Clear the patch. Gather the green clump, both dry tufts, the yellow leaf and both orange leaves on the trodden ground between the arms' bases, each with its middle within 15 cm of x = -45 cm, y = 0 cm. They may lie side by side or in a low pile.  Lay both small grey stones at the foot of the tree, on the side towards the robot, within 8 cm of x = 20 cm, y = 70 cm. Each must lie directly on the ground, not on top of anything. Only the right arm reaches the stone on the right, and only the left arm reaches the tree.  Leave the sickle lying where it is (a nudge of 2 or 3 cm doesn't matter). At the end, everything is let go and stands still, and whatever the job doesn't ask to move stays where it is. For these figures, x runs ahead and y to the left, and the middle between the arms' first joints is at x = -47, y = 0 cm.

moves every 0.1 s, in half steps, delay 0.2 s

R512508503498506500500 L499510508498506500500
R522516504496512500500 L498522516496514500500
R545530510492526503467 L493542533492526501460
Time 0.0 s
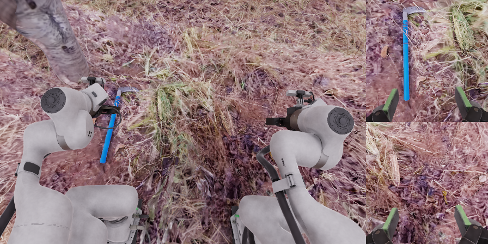C561 R605692356501589546600501496091e584646209 L425693368504589545600498496091e433644220

R566542514488536503467 L491558549490536501460
R582552520486544501470 L494570561486544501460
R591556523484548502480 L495574569484548504469
R591556525484548502490 L491574573484548506479
R591552527484548502500 L487572576485548508488
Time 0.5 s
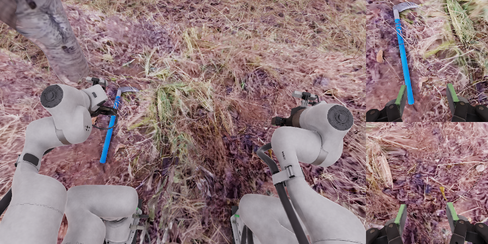C561 R613699357505591540598504479063e580641214 L423702372511591539598498479063e428637228

R591546529484548504500 L485572576485548510500
R591544531484548504500 L483572574487548511500
R591546531484548506500 L483572574487550511500
R591546531484548506500 L483574574487550511500
R591550531485548508500 L485576572489548511500
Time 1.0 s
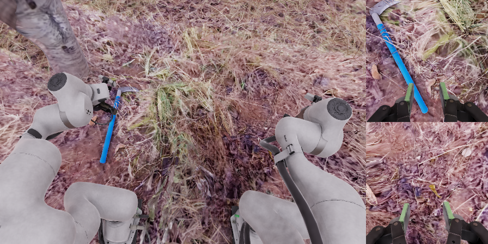C561 R627710359511595529587505451058e577630230 L421716382517595527587498451046e421625250

R589552532487550507500 L487578572489548511500
R585558532487550507500 L490580567489548511500
R581562530489548509500 L490582565491548511500
R577566531489548509500 L490582563491548513500
R575568529491548511500 L488584563493548513500
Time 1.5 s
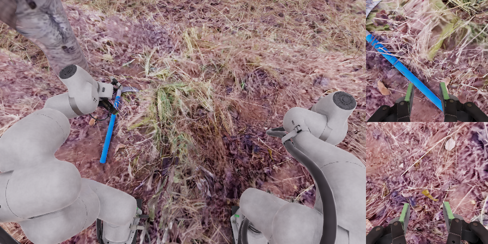C561 R641720362511598518568506427058e580622249 L419731392517598514569499427046e421620274

R571570529491548513500 L488584561493548515500
R569572529493548513500 L488584561493548515500
R569572531495548515500 L488584561495548515500
R569574531497550514500 L488586561495548515500
R571574531498550516500 L488586561498548516500
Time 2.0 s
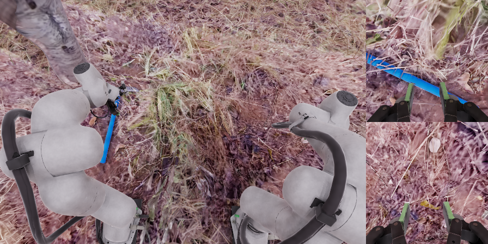C561 R652734364508599509544505410058e589619267 L417746400511599505544499410046e429621297

R571574529500550516500 L490586561498548516500
R571574529500550516500 L492588561500548516500
R571574529500550516500 L492588559499548514500
R569574529502550516500 L489578553499542512500
R567572530501548514500 L488566545499536510500
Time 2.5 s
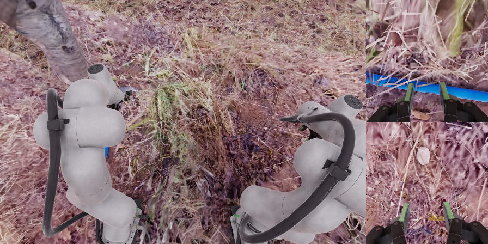C561 R663748366500600506515506401058e599621283 L415762409502600501516501401046e438628315

R555554527503536510500 L491544535501524506500
R549546525503532508500 L496522524502514502500
R543538524503528508500 L500508518502508498500
R540532522503528508500 L501498512502504498500
R538528518505524506500 L503496510
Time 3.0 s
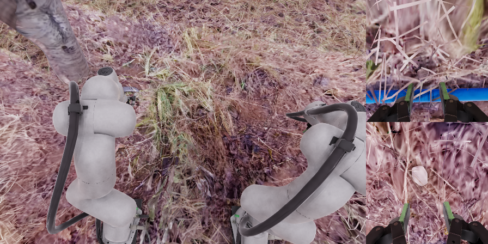C561 R671760369493599508491507401058e608626295 L413772414495600500498500400046e442634326

R532522517502518504500 L505498506
R528518515502516504500 L504498504
R523514514502514504500 L504500504
R523512514504514504500
R523512514504514504500
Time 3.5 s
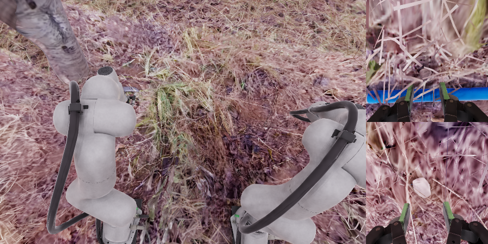C561 R675765370491599509480507402058e613629300 L413772415496600500497500400046e442635326

R523514512504514504500
R523512512502514502500
R519508512502510502500
R515504513502508500500
R513500513502506500500
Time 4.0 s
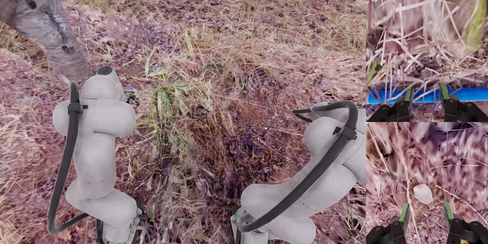C561 R677767370489599511473507404058e615630302 L413772416496600501497501400046e442635326

R511498511502506500500
R511498511
R509498509
R509498507
R507500505
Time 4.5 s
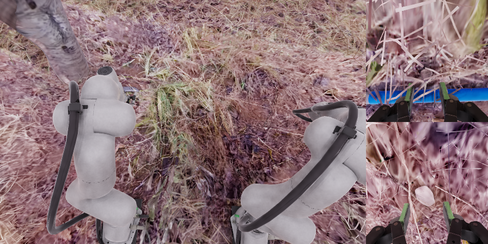C561 R678768371489599511472508404058e615631302 L413772416496600501497501400046e442635326

R504500502
hold
hold
hold
hold
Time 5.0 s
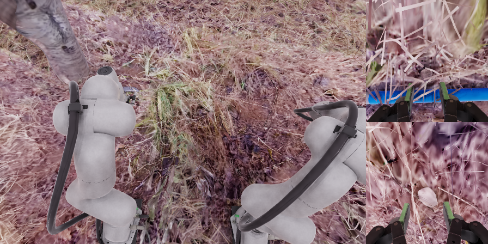C561 R679768372490599512470508405058e616631303 L413772416496600501497501400046e442635326

R498502500502494500500
R498506500502488498500
R498510500502482496500 L500504498500500498500
R496514498502478496500 L500508500
R496516496502476496500 L498520498502502496500
R496516496502474496500 L498530500503502494500
R495522494504474496500 L496540500504502496500
R495526494504474496500 L496544502504502496500
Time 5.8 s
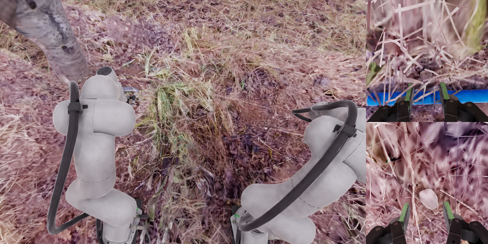C561 R679770372490599512479510403058e617632304 L414773415499600501497501400046e441635327

R493530495502480496500 L496542502
R491532495502486498500 L498540504
R492528497502490500500 L496530504
R492522497502492500500 L497524506
R493516495502494500500 L497516508
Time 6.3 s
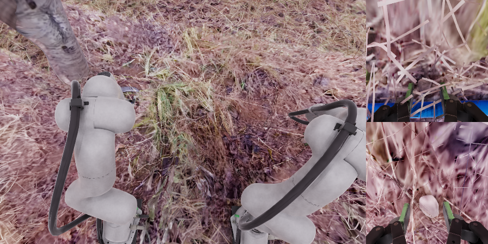C561 R679774373491599512488511401058e618634306 L414780415501600501496501400046e440638331

R494510497502494500500 L497512508
R494508497500494500500 L497508508
R494508497500494500500 L497506506
R494506497500494500500 L497504506
R494506497500494500500 L497502506
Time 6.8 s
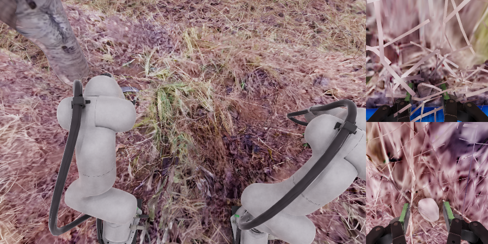C561 R679776373491599512489511401058e619634306 L414783415501600501496501400046e440639332

R494506497500494500460 L497502506504500502460
R494506497500494500460 L497502506504500502460
R494506497500496500460 L498504504502500502460
R490508497500496500460 L498500498500500502468
R489510493498496500464 L500500498500500502477
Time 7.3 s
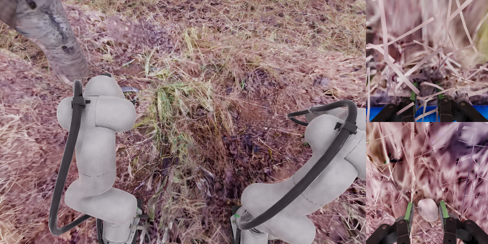C561 R680776373491599512490511401041e619634306 L413782416501600502496502400028e440639332

R489510491498498500468 L500500498500500502477
R489510491498498500468 L500500498500500502477
R489510491498498500468
R489510491
R489510491
R489510491
R489510491
R489510491 L500500496
R489510491 L500500496
R489510491 L500500496
R489510491 L500500496
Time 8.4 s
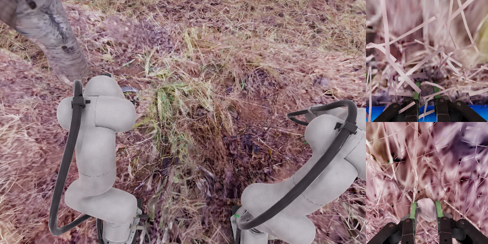C561 R680775373492599513491512401032e619634306 L413782416501600503496503400023e440639332

R489506491 L499488494
R491502491 L499478494
R491484489 L499454494
R493464487 L499430494
R494444482 L501420492
R496422480 L503418486
R498420480 L502438484497498494490
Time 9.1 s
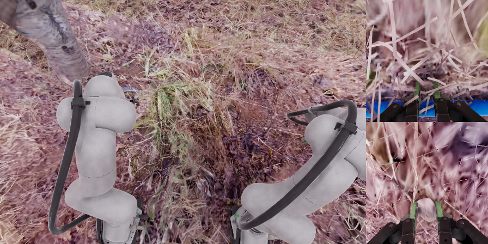C561 R680775373492599513491512401032e619634306 L413779417498600504495504400023e441638331

R496428480 L502460482497498494490
R494448480 L502476484
R492464483 L502484484
R492474483 L501486488
R492476485 L501484490
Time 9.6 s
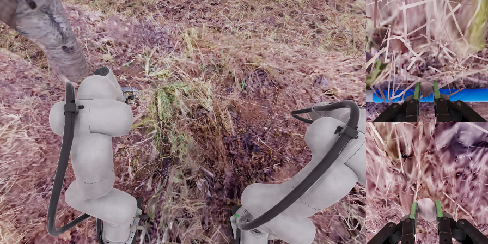C561 R680767373492599514492513401032e616631302 L413772417499600504496504400023e440634326

R494476484 L501484492
R495474486 L499488494
R495476488 L500492496
R495480492
R496490496
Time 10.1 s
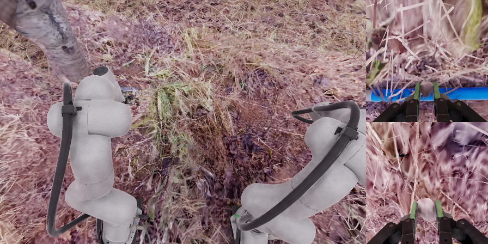C561 R680766371491599512492512401032e616630301 L413770415501600503496503400023e439633325

hold
hold
R502506502
R504504502
R504504502
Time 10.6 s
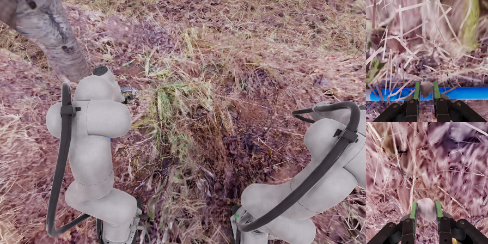C561 R679764370491599512491511401032e614629300 L413769415501600503496503400023e439633324

R504504504
R504504504
R504504504
R504504504
R504504504
R490500501500496500490 L492498505500492500490
R478494498500494500490 L485496508500486498490
R451486495500488500490 L471490513500472496490
R426480487500482500490 L457484516499462492490
R406472481500478498490 L450482521501454490490
R397464478502476498490 L446484525501448486490
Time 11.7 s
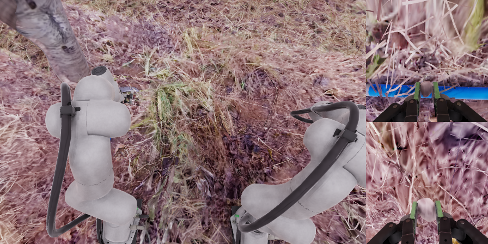C561 R677764371491599510494510401032e613629299 L411769415501600503504503400023e438633324

R393460474502476498490 L448488527503446486490
R395458472502476498490 L449492529503446486490
R397460470502476498490 L449494531503446486490
R396462468502476498490 L449496533505448485490
R396464468502476498490 L447496535505448487490
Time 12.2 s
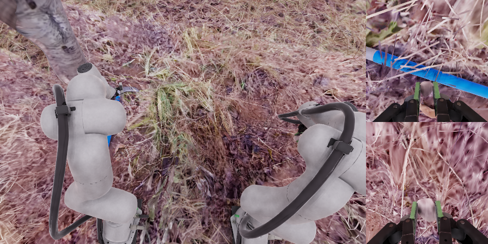C561 R660761369490599508507508401032e605624293 L401765417505600505536503407023e435633325

R396464468502476498490 L447496533505446487490
R396466468502476498490 L447496533507446487490
R396468468502476498490 L447496533507446487490
R396470466502476498490 L447498533509446489490
R398472466502476498490 L447500535509446489490
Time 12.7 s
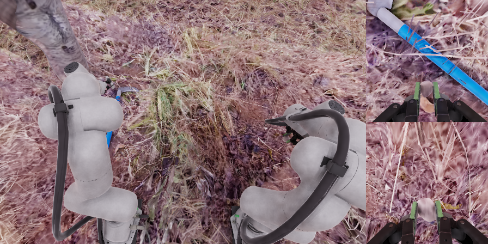C561 R642756366490599506522508403032e597621284 L390763421509599511565503424023e432635327

R398472466500476498490 L445504535511446491490
R400472465500476498490 L443508538511446491490
R400472467502476498490 L439514538511446493490
R402472467502478496490 L439518538512446495490
R402474467502478496490 L437522538514446497490
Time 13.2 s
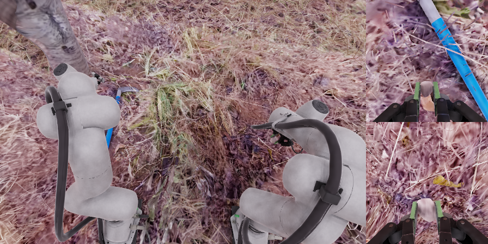C561 R624753363490599504536507407032e590619274 L381762424509598518586501449023e429636329

R402474467502480498490 L439526538514446497490
R402474467502480498490 L439528536514446497490
R403476469502480498490 L437528536514446499490
R403476469502480498490 L437528536514446499490
R401476469502480500490 L437528536514446499490
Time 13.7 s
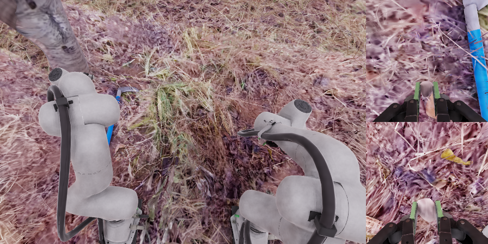C561 R607750360491600502550506414032e584619264 L371765428504596526598501480023e428640333

R401476471502482500490 L437530536514446501490
R401478471502482500490 L435530536514446501490
R401478471502482500490 L435532536514446503490
R403478471502482500490 L435532536514446503490
R403480471502482502490 L429536537515444505490
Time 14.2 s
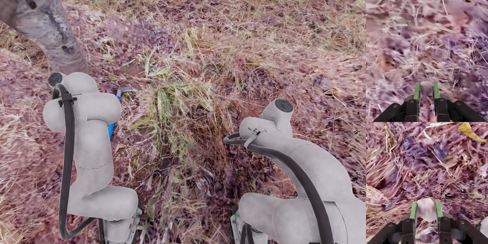C561 R589747356493600500562505422032e582620255 L360769431495595532599501514023e427645338

R405480471502482502490 L425540537515444505490
R404484467502480500490 L429552539513456505490
R404486465502480500490 L434562543511468505490
R406488463502480500490 L440568542508476503490
R408492459500482500490 L454556539506484503490
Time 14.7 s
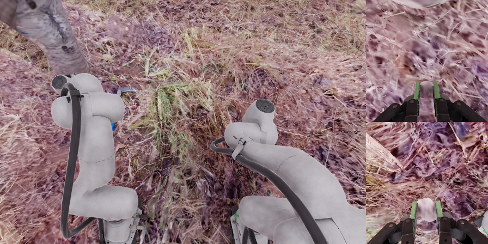C561 R571744353494600500572504431032e581622249 L350774436483592534590501543023e427653345

R409494455500482500490 L467544531506488501490
R411496454500482500490 L479530528506492501490
R413502452500480502490 L488518521506496501490
R417510448502480502490 L492512517506496501490
R421514447500482502490e498508476 L493508513506496499490
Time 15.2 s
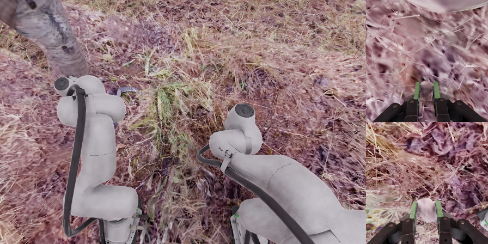C561 R554744347496600499582503442032e582623245 L344782439479592533587502550023e425661350

R424526445502482500490 L493508511506496499522
R428534445502482500490 L493508511506496499522
R433540448504482500490 L493510509506498499522
R435546448504482502490 L500494500504496500514
R435550446504480502490 L507476487502498500505
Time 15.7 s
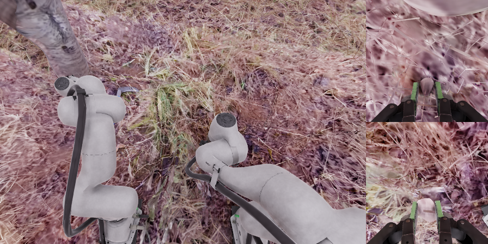C561 R539747337497600497589501454032e582623244 L344782440479592534586501551035e425662350

R436552446502482502490 L514458481500498500500
R440552443502482502490 L530446459496488496500
R442552441502482502490 L546438437489478493500
R444552437502482502490 L567446419483468488540
R445552435502482502490 L580456408480460482540
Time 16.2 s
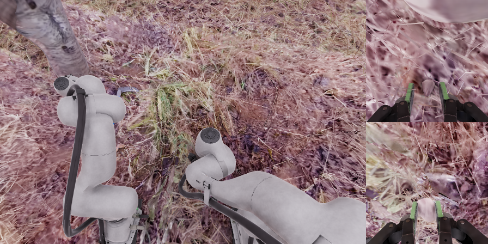C561 R527755326499600498595500468032e582622246 L343779440477591535584500555045e426661350

R447550433502482502490 L581468400478456480538
R451550430502482502490 L578476396478454478528
R455552430500482502490 L574484396480452478519
R457552428500482504490 L573490399482452478509
R461554431500482504490 L571498401484452477500
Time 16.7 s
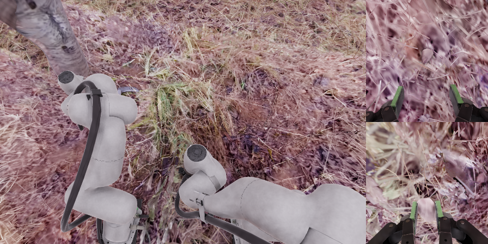C561 R518763314501600499598499481032e580621252 L354774429479596520567499574081e439654346

R466554437500484502490 L569504407484456477500
R477542454500490502490 L555500424488468481500
R487530473500494502490e474500527 L548498433490472483500
R493520489 L543496442492474485500
R496514500502498502490 L541494446492476485500
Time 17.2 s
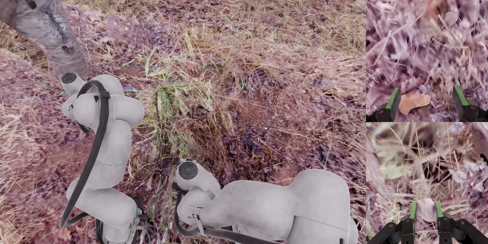C561 R511771301501600499600499493032e575621258 L364777417486599508545499589085e445651343

R496510502 L540494452493478487500
R496506504 L534490461495484488500
R497504506 L531488465495486490500
R497504508 L529488467497488490500
R497502508 L529488467497488490500
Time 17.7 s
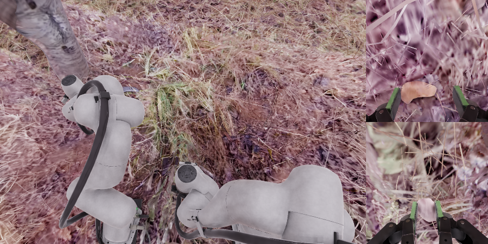C561 R511773299501600498600499495032e573621260 L368780411492600503532500595085e446650342

R499502508 L531490467497488488500
R499502506 L531490469499486488500
R500502504 L530488473499488490500
L526486477499492492500
L524484482501496492500
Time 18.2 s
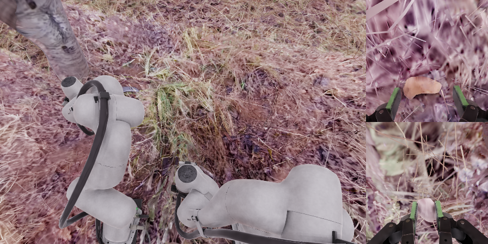C561 R510773300500600499600500494032e573621261 L369781408494600501527500596085e446650342

L523482486501496494500
L523482486501498494500
L523482486501498494500
L519484488501498494500
L513486491
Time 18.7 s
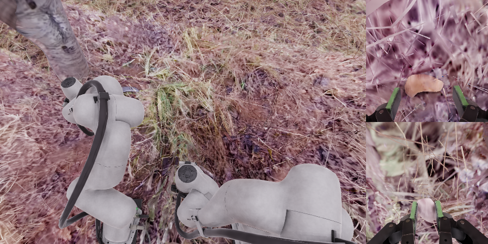C561 R510773300500600499600500494032e573621261 L370781407496600501525500597085e446649341

L505492493
L500498496
hold
L496502502
L496502502
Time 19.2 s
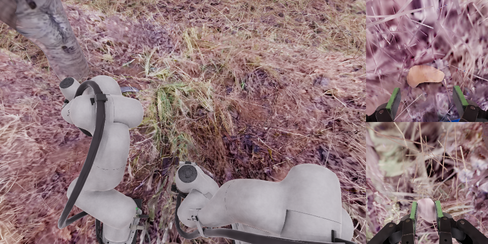C561 R510774300500600499600500494032e573621261 L373779406499600502524499597085e445646339

L496502504
L496502502
L494502503
L494502503
L494502503
L494502503
R500510500 L494512503498502500500
R500522500 L494522503
R500536498 L494532503496502500500
R498548496 L496542502
R495552492 L497544506
R491550489492504505490 L495542507
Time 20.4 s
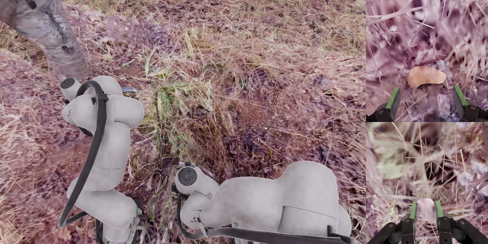C561 R511776301501600503600499495032e571621265 L373780405498600501524500597085e446647340

R487542485488504505490e492518645 L495534509
R487534485488504505490e493520617 L493528511
R487524489490504503490 L493524511
R483512496492504503490 L493520511
R484504500 L493516509
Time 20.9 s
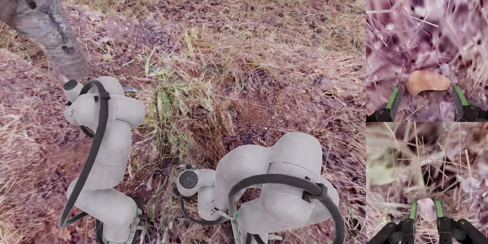C561 R512783300501600503600499496032e569622284 L373785405498600498524502597085e446651342

R486502499 L493514509
R488502501498502500522 L495512509
R490502501498502500522 L495512509
R492502503498502500522 L495512509
R494502503498500500515 L495510507
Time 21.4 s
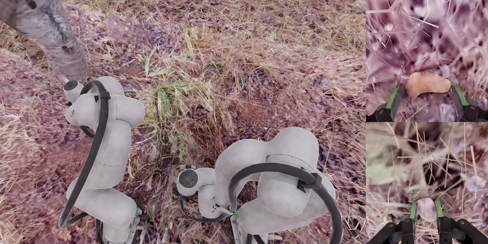C561 R511784299500600501600500495035e569623288 L373786405498600498524502597085e445651343

R498502502500500498506 L494506505
L498502504
hold
R504500502
R504500504
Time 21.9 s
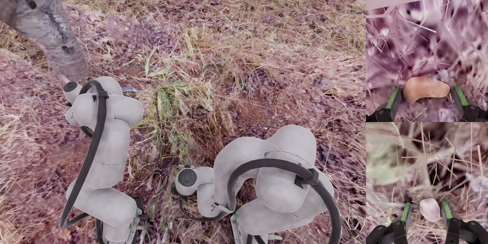C561 R510784299499600500600501494054e568624290 L372788406498600500525500597085e444652344

R504500504
R502498504
R502498502
L500500498500500500460
L500500498500500500460
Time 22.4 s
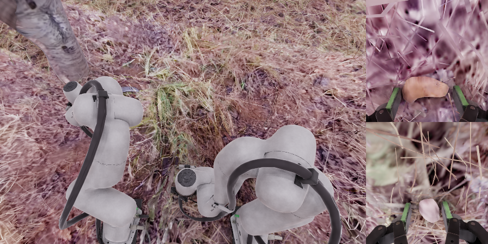C561 R510784300500600500600500494054e568624290 L372788406498600500525500597085e444652343

L500500498500500500460
R500500500 L500500500500500500460
L500500500500500500460
L500500500500500500460
L500500500500500500460
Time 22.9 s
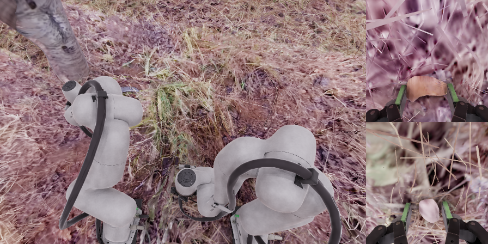C561 R510784300500600500600500494054e568624290 L372786407498600501524499597068e444651343

hold
hold
hold
hold
hold
hold
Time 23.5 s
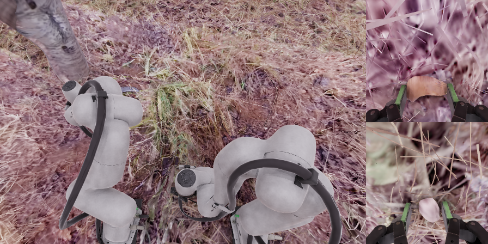C561 R510784299500600500600500494054e568624290 L372786407498600501524499597067e444651343

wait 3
L502486498
L504472498
L507448493
L511424491
L513424487
L520436480
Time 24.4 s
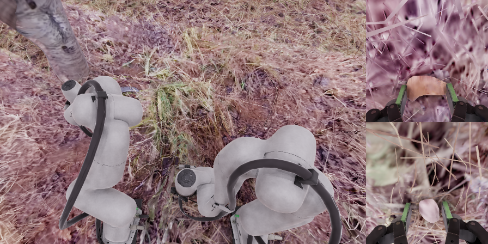C561 R510784300500600500600500494054e568624289 L371784408497600502525499597066e444650342

L522458474495498494490
L519474472495498494490
L517484472494496497490
L516486474494498497490
L516486476494498497490
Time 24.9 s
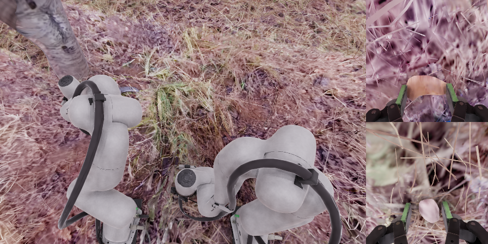C561 R510784300500600500600500494054e568624289 L371777408497600504526497597066e444646339

L514484479494498497490
L512484483
L509488489
L505494493
L504498498
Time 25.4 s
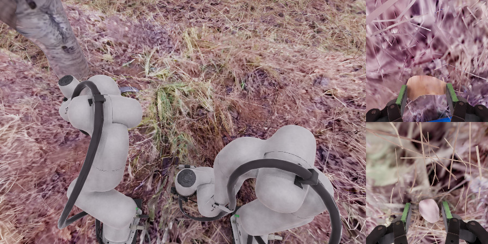C561 R510784300500600500600500494054e568624289 L372775406498600501525499597066e445645337

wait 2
L498502502
L496502502
L496502502
L496502502
L496502502
L496502502
L496502502
L496502502e477490492
L496502502e450476483
L498502504e425466473
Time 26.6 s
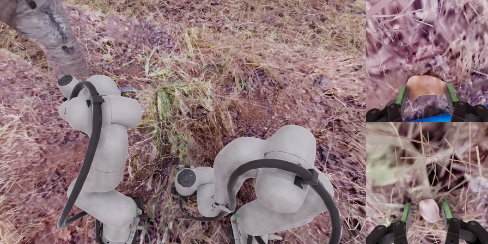C561 R510784300500600500600500494054e568624289 L373775405499600501525500597066e444643336

L501496508e408458461
L501488508508498497490e401456453
L502484504506498497490e402458447
L508490497e406466447
L509500493
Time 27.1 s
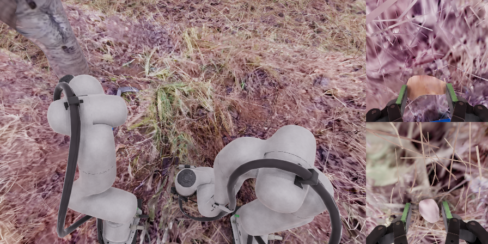C561 R510784300500600500600500494054e568624289 L372776406498600500525500597065e433639333

L509510491
L505516491
L504520496
L498516500
L492510503
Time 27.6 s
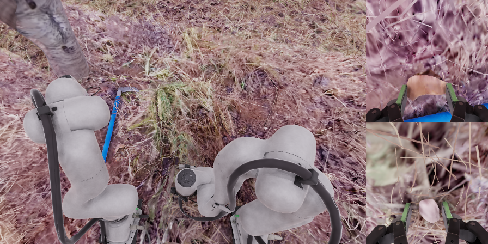C561 R510784300500600500600500494054e568624289 L374773405499600502524498597065e422635326

L488508503
L488506503
L492504505
L495502509
L499500508
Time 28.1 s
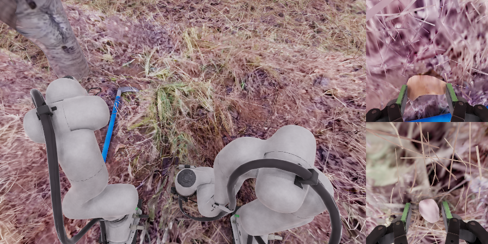C561 R510784300500600500600500494054e568624289 L373775404498600501524499597065e422635326

L499500506
hold
hold
hold
L502498496
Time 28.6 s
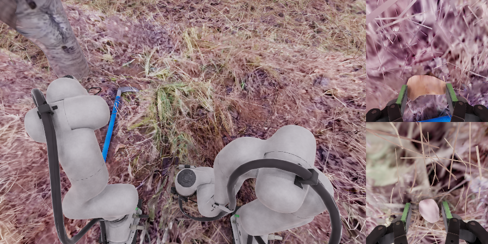C561 R510784300500600500600500494054e568624289 L373775406498600501524499597065e422636327

L502498496
L502498496
L502498496
L502498496
L502498498
R500486500 L513494491500504500490
R500472502 L525488486500506500490
R506450522500496500500 L550478473500512500490
R522436544504492498500e515480302 L575466461500516498490
R532426561506488497500e522488295 L588458455502518498490
R534422579508484497537e527492323 L595454449502520498490
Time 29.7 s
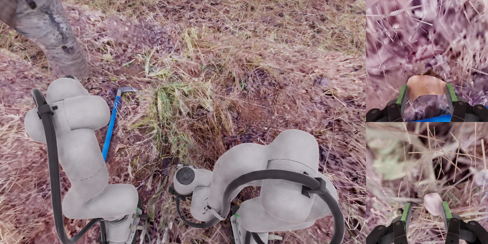C561 R508781299499600497600501492054e569622283 L375775404498600500527500596065e422635326

R527420590508480499537e529498359 L597454444502520500490
R517424593506480501535 L597456442504520500490
R517436591502482502525 L599460440504520500490
R518448585498484502515 L599464440504520500490
R518454581496484500506 L597468442506520499490
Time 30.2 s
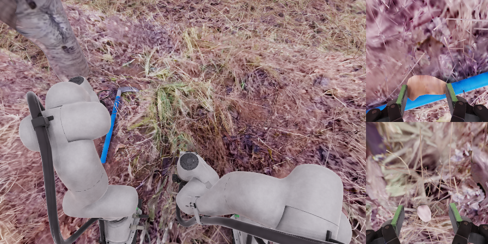C561 R513770314501600501600499500080e572621261 L390769398498600499538502592065e426628316

R518458583494484501500 L597472444506520499490
R518458587496484498500 L597474446506520499490
R519460589496484498500 L597476448506518499490
R519464591496482498500 L597478448508518499490
R519468593494482499500 L597480448508520499490
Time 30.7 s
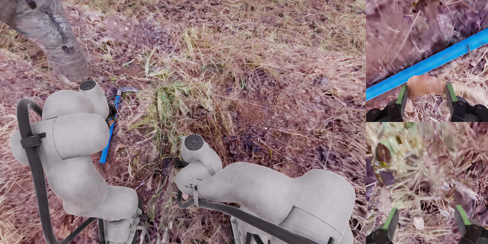C561 R516761329500600502600500507091e574621260 L406766388499600498550503587065e429623304

R517474591494482501500 L596482451508520499490
R515478591492484501500 L596482451508520497490
R515482591492484501500 L596482451508520497490
R513484591490482501500 L594484451508520499490
R513486593490482501500 L594484451508520499490
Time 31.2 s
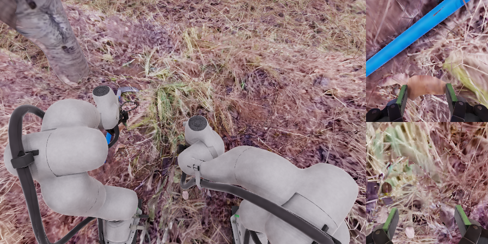C561 R520754347501600504599498515091e574620265 L423764380499600498560503580065e431620294

R511486595490482501500 L596484451508520499490
R511486595490484503500 L596482453508520497490
R511486595490484503500 L594482451508520497490
R511486595490482503500 L594482451506518497490
R511488595492482503500 L594484449506518497490
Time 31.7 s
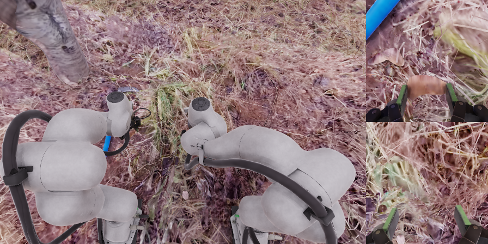C561 R523749364501600504597498523091e575620277 L439763372498600498569503572065e432619286

R511488597492482503500 L595484449506518497490
R513490597492482503500 L597484446504518496490
R513490597492482501500 L595484447504518496490
R514496599492482503500 L597482444502518496490
R514500601490482503500 L597482444501518494490
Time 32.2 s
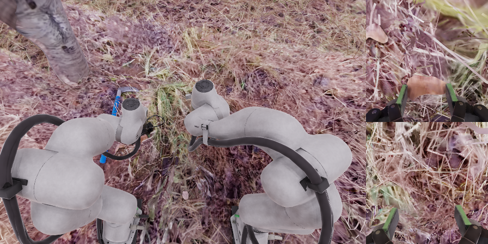C561 R527745381501600504595498531091e578622288 L455761364497600500578502563065e432619279

R514504601490482503500 L597482444501518494490
R514508603490482503500 L595484441501518494490
R512512605492482503500 L595484439501518494490
R512516605492482503500 L593486439499516494490
R512518605492482503500 L590486435500516496490
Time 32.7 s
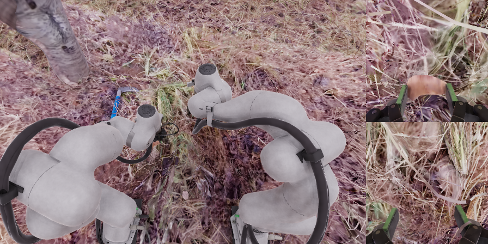C561 R530742398502600503592497539091e582626301 L471760356498600500585502552065e433619275

R512522605492482503500 L588486431500518496490
R512522605492482503500 L586486431500518496490
R512536601492482503500 L585490427499518494490
R510548600492482503500 L583494426499518494490
R507558594494482503500 L579498424499516494490
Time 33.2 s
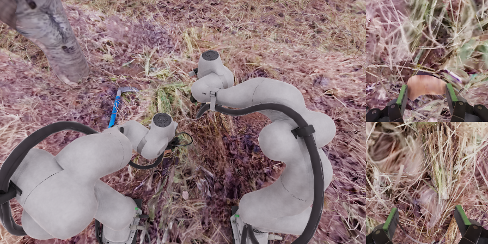C561 R534742416501600503589497546091e585633315 L486759345497600500591502541065e433619272

R503562576494484503500 L577504422499516494490
R499560556494486503500 L577508422500518496490
R498554542494486501500e489550549 L575514424500518496490
R497538526494488501500e487536535 L577518424499518494490
R498526518496490500500 L581522426499516494490
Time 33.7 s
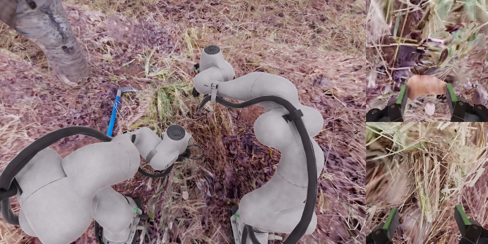C561 R536750429500600502585499552091e586642326 L499759333497600500595503530065e434619271

R497516508496494500500 L583524428497516494490
R499514506494494501500 L587524425497516494490
R500514504494494501500 L589524425495518492490
R500514504494494501500 L587524425495518492490
R498514502 L587526423495518494490
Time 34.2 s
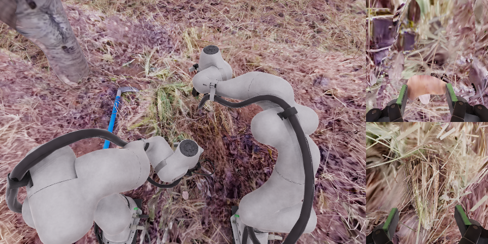C561 R536752432501600502584498554091e585645329 L510763320497600501598503518065e438619273

R496512502 L587526423497516494490
R496506500 L587526423497516494490
R496500498 L585532425498518496490
R498496498 L583538428498518496490
R500496498 L582544430498518496490
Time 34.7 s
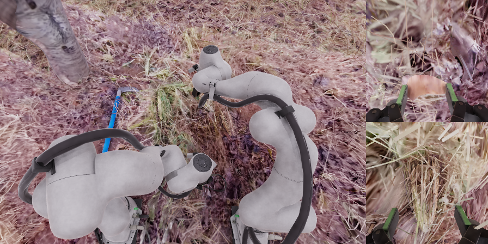C561 R536754432501600500583499556091e584647331 L523766307498600500600502507065e446620277

R500496498 L572562439498516496490
L563578446496512496490
L552582455496508496490
L541578466494506497490
L532570477494502497490
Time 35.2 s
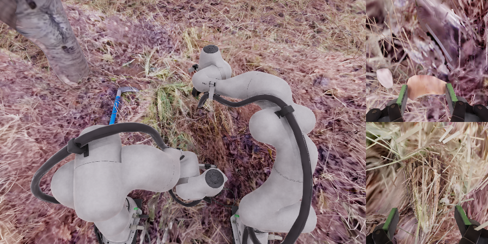C561 R536754433500600499583500556091e584647331 L533775297498600502600502496065e457623286

L525548486496500496490
L519528490
L517512492499500494516
L517504492501502494517
L516502494501502494517
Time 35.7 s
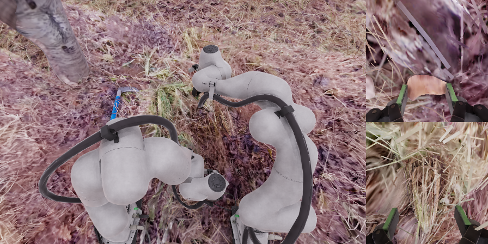C561 R536754433500600499583500556091e584647331 L535785294497600499600503495065e468628294

L514502495500502496510
L509502493
L506502495
L504502498
hold
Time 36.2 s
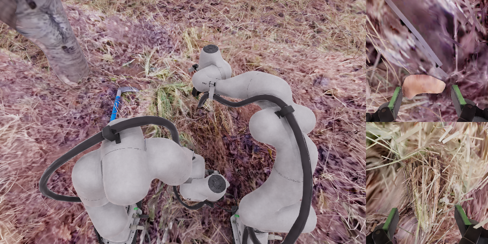C561 R536754433500600499583500556091e584647331 L537785294499600500600501494081e468628294

R502502496
R502502496
R502502496
hold
L498486500
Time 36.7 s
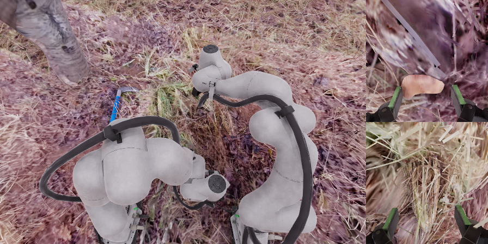C561 R536754432500600499583500556091e584647331 L537785294499600499600501494081e469628294

L496472500
L484448502500498500500
L470424505
L437424516504496502477
L406432525506496501477
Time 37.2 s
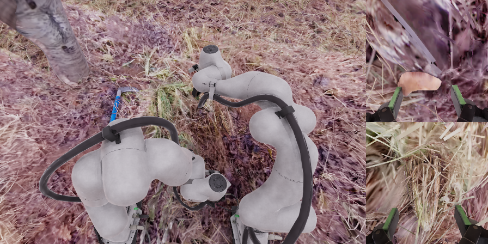C561 R536754432501600499583500556091e584646331 L539783293500600497600500495081e467627293

L386446529506496503480
L382468529506496503490
L390482529506496503500
L404492523506496501500
L420496522506496501500
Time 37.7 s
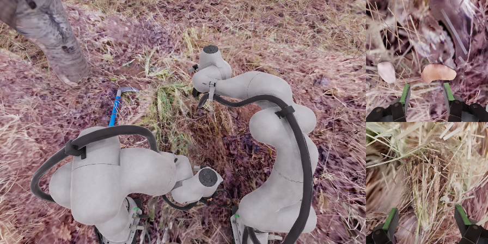C561 R536754432501600499583500556091e584646331 L527775295500600497600500500057e455622283

L434496520
L450494519
L460496518
L463496516504500498500
L465498515
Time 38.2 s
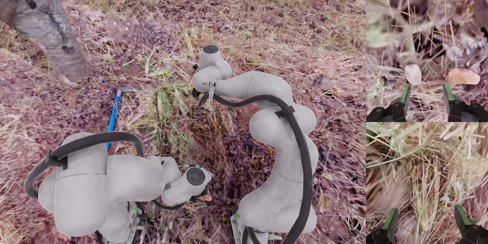C561 R536754432501600499583500556091e584646331 L516775297499600498600501502057e449620278

L465500513
L467500513504500500500
L469498511
L475496510
L481494510
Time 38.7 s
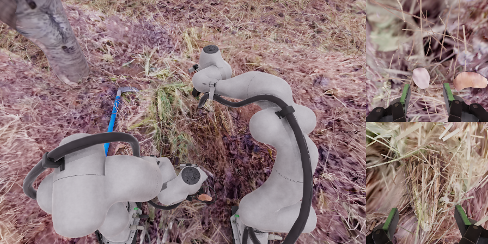C561 R536754432501600499583500556091e584646331 L513777298499600498600501503057e448620278

L483492510
L485492510
L485492510
L485492510
L487492507
L491494507
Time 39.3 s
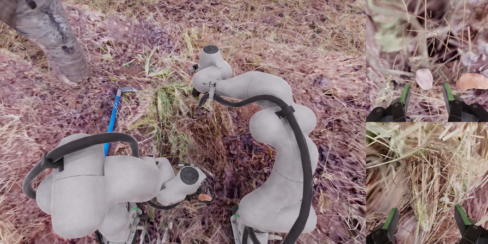C561 R536754432500600499583500556091e584646331 L511777298499600498600501503057e447620277

L494496503
hold
hold
L502502498
L504502496
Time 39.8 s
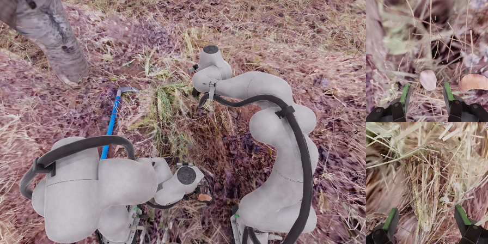C561 R536754432500600499583500556091e584646331 L510776299500600500600500503057e445620275

L504502498
hold
hold
hold
hold
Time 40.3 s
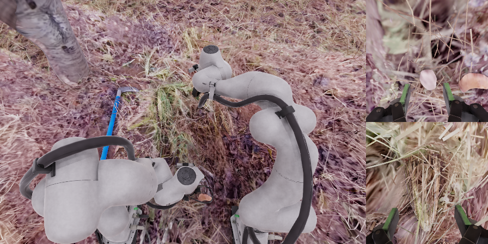C561 R536754432500600499583500556091e584646331 L510776299500600500600500503057e445620275

L504502498
L504502498
L502502498
hold
hold
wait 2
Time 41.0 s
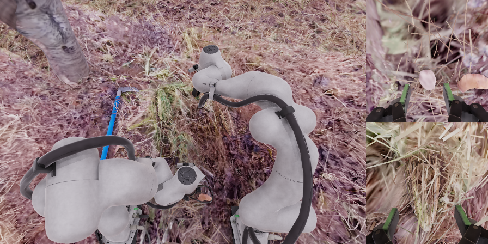C561 R536754432500600499583500556091e584646331 L510776299500600500600500503057e445620275

hold
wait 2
L500504500500504500500
L502510498500510500500
L504516498498516500500
L506520497500522500500
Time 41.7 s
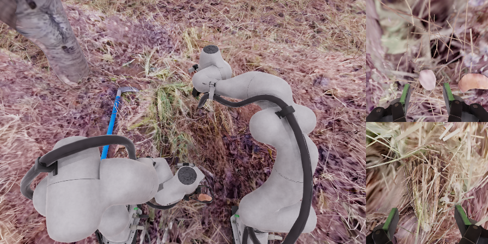C561 R536754432500600499583500556091e584646331 L510776299499600500600501503057e446620276

L508528499500522500500
L508534501502522498500
R498512496 L508538501500516498500
R495524492500498500500 L508538499500510498500
R493540493 L508534495500506498500
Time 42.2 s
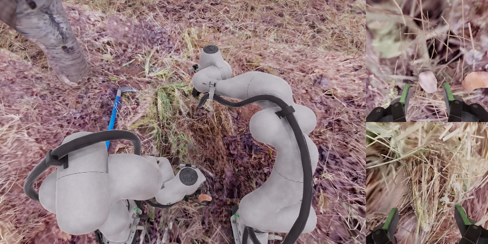C561 R536754432500600499583500556091e584646331 L510779299498600499600502492057e450620280

R495554494 L510528495
R498558500 L508520497
R502556504 L506514499
R498544500 L506510499
R494534497 L506506499
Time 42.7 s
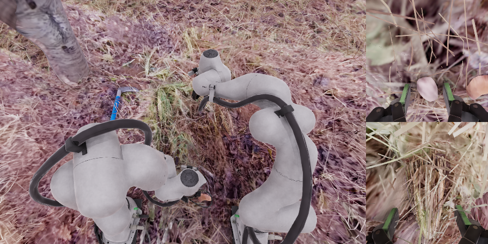C561 R536760431499600499583501556091e585648332 L510784298497600499599503489057e456622287

R489526495 L506504499
R500500500500500500500 L500500500500500500500
R500500500
hold
hold
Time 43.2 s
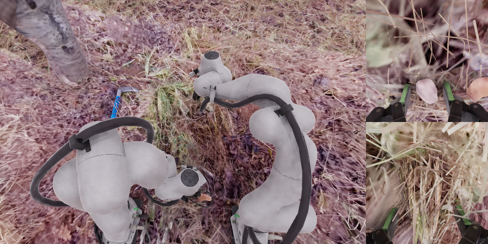C561 R537762432499600499583501556091e585649333 L510785298497600499599503489057e457623288

R500500500500500500473
R500500500500500500473
R500500500500500500476
R500500500500500500487
hold
hold
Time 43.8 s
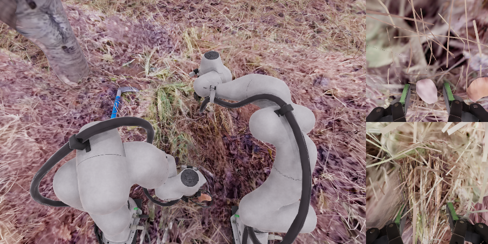C561 R537762432499600499583501556066e585649333 L510785298497600499599503489057e457623288

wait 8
R500504500 L500500500502502498500
R502508500
R502512502500498498500 L500500502502502496500
R502516502 L502500502503502494500
R502514504 L502498502503502494500
R503512506
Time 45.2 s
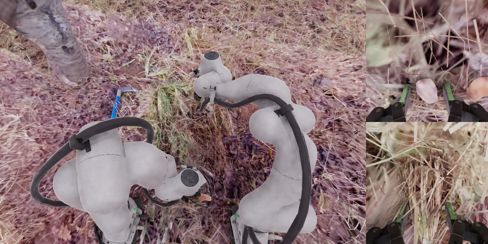C561 R537762431499600499583501556064e585649333 L510785298497600499599503489057e457623288

R503508506
R505506506
R505506506502498498460 L502498500500498500460
R505506506502498498460 L502498500500500500460
R505504506502498496460 L502498500500500500460
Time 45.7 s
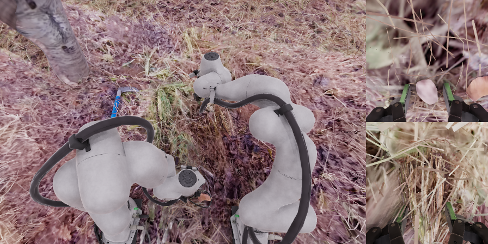C561 R537763431499600499583502556063e585649333 L510785299499600500599501488056e456623288

R500500500500500500460 L500500500500500500460
R500500500500500500460 L500500500500500500466
R500500500500500500469 L500496500500500500468
R500500500500500500478 L500496500500500500468
R500500500500500500479 L500496500500500500468
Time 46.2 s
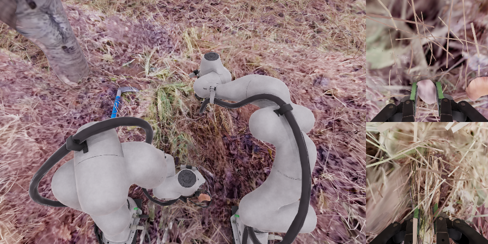C561 R537764431499600499583501556022e585649333 L510785299500600501599500488033e456622288

R500500500500500500479
R500488500500500500479 L500486498
R500476500 L500476498
R500452500 L500454496
R502426502 L496436498
R502406500 L496430496
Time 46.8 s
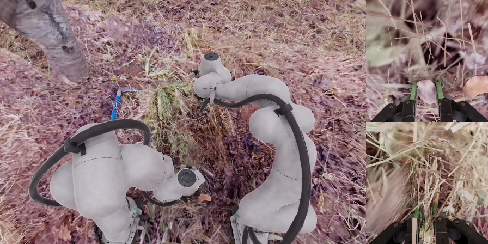C561 R537763431499600500583501556021e585648332 L511783299501600500600499490033e453621284

R501394494 L496432496502506502490
R501412490 L494452497
R501434488494498501490 L492472497
R501454486492498503490 L492488497
R501464486492498503490 L491498495
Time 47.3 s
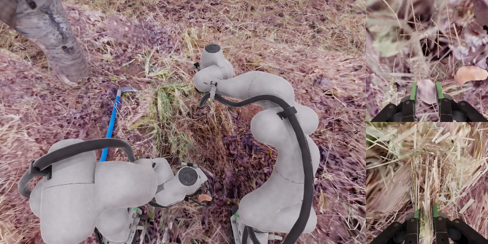C561 R537750433500600502583499555021e585645329 L512773299501600501599499489033e443619273

R501466488492498503490 L496500496
R499470488492498503490
R499474488494498503490
R499478488494498503490
R499480486494498503490 L504500500
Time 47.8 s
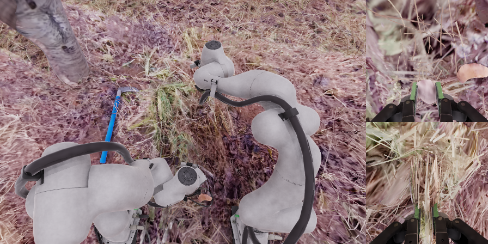C561 R537747433500600502584499555021e585644328 L510772299500600501599501488033e440619271

R499480486494498503490 L504498500
R499480486494498503490 L504498500
R499482490494498503490 L504500500
R499486494
R500494498
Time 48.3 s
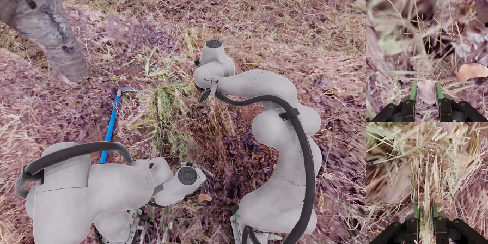C561 R537745432499600500583500555021e585643328 L510772298500600501599501488033e440619271

hold
hold
R500504500
R498504502
R498504502
hold
R498504502
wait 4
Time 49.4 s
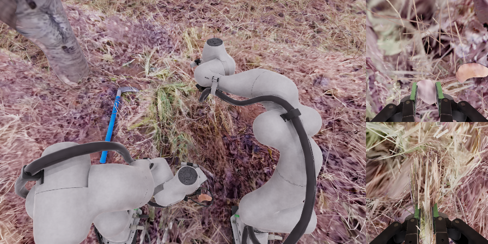C561 R537744431499600499583502556021e586643327 L511772298500600501599500488033e440619271

hold
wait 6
L495496515
L493490527502496500490
L481482552504494500490
L471474575506494499490
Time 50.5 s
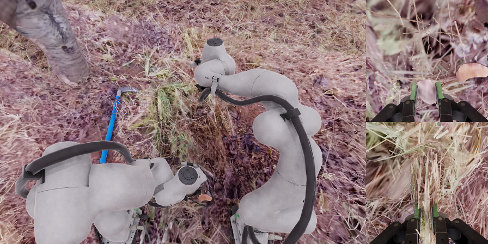C561 R537744432498600499583502556021e586643327 L511772299500600500599500488033e441619272

L464468588508494499490
R497498490 L457464595510494501490
R496496480 L449462595510496501490
R493496473500502500490 L445462592510496501490
R491492445500506498490 L438462588512496501490
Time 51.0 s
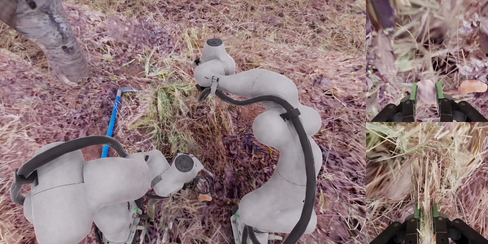C561 R537744432498600499583502556021e585643327 L507769311500600501600500495033e438619271

R486486419500510498490 L432464585512496501490
R486480401502512498490 L427466581512496503490
R487476391504514498490 L421472578510494503490
R493476384506514495490 L417478576510494503490
R499478384506516495490 L417482574510494503490
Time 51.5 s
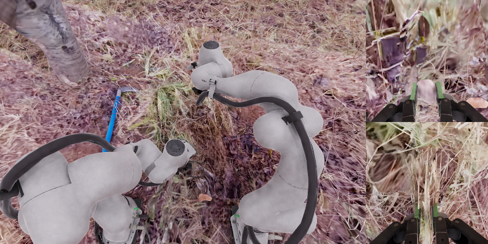C561 R531743424497600497584504554021e584639323 L499764326501600505600499500033e434619269

R501480383504516496490 L412488571510496503490
R503482383504516496490 L410490567510496503490
R505484387506516497490 L412492565512496501490
R505492387506516497490 L412494565512494501490
R505498385506518495490 L412496565512494501490
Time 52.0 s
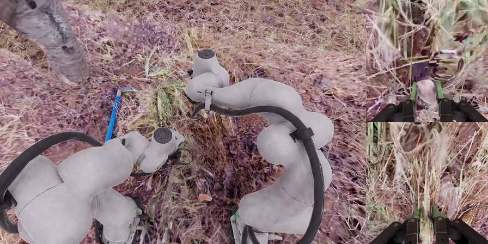C561 R525739406498600497587504549021e582630311 L486762340499600508600500505033e432620267

R507504387506518495490 L414496563512496501490
R505508389508518495490 L414498563512496501490
R506510391508516495490 L416500562512496501490
R506512393508516495490 L417502560510496503490
R504512393508516495490 L417504560510496503490
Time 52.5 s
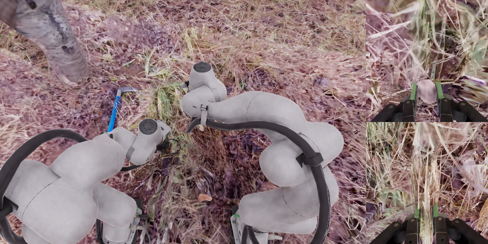C561 R521739388497600496590504544021e579624297 L472761352499599512599500511033e433620267

R504512393508518495490 L420506562508496503490
R506512397508518495490 L422506564508494501490
R506512397508518495490 L422504568508494501490
R506514399510518495490 L422506570508496501490
R507514403510518495490 L424506568508496503490
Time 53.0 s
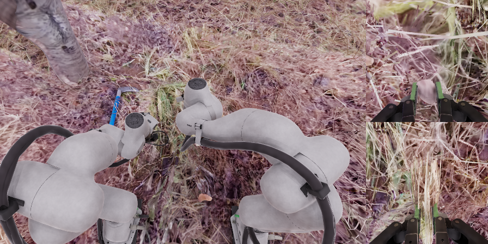C561 R515741369497600496592504538021e576621284 L457761362497599517599500517033e434619271

R507514403510518495490 L424508568506496503490
R509514403510518495490 L424508568506496503490
R509514407510518495490 L424508570506496501490
R509514409510518495490 L424508570506496501490
R509514409510518495490 L422508570506496503490
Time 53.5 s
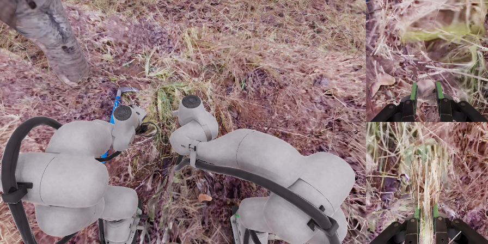C561 R510743351498600495595504532021e574620270 L443761374495598520598500522033e434619280

R510516413510518497490 L424508568506496503490
R510516413510518497490 L424508570508496503490
R510516415510518497490 L424508570508496503490
R508516417512518497490 L424510568506496503490
R508516419512518497490 L422510568506496503490
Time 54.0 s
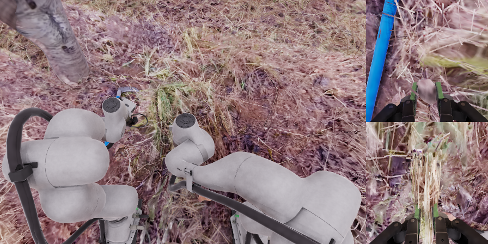C561 R506745333498600495597503526021e575621258 L429761386493597523596500528033e432620289

R508518419512518497490e527516423 L422510570506496503490
R509518423510518497490e527516429 L424510568506496503490
R507518423510520497490 L424510570506494503490
R507518423510520497490 L424510570508494503490
R507518425510520497490 L426510569508494501490
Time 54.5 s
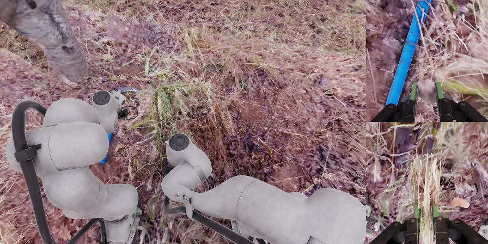C561 R501748314499600496598502520021e578622248 L415761397490596526595501532033e430622299

R507520427510518497490 L424510570508494501490
R505524427510518497490 L424510570506494501490
R505526431510518499490 L426510569506494501490
R504532433510520499490 L426512569506494501490
R504538435510520499490 L426514569506492501490
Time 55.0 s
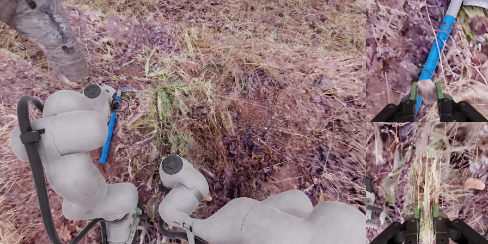C561 R497750296500600496599501514021e581624241 L401761409488595529593501537033e427625309

R502540440510520499490 L428516569506492501490
R502544441508520499490 L428522569506494501490
R498546440508520499490 L429528571506494503490
R496548440506518499490 L430534569506494501490
R494550438504518502490 L431538571506494501490
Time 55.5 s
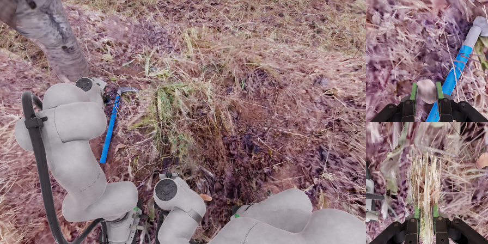C561 R493755279501600498600500507021e582625238 L387762420484594531591501542033e423630318

R490550437504518502490 L429540571508492501490
R486550439502520502490 L429540571508492501490
R485562453502518500490 L431542573508494501490
R487572465502516500490 L429542573508494503490
R490580475500514500490 L431542573508494501490
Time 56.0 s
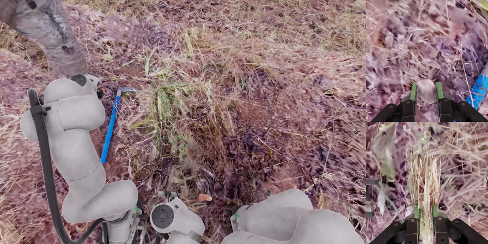C561 R491763263500600500600500501021e579626238 L373767431481593532588501547033e418637328

R493572491500512500490 L440546566506496501490
R496560504498510500490 L449548557506496501490
R500548516500510500490 L462548548
R504542522502506500490 L472542541
R504536526 L477536534
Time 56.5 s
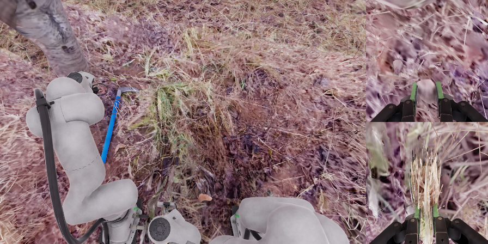C561 R488776256501600498600499496021e567627240 L361774442478591534586502551033e412647337

R507534529506504501490 L481530528
R507528533508504501490 L486526521
R507522535508502499490 L490526517
R507518535510502499490 L493524515
R507516535510502499490 L495526513
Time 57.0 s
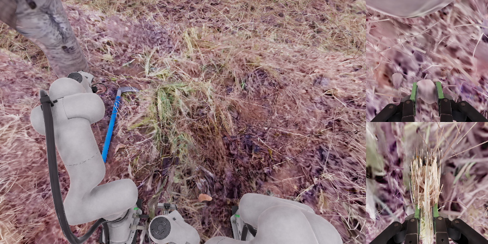C561 R488779254500600496600500495021e564628240 L358778446477591534586502551033e410653341

R509516535508504499490 L497526512
R509516535508504499490 L499520510
R509516533508502499490e492514477 L499516506
R508512523506502499534 L500512504
R507508513504500500534 L502508502
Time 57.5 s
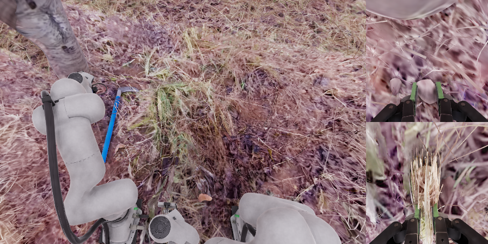C561 R488780256500600498600500495021e563629238 L356781448477591534586502551033e409656343

R507504505502500500534 L502508502
R504500500500500500525 L502508502
R502498498500500500516 L502508502
R502498496498500500506 L500506500
R502498496
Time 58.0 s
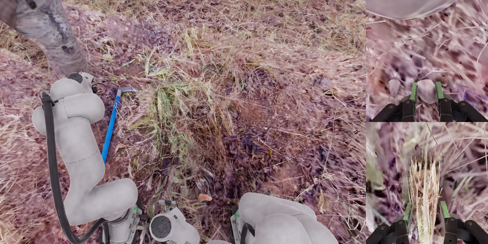C561 R489781259500600501600500494052e562631236 L357781448478591535586501551033e409656343

R502498496
R502498496
R502498496
R502498496
R502498496
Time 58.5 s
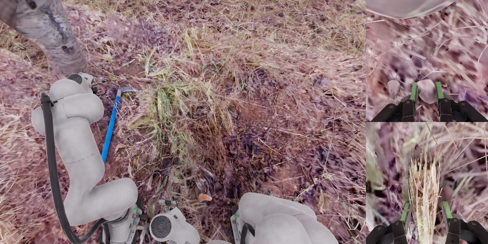C561 R489782259500600501600500494055e562631236 L357782448478591536586501551033e408657343

R502498496
R502498496 L500498500500498500522
L500498500500498500522
L500498500500498500522
L500498500500500500515
L502500500500500500506
L502500498
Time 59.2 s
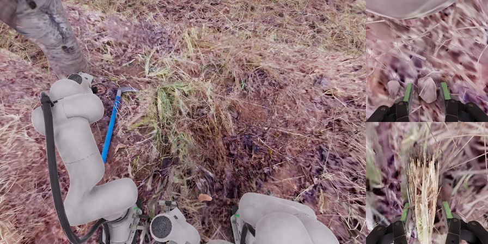C561 R489781258500600500600499494055e562630236 L356782448478591536586500551052e408657343

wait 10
R498486502 L505488493
R498472502 L509474487
R502446502 L517454470498498500500
R508426499 L528434455496496498500
R523424510496502496500 L540432434494492497536
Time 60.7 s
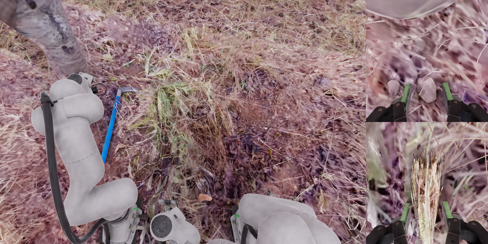C561 R488779260499600501600501495055e565629237 L357781448478591536586500551055e408656342

R535430525495502494500 L548438415491486495536
R542440538497502492500 L553448402487484493534
R546450556499498492536 L556456396485482491524
R545452572503496494536 L558460394485482491514
R546454580506496495534 L556462396487482491505
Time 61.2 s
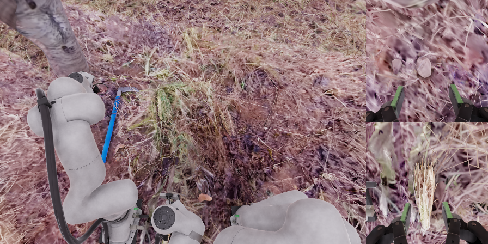C561 R490766264498600498600502495056e577624242 L363773439478592533584500555081e414646336

R546454584506496495524 L556462396487482491500
R548452582506496497515 L556462398487482491500
R548452580504496498505 L557462400487482491500
R548454580504496498500 L557466400487482491500
R548456580504496498500 L557470400487484491500
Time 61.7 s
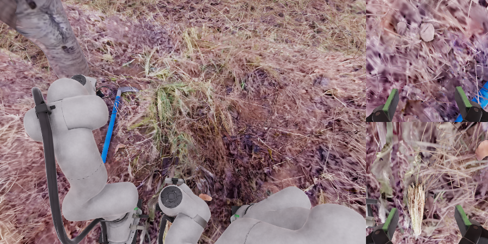C561 R497759279499600498600501497091e584625240 L374768424480595525578499563091e421636327

R550458580504494498500 L553472400487484491500
R552462581504494496500 L553478400489484493500
R555468587503494494500 L553480402489484493500
R555472589503496494500 L553482404489484493500
R557476591503496494500 L553484404489484493500
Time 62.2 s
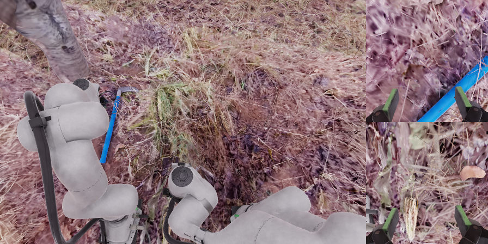C561 R504753293498600498600502500091e588626236 L384766408484597518571499570091e425628316

R557478591503496494500 L553484406491484493500
R559478589501496494500 L551486409491484493500
R561478589501496494500 L551488409491484493500
R563478586501496494500 L551488409493486493500
R562480584501496492500 L550488413493486493500
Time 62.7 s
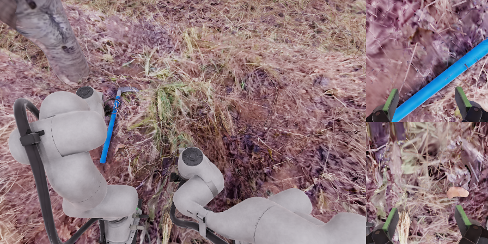C561 R512750309497600499600503503091e587626237 L394767392489599511564499577091e427624306

R564480582501496492500 L550490413493486491500
R564482582499496492500 L552492415493484491500
R562482580499496494500 L552494417493484491500
R560480581497496494500 L553506423495484490500
R558480583497496494500 L553516427495484490500
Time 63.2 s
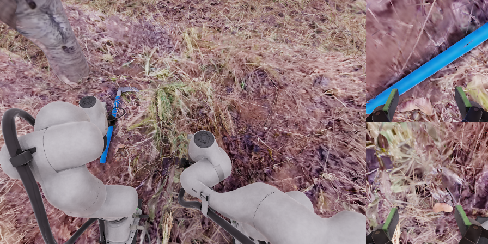C561 R522747325498600501600502505091e584625239 L404769376494600505557499582091e427621296

R554478583497496494500 L552524433497482490500
R552478585497494494500 L542522452499484492500
R553478587496494496500 L533520469501488494500
R553480587496496496500 L524514482501490494500
R553480589496496496500 L516506496502492496500
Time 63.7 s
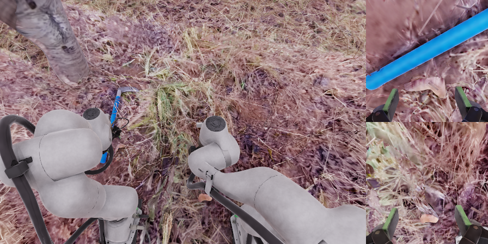C561 R533745339499600502600501508091e581623244 L412775361500600500549500587091e428620292

R553480591498496496500 L507500507
R553480589498494496500 L499496514
R553484591498494496500 L498494516
R555488593498496496500 L498494516
R553492591498496496500 L498494516
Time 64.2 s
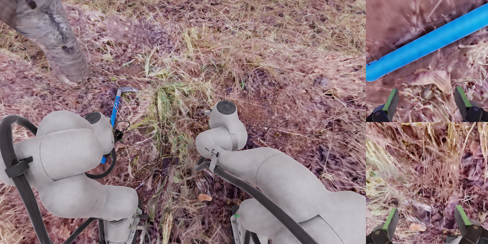C561 R543743354498600501599501510091e579621254 L415777358502600499546500589091e428620292

R553496595498496496500 L497494514
R554502597498494496500 L497496512
R554504597498494496500 L497496508
R554508599 L498498504
R554508601
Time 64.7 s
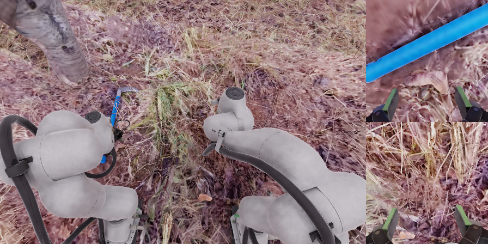C561 R553743368499600500599501513091e579619266 L415777359502600500545499589091e428620292

R554508597500496498500
R540504577
R535504567
R530502559
R530500557502496498500
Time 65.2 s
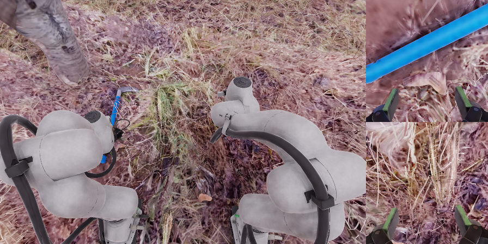C561 R561745381499600499599501515091e582620280 L415776360502600501546498589091e428620292

R529500553
R527500550
R524498544
R522498540
R522496536
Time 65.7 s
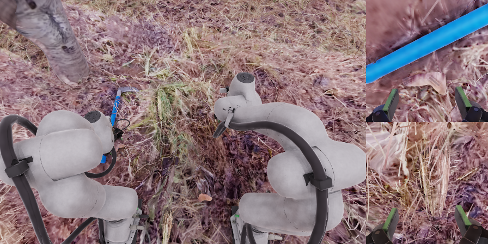C561 R565747387499600499599502516091e584621287 L415776360502600501546499589091e428620292

R522496536
R521496534502498496500
R519494530
R517492527
R514490523
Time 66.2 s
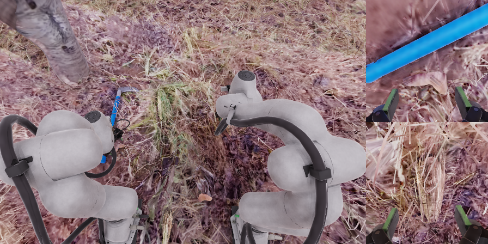C561 R567748391499600499599502516091e585622290 L415776359502600500546499589091e428620292

R514490521
R514490519
R514490517
R511490513
R507494507
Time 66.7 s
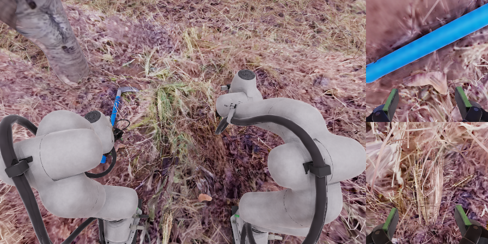C561 R567748392499600499599501517091e585622292 L415776359502600500546499589091e428620292

R500496502
hold
R496500496
R497500494
R500500496
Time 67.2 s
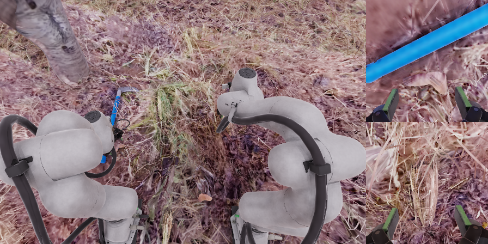C561 R569747394500600500598500518091e586622292 L415776359502600500546499589091e428620292

hold
hold
hold
hold
L500510500
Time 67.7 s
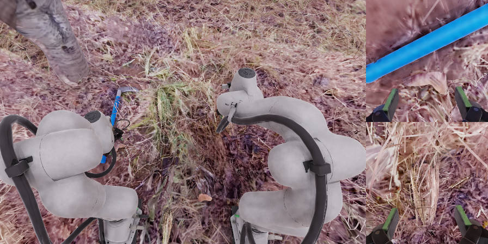C561 R568747394500600500599500517091e586622292 L415776359502600500546499589091e428620292

L502520500500502502500
L502530500
L502538504
R500504498 L503540506
R502508498 L501540508
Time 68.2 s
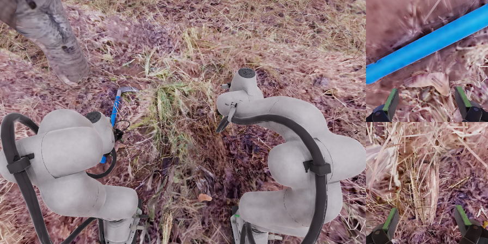C561 R568747394500600500599500517091e586622292 L415778359502600499546500589091e428620294

R502528496 L501534508
R503546494 L501528508
R502562496 L501522508
R500572498 L501516508
R500570500 L501510508
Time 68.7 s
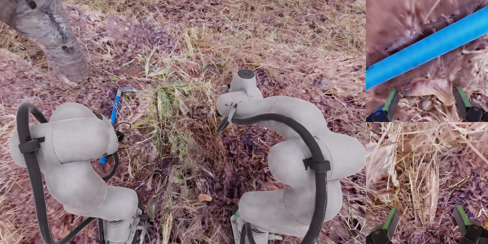C561 R569750393501600498599499517091e586623294 L415784358502600499546500589091e430622303

R498566500 L501506506
R498546500506500501500 L499504506
R498528500506500501500 L499502506
R500512500506500501500 L498502504
R500504500506500501500
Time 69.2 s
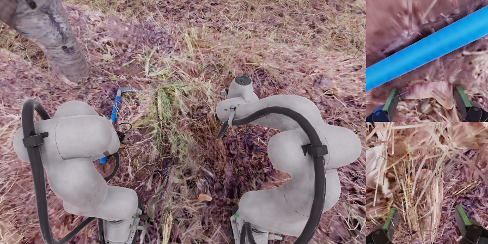C561 R569761393501600497599500517091e588625301 L415785359502600499546500589091e430623305

R502502500506500501460 L500502500500500502460
R502502500506500501460 L500502498500500502460
R502504496504500500460 L500500498500500500460
R501502494504500500460 L501500494498502502460e498498496
R501500494502500500460 L501500494498502502460
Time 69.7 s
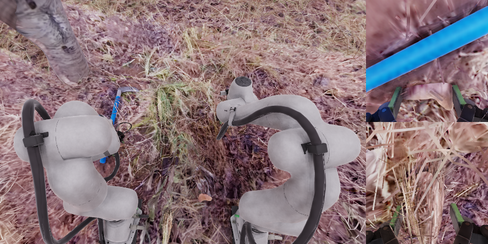C561 R569762394500600499599500517073e588625302 L415785360501600501546499589081e430623305

R502496496502500500460 L500498496498500500460
R502494498500500498460 L499498494
R502496498500500498462 L499498494
R502498498500500500472 L499498494
R500498498500500500480 L499498494
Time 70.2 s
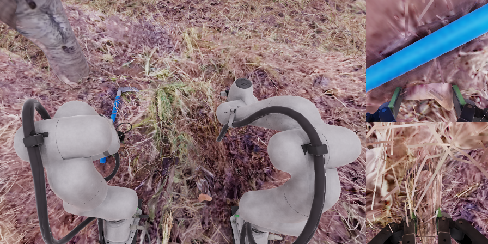C561 R569762393500600500599500517024e588625301 L415785360501600500547499588081e430623305

R500498500500500500482 L499498494
R500498500500500500482 L502498496
R500500500500500500482 L502498496
L504498496
L504498496
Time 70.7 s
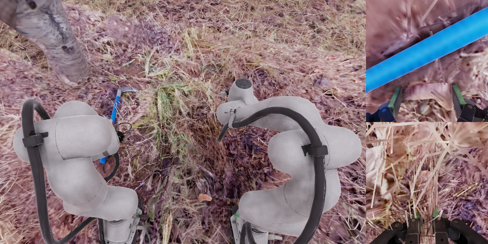C561 R569762393500600500599500517019e588625301 L415785360501600500547500588081e430623305

L504498498
L504498498
L504498498
hold
hold
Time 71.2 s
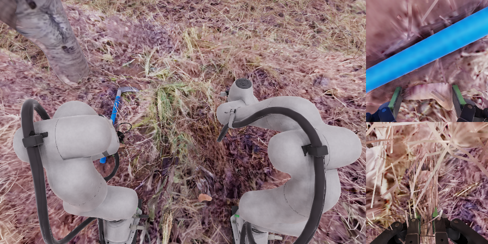C561 R569762393500600500599500517019e588625301 L415785359501600500546500589081e430623305

hold
L500486500
L500476500
L498452502
L494432503
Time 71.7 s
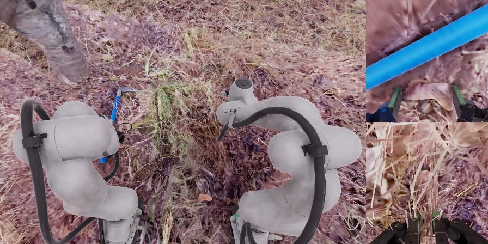C561 R569762393500600500599500517019e588625301 L416785359501600499547501588081e430623303

R498496500 L494426503
R498492500 L494426503
R500472500 L496448500
R498456500 L498468500
R498454498 L498486500
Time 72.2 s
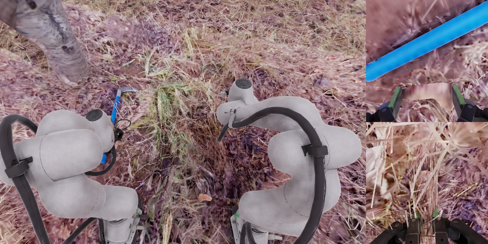C561 R569762393500600501599499517019e588625300 L415775359501600498547501588081e428620291

R498452496 L498496500
R495456494 L496500502
R495460494 L496500504
R496466496494498503490 L497498506
R496470498494496503490 L497498506
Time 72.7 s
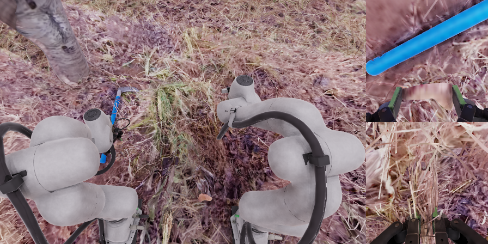C561 R569755393502600502599498516019e587623296 L416772358501600499547500588081e428619285

R494472499494496505490 L499498506
R494478501494496505490 L501498506
R494478501496498504490 L503498508
R494476503496498504490 L503500506
R494480501494498505490 L503500506
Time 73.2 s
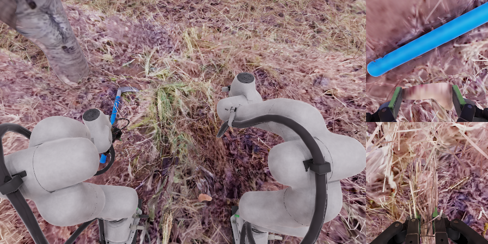C561 R570751393502600502599498516019e586622293 L415772358501600499546500589081e427619285

R494484501494496505490 L502500504
R494488501494496505490
R494490503496496504490
R494490503496496504490
R494492503496496504490
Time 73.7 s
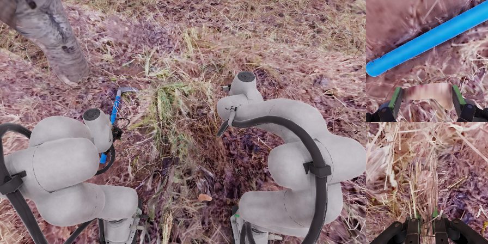C561 R570749393502600502599498516019e585622292 L415772359501600500547500588081e427619285

R494492503
R496494502
hold
hold
hold
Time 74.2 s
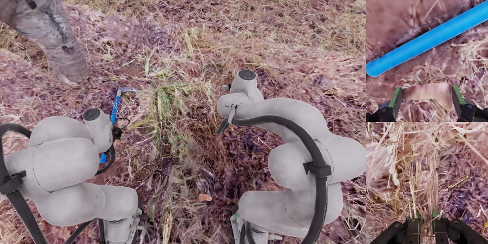C561 R569748393500600500598500517019e585622291 L415772359501600500547500588081e427619285

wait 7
R493498489
R486492479500502500490
R473486454500504500490
R463478431
R460474415502506498490
R459474404502506496490
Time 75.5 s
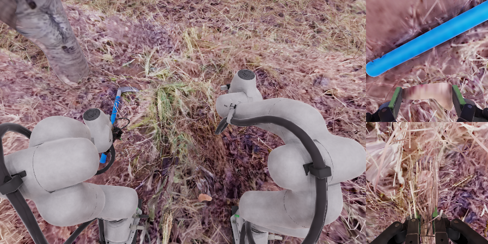C561 R566748391499600499599501517019e585622290 L415772359501600500547500589081e427619285

R458476400503508494490
R460478399503508494490
R462480401503510494490
R462482401504510496490
R465484405506510495490
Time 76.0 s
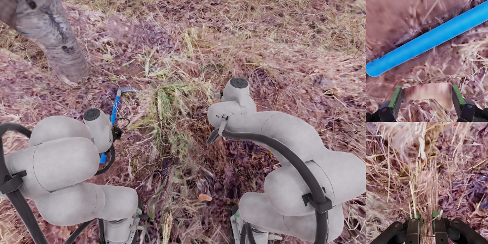C561 R556745376498600498599502516019e579620277 L415772359501600500547500589081e427619285

R465490405506510495490
R465494405506510495490
R467496407506510495490e502512399
R467500407506510495490e507514403
R465502407506510495490
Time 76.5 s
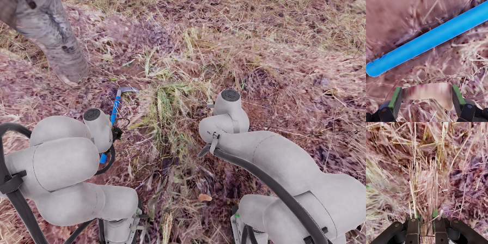C561 R546744360498600497599502513019e576620262 L415772359501600500547500589081e427619285

R465504411506510497490
R465506413506510497490
R465506413506510497490
R468508415506508497490
R468508415506508497490
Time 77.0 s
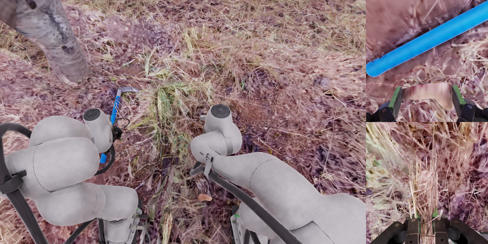C561 R536745344499600497599501510019e577622250 L415772359501600500547500589081e427619285

R466508415506510497490
R466506417506510497490
R466506417506510497490
R466506417506510497490
R466508419506510497490
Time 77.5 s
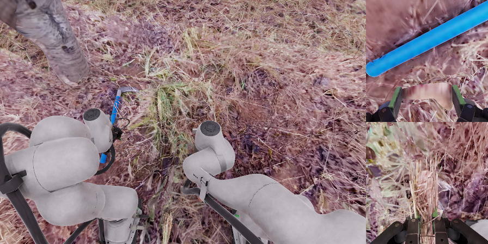C561 R527748328499600497600501508019e580625240 L415772359501600500547500589081e427619285

R466508419506510497490
R466508419506510499490
R468508423506510499490
R470510420506510499490
R474512420506510499490
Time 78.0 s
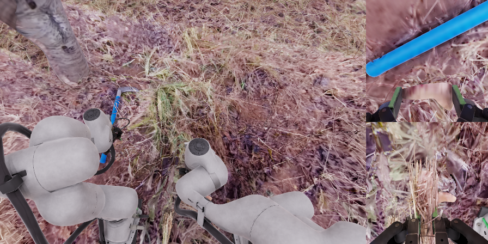C561 R518750312500600497600500505019e584628233 L415772359501600500546500589081e427619285

R474512420506510499490e532526453
R480518420506510499490e530526457
R482522421508510499490
R487524423508510499490
R491528425506510499490
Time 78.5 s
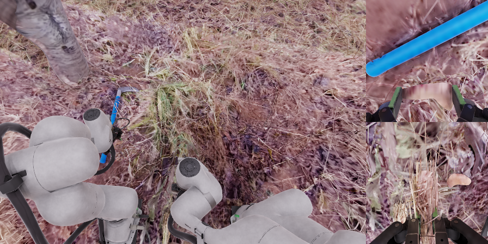C561 R511753296500600497600500502019e588630228 L415772359501600500546500589081e427619285

R491532425506510501490
R493534430508510501490
R493536430508510503490
R495538428508510503490
R497540428506510503490e519508490
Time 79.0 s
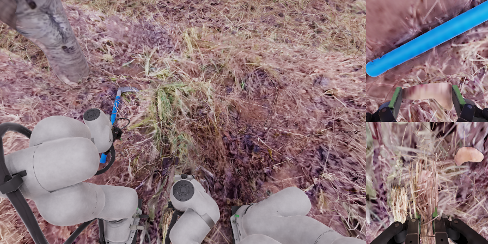C561 R508759278502600496600498500019e592632225 L415772359501600500546500589081e427619285

R500548434506510503490e506504495
R500554440506510503490
R501554450506508503490
R499542466504508504490
R496542484502508504490
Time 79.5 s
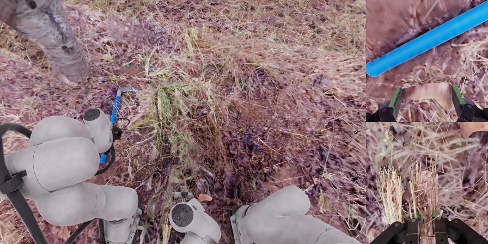C561 R508767263502600498600498497019e593634223 L415772359501600500546500589081e427619285

R492540501503508506490
R491540507500508504490
R490536505500506504490
R488528503498504504490e453494513
R486522501e463498508
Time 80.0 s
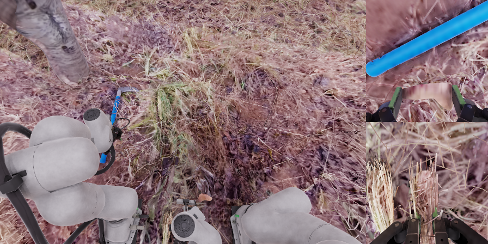C561 R509775259502600500600498495019e588632224 L415772359501600500546500589081e427619285

R484518504501502506490
R485514508503500506490
R485514510505500506490
R485514510503500506490
R485508510503502506490
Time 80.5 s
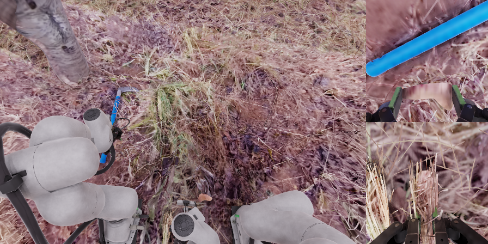C561 R510780258503600498600497494019e581632225 L415772359501600500546500589081e427619285

R485502511503502506490
R485498511503500506534
R487496509503500506534
R487496509503500506534
R491498507502500504524
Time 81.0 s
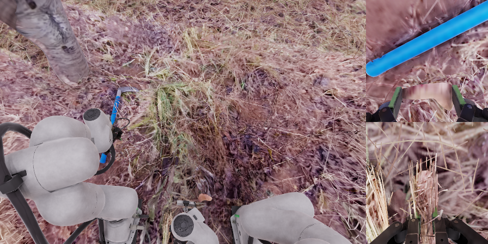C561 R509782258503600498600497494023e579633225 L415772359501600500546500589081e427619285

R495498507502500502515
R498500504500500502506
hold
hold
hold
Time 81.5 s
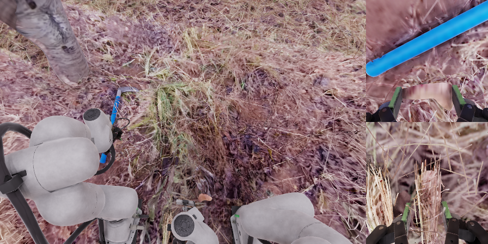C561 R507782259500600499600500494053e578632226 L415772359501600500546500589081e427619285

hold
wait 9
R500486498
R500472500
R500444500
R504422502
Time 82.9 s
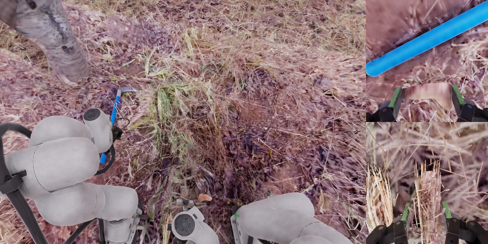C561 R507781260500600499600500494053e579632226 L415772359501600500546500589080e427619285

R508414517
R507412535
R508426564506500497489
R510438581508500497489e540528460
R513450589506498497491e517522468
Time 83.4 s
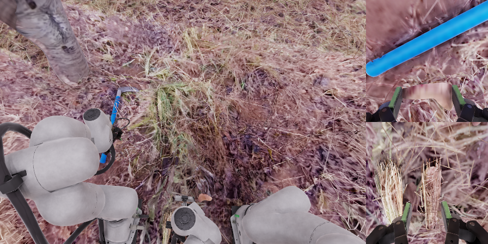C561 R506769262498600496600502495052e590631227 L415772359501600500546500589080e427619285

R517458595 L508498499500504500490
R520462599502496496500 L518494498
R521466596 L526490499500508500490
R525466594500496496500 L550480497500514500490
R529466592498496496500 L572472493500520500490
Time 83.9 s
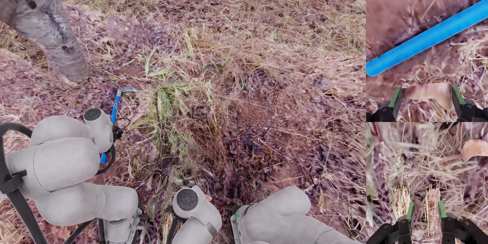C561 R507762279497600499600503496042e592633224 L416772359501600500548500588080e428619285

R533468587498494496500 L587464488500522500490
R537468587498494496500e480504496 L595460483500522500490
R542468584498494496500e478504496 L597460481500522500490
R544468584498496496500 L594460479498522500490
R548466582 L596466477498522500490
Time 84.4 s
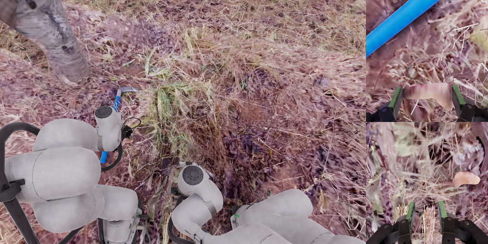C561 R511758296495600499600505498042e586631226 L429768360500600500560500580080e429619280

R552466581498496496500 L596470475498522500490
R554466577498494496500 L596476473498522500490
R559466575498494496500 L593484467498522500490
R561466572498494498500 L593490463498522500490
R563466568496496498500 L590496459498522500490
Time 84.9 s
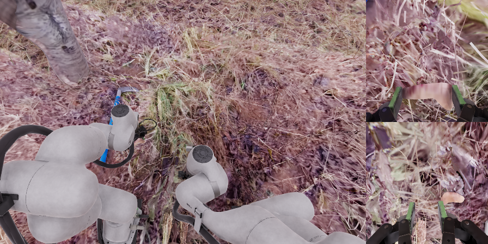C561 R518754313495600499600505500042e582630229 L447763359500600500572500569080e430619274

R569466566496496496500 L588498455498522500490
R572468563496496496500 L588500451498522502490
R570466560496496496500 L586500450498520502490
R572466557496494498500 L583500446498520502490
R574466555494494499500 L581502442498522502490
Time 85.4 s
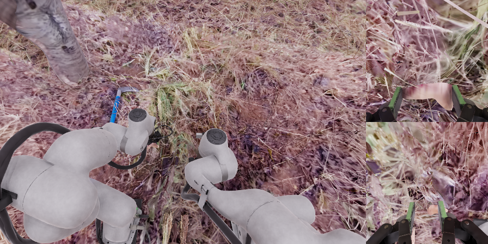C561 R530749327494600499600506502042e579629232 L465763353500600500583499556080e430619273

R575464553494494499500e481496514 L579502440498522502490
R577468549494496499500e480494518 L574504435498522502490
R581472548494496499500 L572504431498522502490
R583474544494496499500 L570504431498520502490
R586478540494494499500 L565506427500520502490
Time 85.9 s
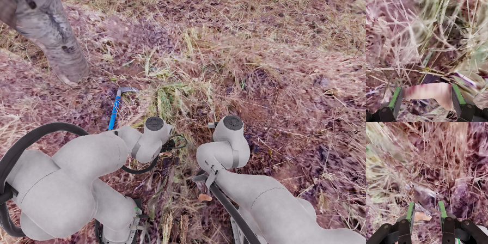C561 R544746338493600499600507504042e576628235 L481763344500600500591500541080e431619272

R588482536492494499500 L563506424500522502490
R588484534492494499500 L561506422500522502490
R589492530492496501500 L557512420500522500490
R591498527492496501500 L552518419500522500490
R591502525492496501500 L550522419500522500490
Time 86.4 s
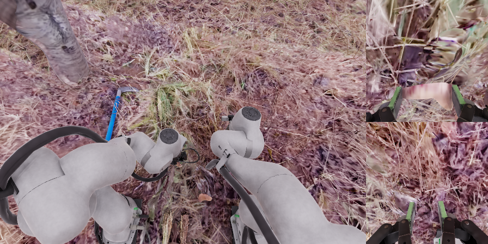C561 R560745345492600498600508506042e574626240 L495763331500600500597500526080e432619271

R590512521494494501500 L546532417500522500490
R590520521496494500500 L542538418500522502490
R590526519496494500500 L540544416500522502490
R594532517496496498500 L536552416500520502490
R596536513496496498500 L532558417498520500490
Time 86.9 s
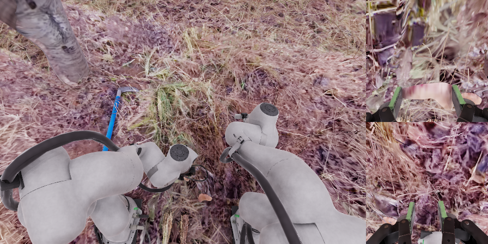C561 R576747349491599496599510508042e574623248 L504766316500600500600500509080e434619272

R593536511496496500500 L528560419498518500490
R595536509496494500500 L520570436498512500490
R595536509496494500500 L513580452498508502490
R595536509496494500500 L509586465
R595536511 L506570479
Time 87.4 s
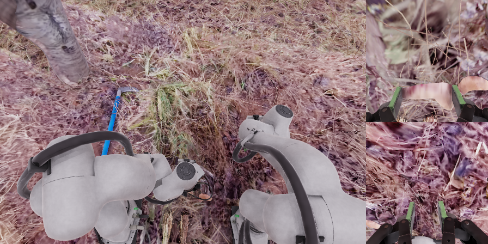C561 R592755350490599495599511510042e578620259 L510775302500600501600500496080e444620277

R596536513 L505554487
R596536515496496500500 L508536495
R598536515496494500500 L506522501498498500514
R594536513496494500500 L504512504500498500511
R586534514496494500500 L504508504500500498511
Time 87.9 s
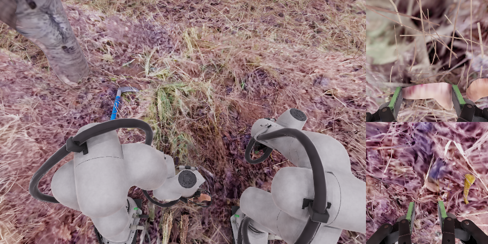C561 R609762350489599494599512512042e584619271 L510785298499600500600501494080e456622287

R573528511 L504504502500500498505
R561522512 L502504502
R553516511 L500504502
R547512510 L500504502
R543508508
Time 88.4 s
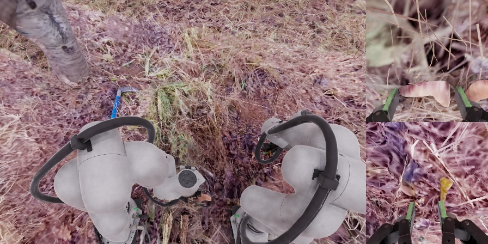C561 R621768351488599493598513514042e592620281 L511786299499600500600501494091e457623289

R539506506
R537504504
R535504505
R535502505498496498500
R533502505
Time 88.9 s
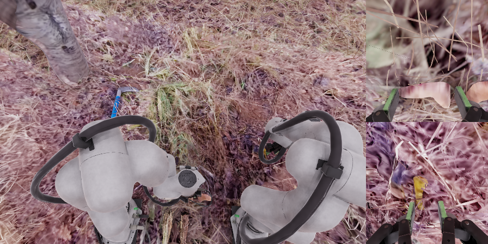C561 R625770352488599492598513514042e595621285 L511786299500600500600500494090e458623289

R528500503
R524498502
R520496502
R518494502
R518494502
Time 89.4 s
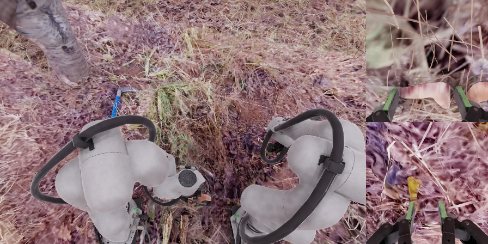C561 R628772352487599492598514515042e597621287 L511786299500600500600500494090e458623289

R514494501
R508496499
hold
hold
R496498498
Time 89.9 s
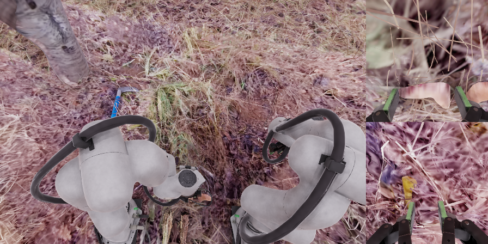C561 R630771353489599492598512516042e597621287 L511786299500600500600500494090e458623289

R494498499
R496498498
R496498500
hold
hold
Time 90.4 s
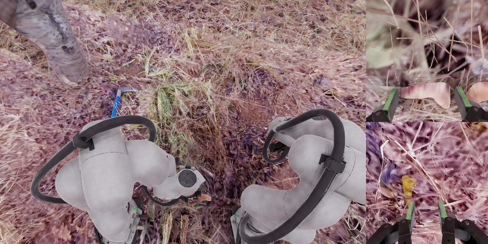C561 R630771352488599491598513516042e598621287 L511786299500600500600500494090e458623289

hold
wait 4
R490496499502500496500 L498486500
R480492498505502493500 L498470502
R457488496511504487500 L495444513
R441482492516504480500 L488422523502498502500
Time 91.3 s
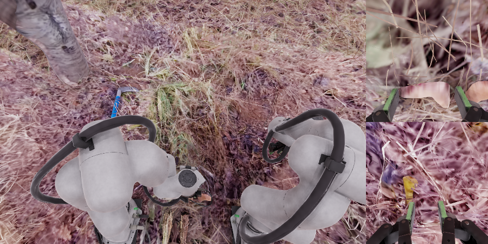C561 R630771353489599491598513515042e597621287 L511786299500600499600500494090e457623288

R445498487516504478500 L478414542504496502500
R458512484516504478500 L474416559504496502500
R478524484513504485500 L469426569502494502500
R493532487509502491500 L465438578500494502500
R499532490508502495500 L466448580498492500500
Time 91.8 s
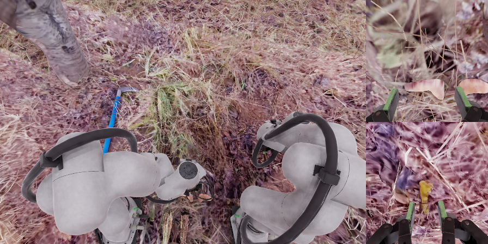C561 R621771353497600496599503513042e593620283 L511775305500600500600500495090e446620278

R502532496506500497500 L468452579498492500500
R502532498 L471452579498494500500
R504532498 L475452579496494500500
R504526498 L476452581496494502500
R506522497 L476454581496494502500
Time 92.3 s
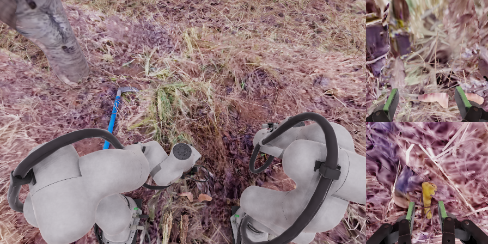C561 R620775352499600498599501513042e594621286 L506766321500600502600500500090e438619273

R506518499 L478454581496496502500
R508514499 L476460583496496502500
R508510499 L476464585496496502500
R508508499 L476470585496496502500
R508506501504502498460 L476478587496496502500
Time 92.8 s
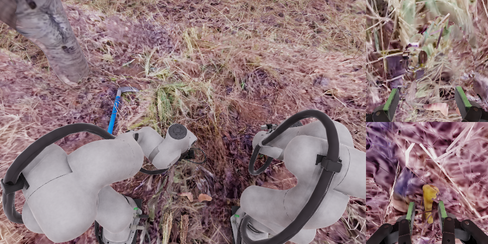C561 R620778352499600498599501513042e596621289 L501758338500600502600500503090e436619273

R508504501504502498460 L478486588494494503500
R506504499504502498461 L478494588494494503500
R502504498502500500471 L479500590492494503500
R497504494502500500481 L479502592492496503500
R495504494500500500482 L481504592492496503500
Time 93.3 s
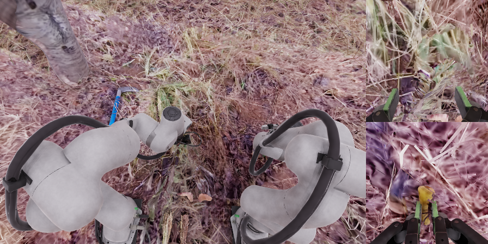C561 R621778352500600499599500512019e596622289 L496753355501600504600499507090e436619277

R495504494500500500482 L481504594492496505500
R495502494 L481504594492496505500
R495502494 L481504594492496503500
R495500494 L479504596492494503500
R495498494 L477506597492494503500
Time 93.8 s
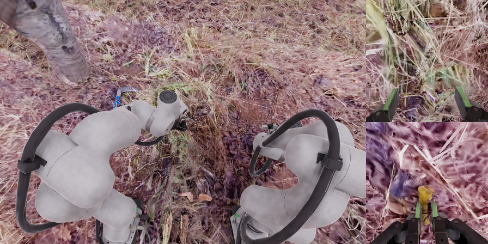C561 R621779352501600500599499512019e596622289 L492751372501600503599499511090e440619287

R495496494 L477506597492496503500
R495474494 L479510596492496505500
R495452494 L479512598492496505500
R495434494 L479514596492496505500
R495428494 L479520598492496503500
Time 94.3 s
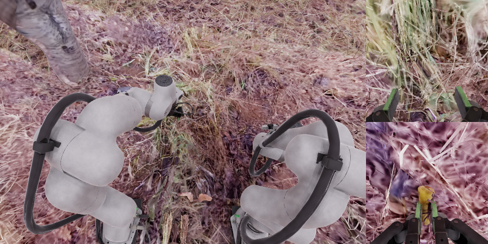C561 R621778352501600500599499512018e596621288 L488750389501600503599499515090e442621297

R495430494 L477524599492496503500
R491438493 L479526596492494503500
R489454491 L479528596492494503500
R485468491 L481530598492494503500
R485478493498496504490 L483530594492496503500
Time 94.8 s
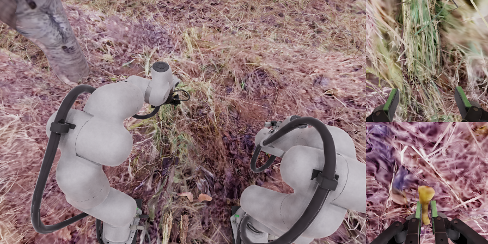C561 R622770353502600500599498511018e591620281 L483750407500600503598499518090e445625309

R483482494498496504490 L491528569492498501500
R483484496498496504490 L492530559492498501500
R483484496498496504490 L495528549492498501500
R488484497 L496526545494496501500
R494488499 L496526541494496501500
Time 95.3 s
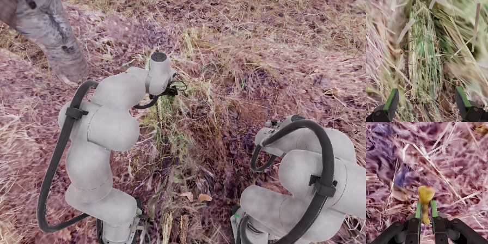C561 R622768352502600500599498512018e589619278 L479752422499600503598500521090e447631319

R498492498 L497526532492498499500
L499524526492498499500
L498524522492498499500
R502504500 L502522518492498499500
R502504500 L502524516492498499500
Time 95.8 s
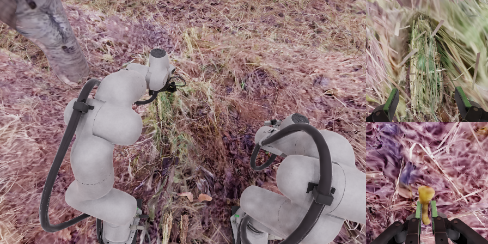C561 R620766352501600500599499513018e587619276 L478753429499600503598500522090e448634324

R502504502 L501524514492498499500
R502504502 L503524510494498499500
R502504502 L505522506494500499500
R500504502 L506520499494500499500
R500504502 L506518497494500499500
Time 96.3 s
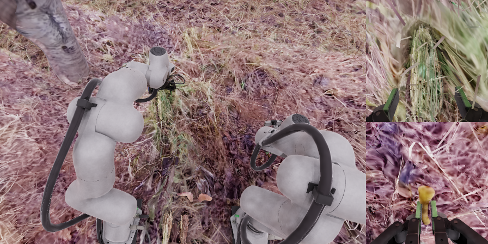C561 R621766351501600500599499513018e587619275 L477754432498600503597501523090e448636327

R500504502 L506518495492500499500
L506518495492500499500
L506516497494500499500
R502500504 L504512500
R502500504 L504506500
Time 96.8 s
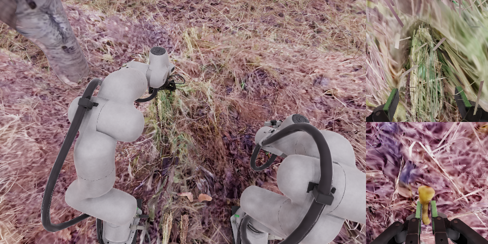C561 R620766351500600499599500513018e587619276 L477756432499600501597501523090e449637328

R503498506 L504500498
R503498506 L504496498
R503498506 L502496498
R503500506 L500496498
R502500504 L498498498
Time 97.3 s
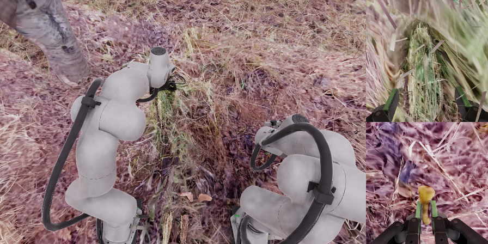C561 R620767351500600499599500513018e588619276 L478757432499600500597501523090e449638329

L498498496
L498498496
L500498496
L500498496
L500498496
L500498496
R488494501500502500490 L499504486500498498491
R474488503500504500490 L497508474502498496491
R448476505500508500490 L495518464501496494494
R424464505500514500490 L494526460503496492500
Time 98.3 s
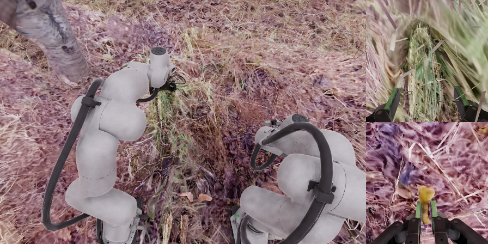C561 R620766352500600500599500513018e587619276 L478757432499600499597501523085e449638329

R408456503500516500490 L494528460505496489500
R401448497498518500490 L495536470505498491500
R401446492498520500490 L494540482505500493500
R405448489498520500490 L495542492506500495500
R406448485498520500490 L498536498
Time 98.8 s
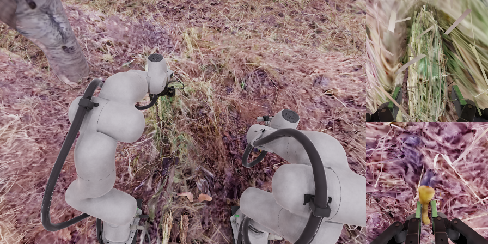C561 R608762356500600500600500508018e583619271 L477763426503600499597498526082e449637328

R406450483498520498490 L500532504
R408450483498520498490 L503528508
R408450481498520498490 L503522510
R408450481498520500490 L505516510
R410452479498520500490 L505512510
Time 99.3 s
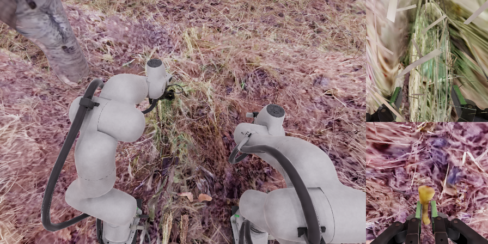C561 R591755356500600501600500499018e578620261 L476768424503600499597497526082e449637328

R409452475498520500490 L505516510504502496476
R409454471498520498490 L505520510504502496476
R410456466498520498490 L505524510504502498479
R410464461498520498490 L503526510504502498489
R409472457498520498490 L499528508
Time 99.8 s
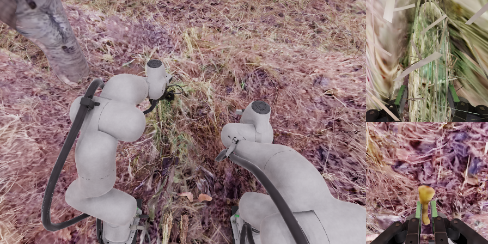C561 R574747355500600501600500490018e574622252 L477768424504600500597497526064e449638329

R411478454496520498490 L499530508
R413486450496522498490 L499528508
R412492446496522498490 L499526508
R416496444498522498490 L499524508
R418506440498520498490 L499524508502500498460
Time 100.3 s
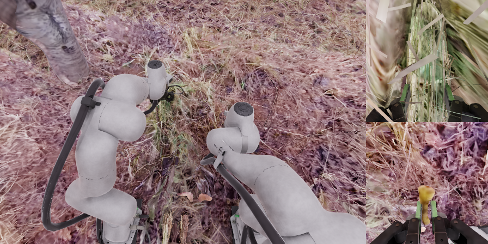C561 R556743350500600501598501481018e573624244 L477769424504600500597496525058e449638329

R422514437498520498490 L497522506502500498460
R428520437498520498490 L494518505500500500460
R433528434498522498490 L494512505500500500460
R437534434498522498490 L494512505500500500465
R442538435500522498490 L492512503500500500471
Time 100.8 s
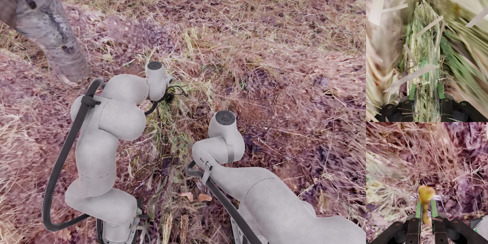C561 R540745341499600500596501473018e573626240 L478771425505600501597495525032e449639330

R443542435500520498490 L492510503500500500471
R443546435502520498490 L492506503500500502471
R445548435500520498490 L492504503
R445550435500522498490 L492480503
R445550435500522498490 L492456503
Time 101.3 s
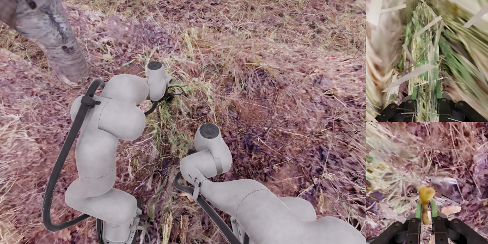C561 R526751330499600500593501464018e573627238 L478771425505600501597495525029e449639330

R446548437500522498490 L492436503
R442548435500522498490 L494408503
R438546436498522500490 L496386498
R436544436498520500490 L496376496
R434544438498520500490e468500523 L493390493
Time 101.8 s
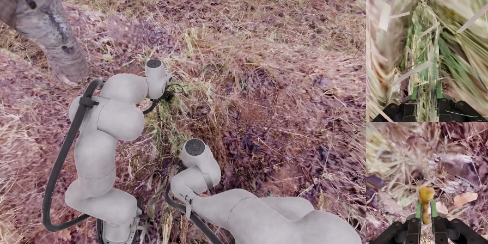C561 R514759318500600501589500455018e571627239 L478765426506600501597494525029e448637328

R434546440498522500490 L491408491
R436544442496522500490 L491426491
R436546442496522500490 L491446491
R434546442496522500490 L491460493
R436546442496522500490 L491468495
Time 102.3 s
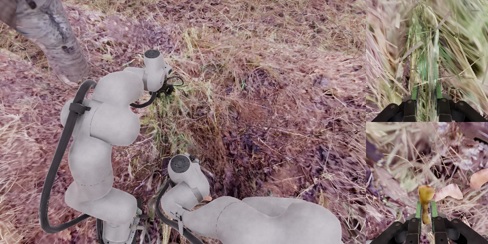C561 R502766307500600502586501449018e567627242 L478753426507600502597493525029e446633323

R456532460496518500490 L491470495
R467538469496516498490 L491470495
R476542476498514498490 L491470495
R480548478498512498490 L492472497
R486546481500512498490 L496478496
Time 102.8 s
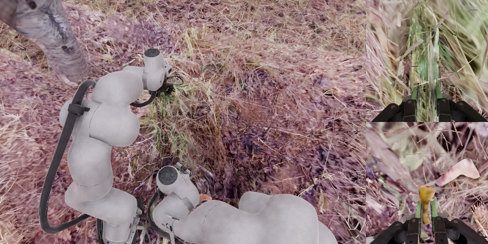C561 R492772298499600500582501443018e560628245 L478752426506600501597494524029e446632322

R491542487500510496490 L498488498
R495538494502510496490
R500536500504508496490 L504504498
R505536506504506496490 L504506498
R509538507504504496490 L502506500
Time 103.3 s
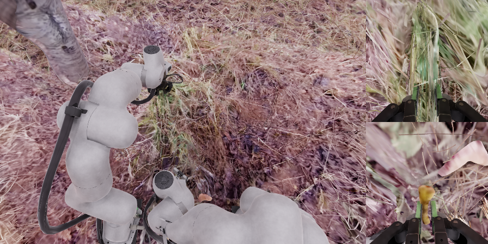C561 R487777294498600498580501440018e554630246 L476748426504600501597496525029e446631320

R509538507503504494490 L500506500
R511538509503504494490 L498506500
R509532509504504496490 L500506500
R511528509 L500506500
R511522509502502496522 L500504502
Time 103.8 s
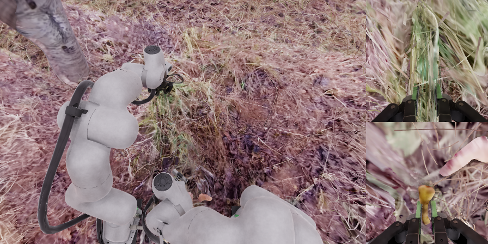C561 R487780293498600499579501439017e551632245 L477748425504600501597496525029e446631320

R511520507502502496522 L502504504
R511520507502502496522 L502502504
R511520505502502496514 L502502504
R511518505 L502500504
R507512505 L500500504
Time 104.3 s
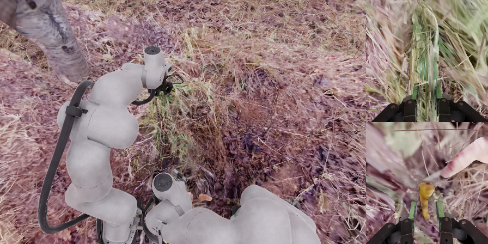C561 R487782294498600499579501438037e550633244 L477749425504600500597496525028e446631320

R504506504 L500500504
L500500504
hold
R500498496
R500498496
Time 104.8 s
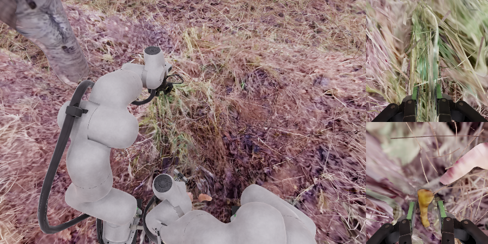C561 R488784295500600501578501438040e548635242 L477749425504600501597496525028e446631320

R500498496
R502498496
R502498496
R502498496
R500498496
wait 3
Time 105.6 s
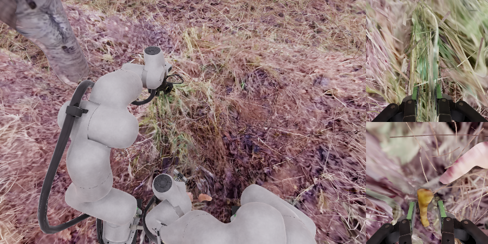C561 R488784295500600500578500438040e548635242 L477749425504600501597496525028e446631320

hold
R502484500
R502470502
R513446507
R525428508500496498500
R550430515500494498540
R570440517500492498540
R585454522498490496540 L506496483
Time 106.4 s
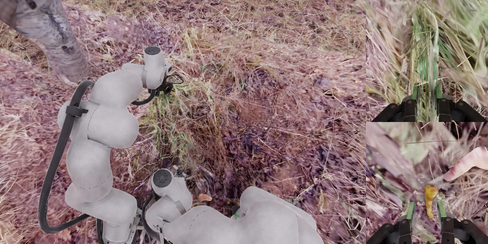C561 R487775298499600500579501439041e554631243 L477749425504600501597496525028e446631320

R591464527500486496539 L513492465
R589468532500484496530 L517488448500502500490
R588466540504482496520 L525482423500504500490
R587462546506482495511 L529474403
R587456550510482495500 L528468393502504500490
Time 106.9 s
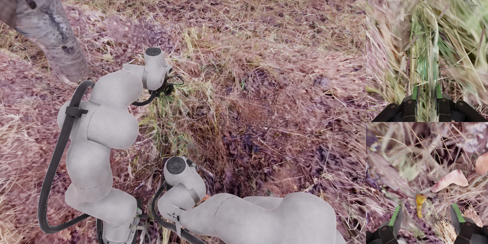C561 R500766304498600496583500444085e567625246 L478749423504600500597496524028e446631319

R587454552510482497500 L527466385
R589452552512482497500 L525466383502502502490
R589454550512484497500e536528418 L521466383
R593456549510484495500 L521470385502502502490
R595458551510484495500 L521474385
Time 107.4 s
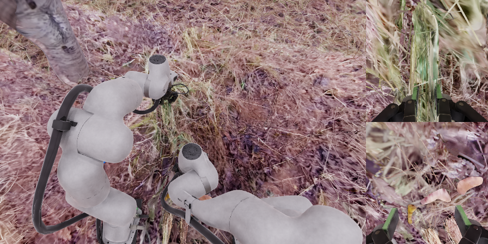C561 R513759313498600495588500453091e574626240 L484746407504600499598496520028e445625308

R595460551510484495500 L521476387502502502490
R596462553510484495500 L521484387
R595464551507482493500 L521488387504502502490
R595464551507484493500 L521492389
R598464553507484493500 L521496389504502502490
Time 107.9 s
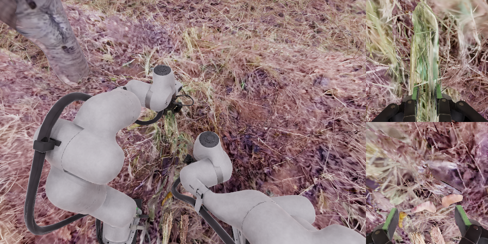C561 R527751322497600497592501461091e577628233 L490743390504600499598496517028e442621296

R598466553505484493500 L521498389
R595466551505484493500 L522498393504502500490
R597474549505484493500e487510485 L524498393504502500490
R599478547505484493500e483508492 L524498391
R599484545503484494500 L526498393502500498490
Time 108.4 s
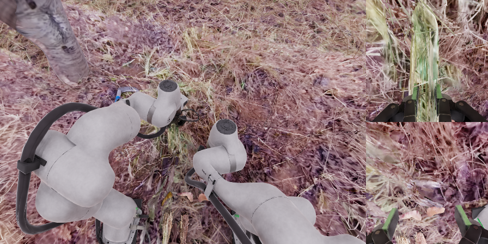C561 R541745332497600498596502471091e577629231 L495745372502600499599498514028e439619285

R602490540503484494500 L526498391502500498490
R604496536503484494500 L528498391
R602502532501484494500 L528498393504500498490
R599520527501484494500 L528498393
R597534525501484494500 L526498393504500496490
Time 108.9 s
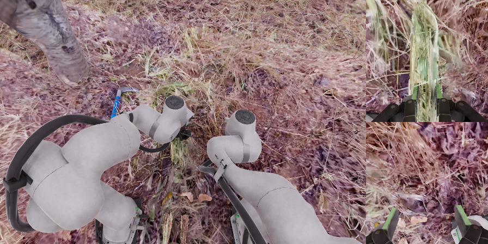C561 R558742341498600499598502480091e575628233 L500747354501600499600499510028e436619276

R593546523504484496500 L524498395
R584554520504484496500 L524498397502500496490
R576558517504486496500 L524498397
R568558516503486494500 L524500399502500498490
R547542511503490494500 L524500397
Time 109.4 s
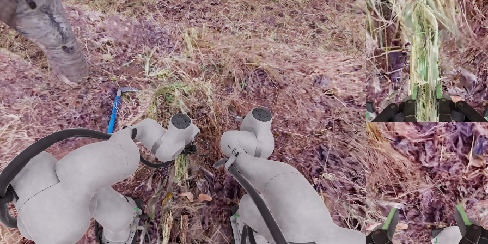C561 R574747345498600498599502488091e574626240 L505748337501600499600500507028e432620268

R529528509503492494500 L526500397502500498490
R515514507504494496500 L524500397
R511506507505496493500 L524500397502500498490
R511504507505496493500 L522500397
R511502507505496493500 L523502401502500496490
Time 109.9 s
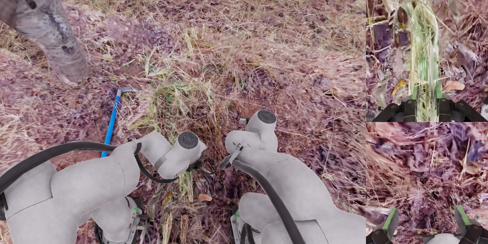C561 R580753345497600497600502492091e575623248 L511750319500600499600500504028e428620263

R508504503506498495500 L523502401
R506504499 L523504401502500496490
R502504498e492502497 L521504402504500498490
Re489502495 L521510402
L521516402502500498490
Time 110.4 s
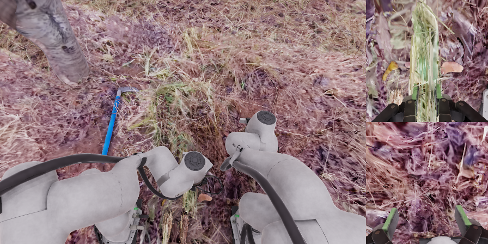C561 R581753347500600499600500494091e575623248 L516752302500600499600500500028e426621260

L521522406
L523530405500500498490
L523536403e530498501
L525538403498500498490e541496504
L527538401
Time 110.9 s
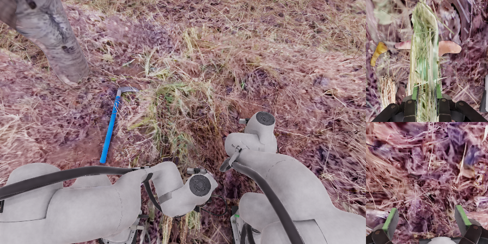C561 R581754346500600500600500494091e574623248 L520755285500600501600500497028e426621259

L531536401496500500490
L533536400
L533544402496500500490
L530552413
L527556425
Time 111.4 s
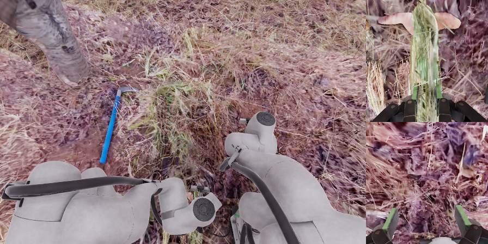C561 R581754346500600500600500493091e574623247 L523762269500600501600500495028e434621261

L523544446
L520544462494496503490
L516542476494496501490
L514542483494496501490
Re488502501 L510538483494496501490
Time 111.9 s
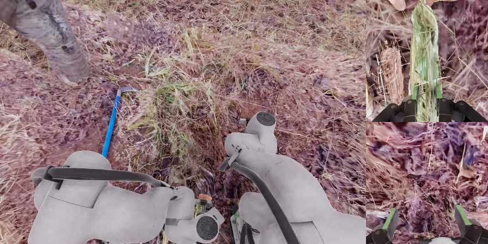C561 R581754346500600500600500494091e573623247 L526771259500600502600500493028e447621268

Re488502501 L510532483494496501490
L510524483494496501490
L513520489496496500490
L511516491
L511514493
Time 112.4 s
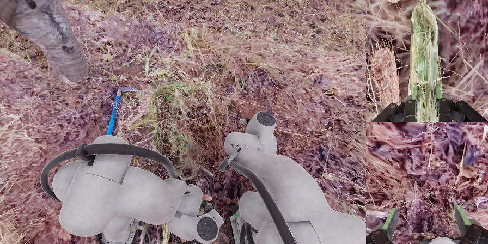C561 R581754346500600500600500494091e572623247 L526777257499600500600501492028e458622279

L509516491
L509510491
L509504491
L509500491500496498534
L509498491502496498534
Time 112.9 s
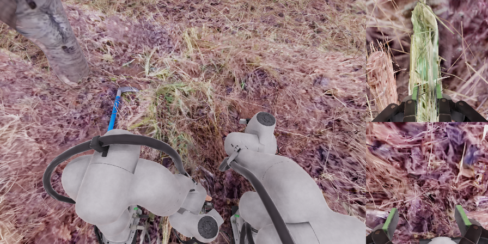C561 R581754346500600500600500494091e572624247 L526780257498600499600501493028e463624284

L509498491502496498534
L507498493502496498525
L505500493500496498515
L504500498500498500506
hold
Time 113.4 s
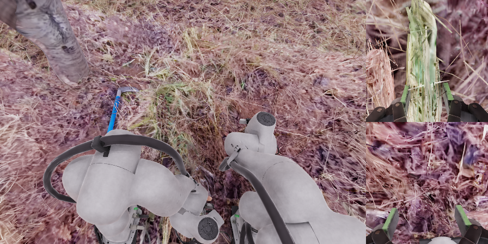C561 R581754346500600500600500494091e572624247 L527780257499600500600501494059e463624284

hold
hold
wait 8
L498482502
L498464502
L498426502
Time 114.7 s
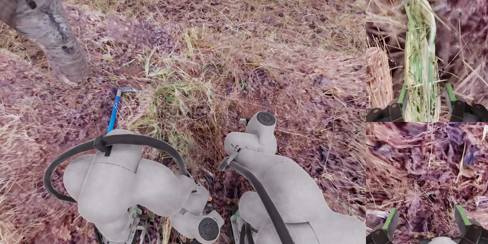C561 R581753346500600500600500494091e572624247 L528780256499600499600501495062e463624283

L497396510
L496372518508504495500e310480323
L494356521509504493500e295494329
L497356514511506491529
L497366512509504491529
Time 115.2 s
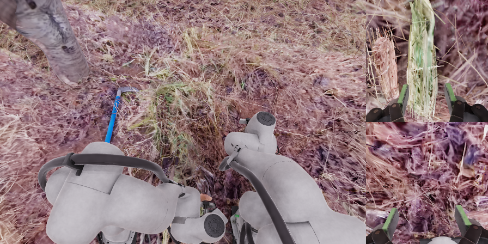C561 R581754346500600500600500494091e572624247 L528769255496600495600504496062e450621271

L493410509505502493526
L491450507500502496516
L490482503498502498507
L490498501
L490504499
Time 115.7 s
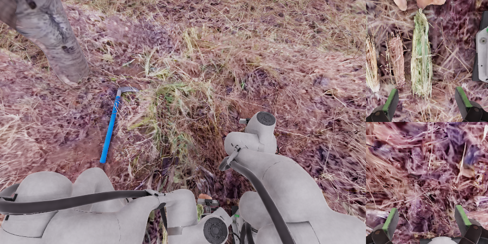C561 R581754346500600500600500494091e572624247 L529750256500600502600500495091e427623255

L490504499
L490504501
L492504501
L494502503
L498498500
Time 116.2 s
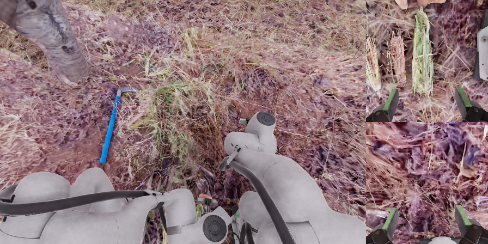C561 R581754346500600500600500494091e572624247 L528750256499600500600501494091e426623255

hold
hold
hold
hold
hold
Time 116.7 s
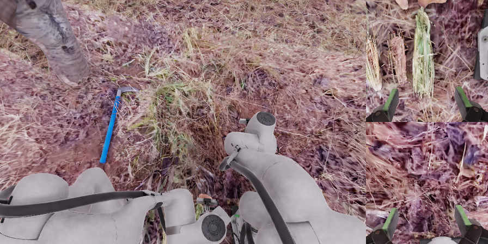C561 R581754346500600500600500494091e572624247 L528750256500600500600500494091e425623254

hold
hold
hold
hold
hold
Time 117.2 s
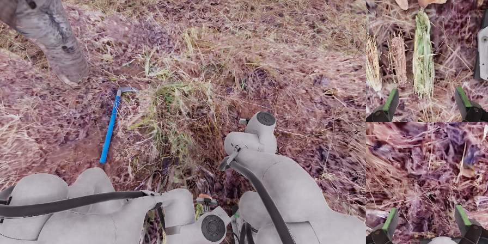C561 R581754346500600500600500494091e572624247 L528750256500600500600500494091e425623254

hold
hold
hold
hold
hold
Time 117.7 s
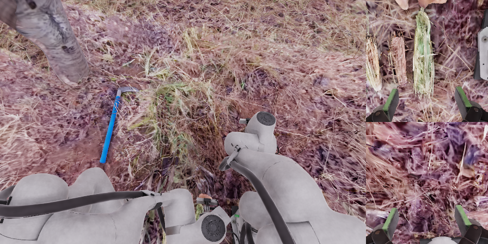C561 R581754346500600500600500494091e572624247 L528750256500600500600500494091e425623254

hold
hold
hold
hold
hold
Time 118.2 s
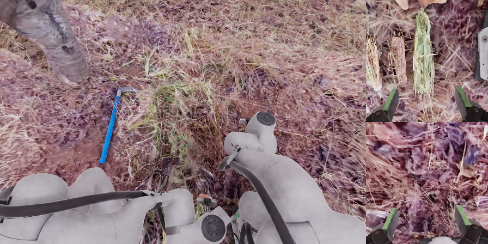C561 R581754346500600500600500494091e572624247 L528750256500600500600500494091e425623254

done
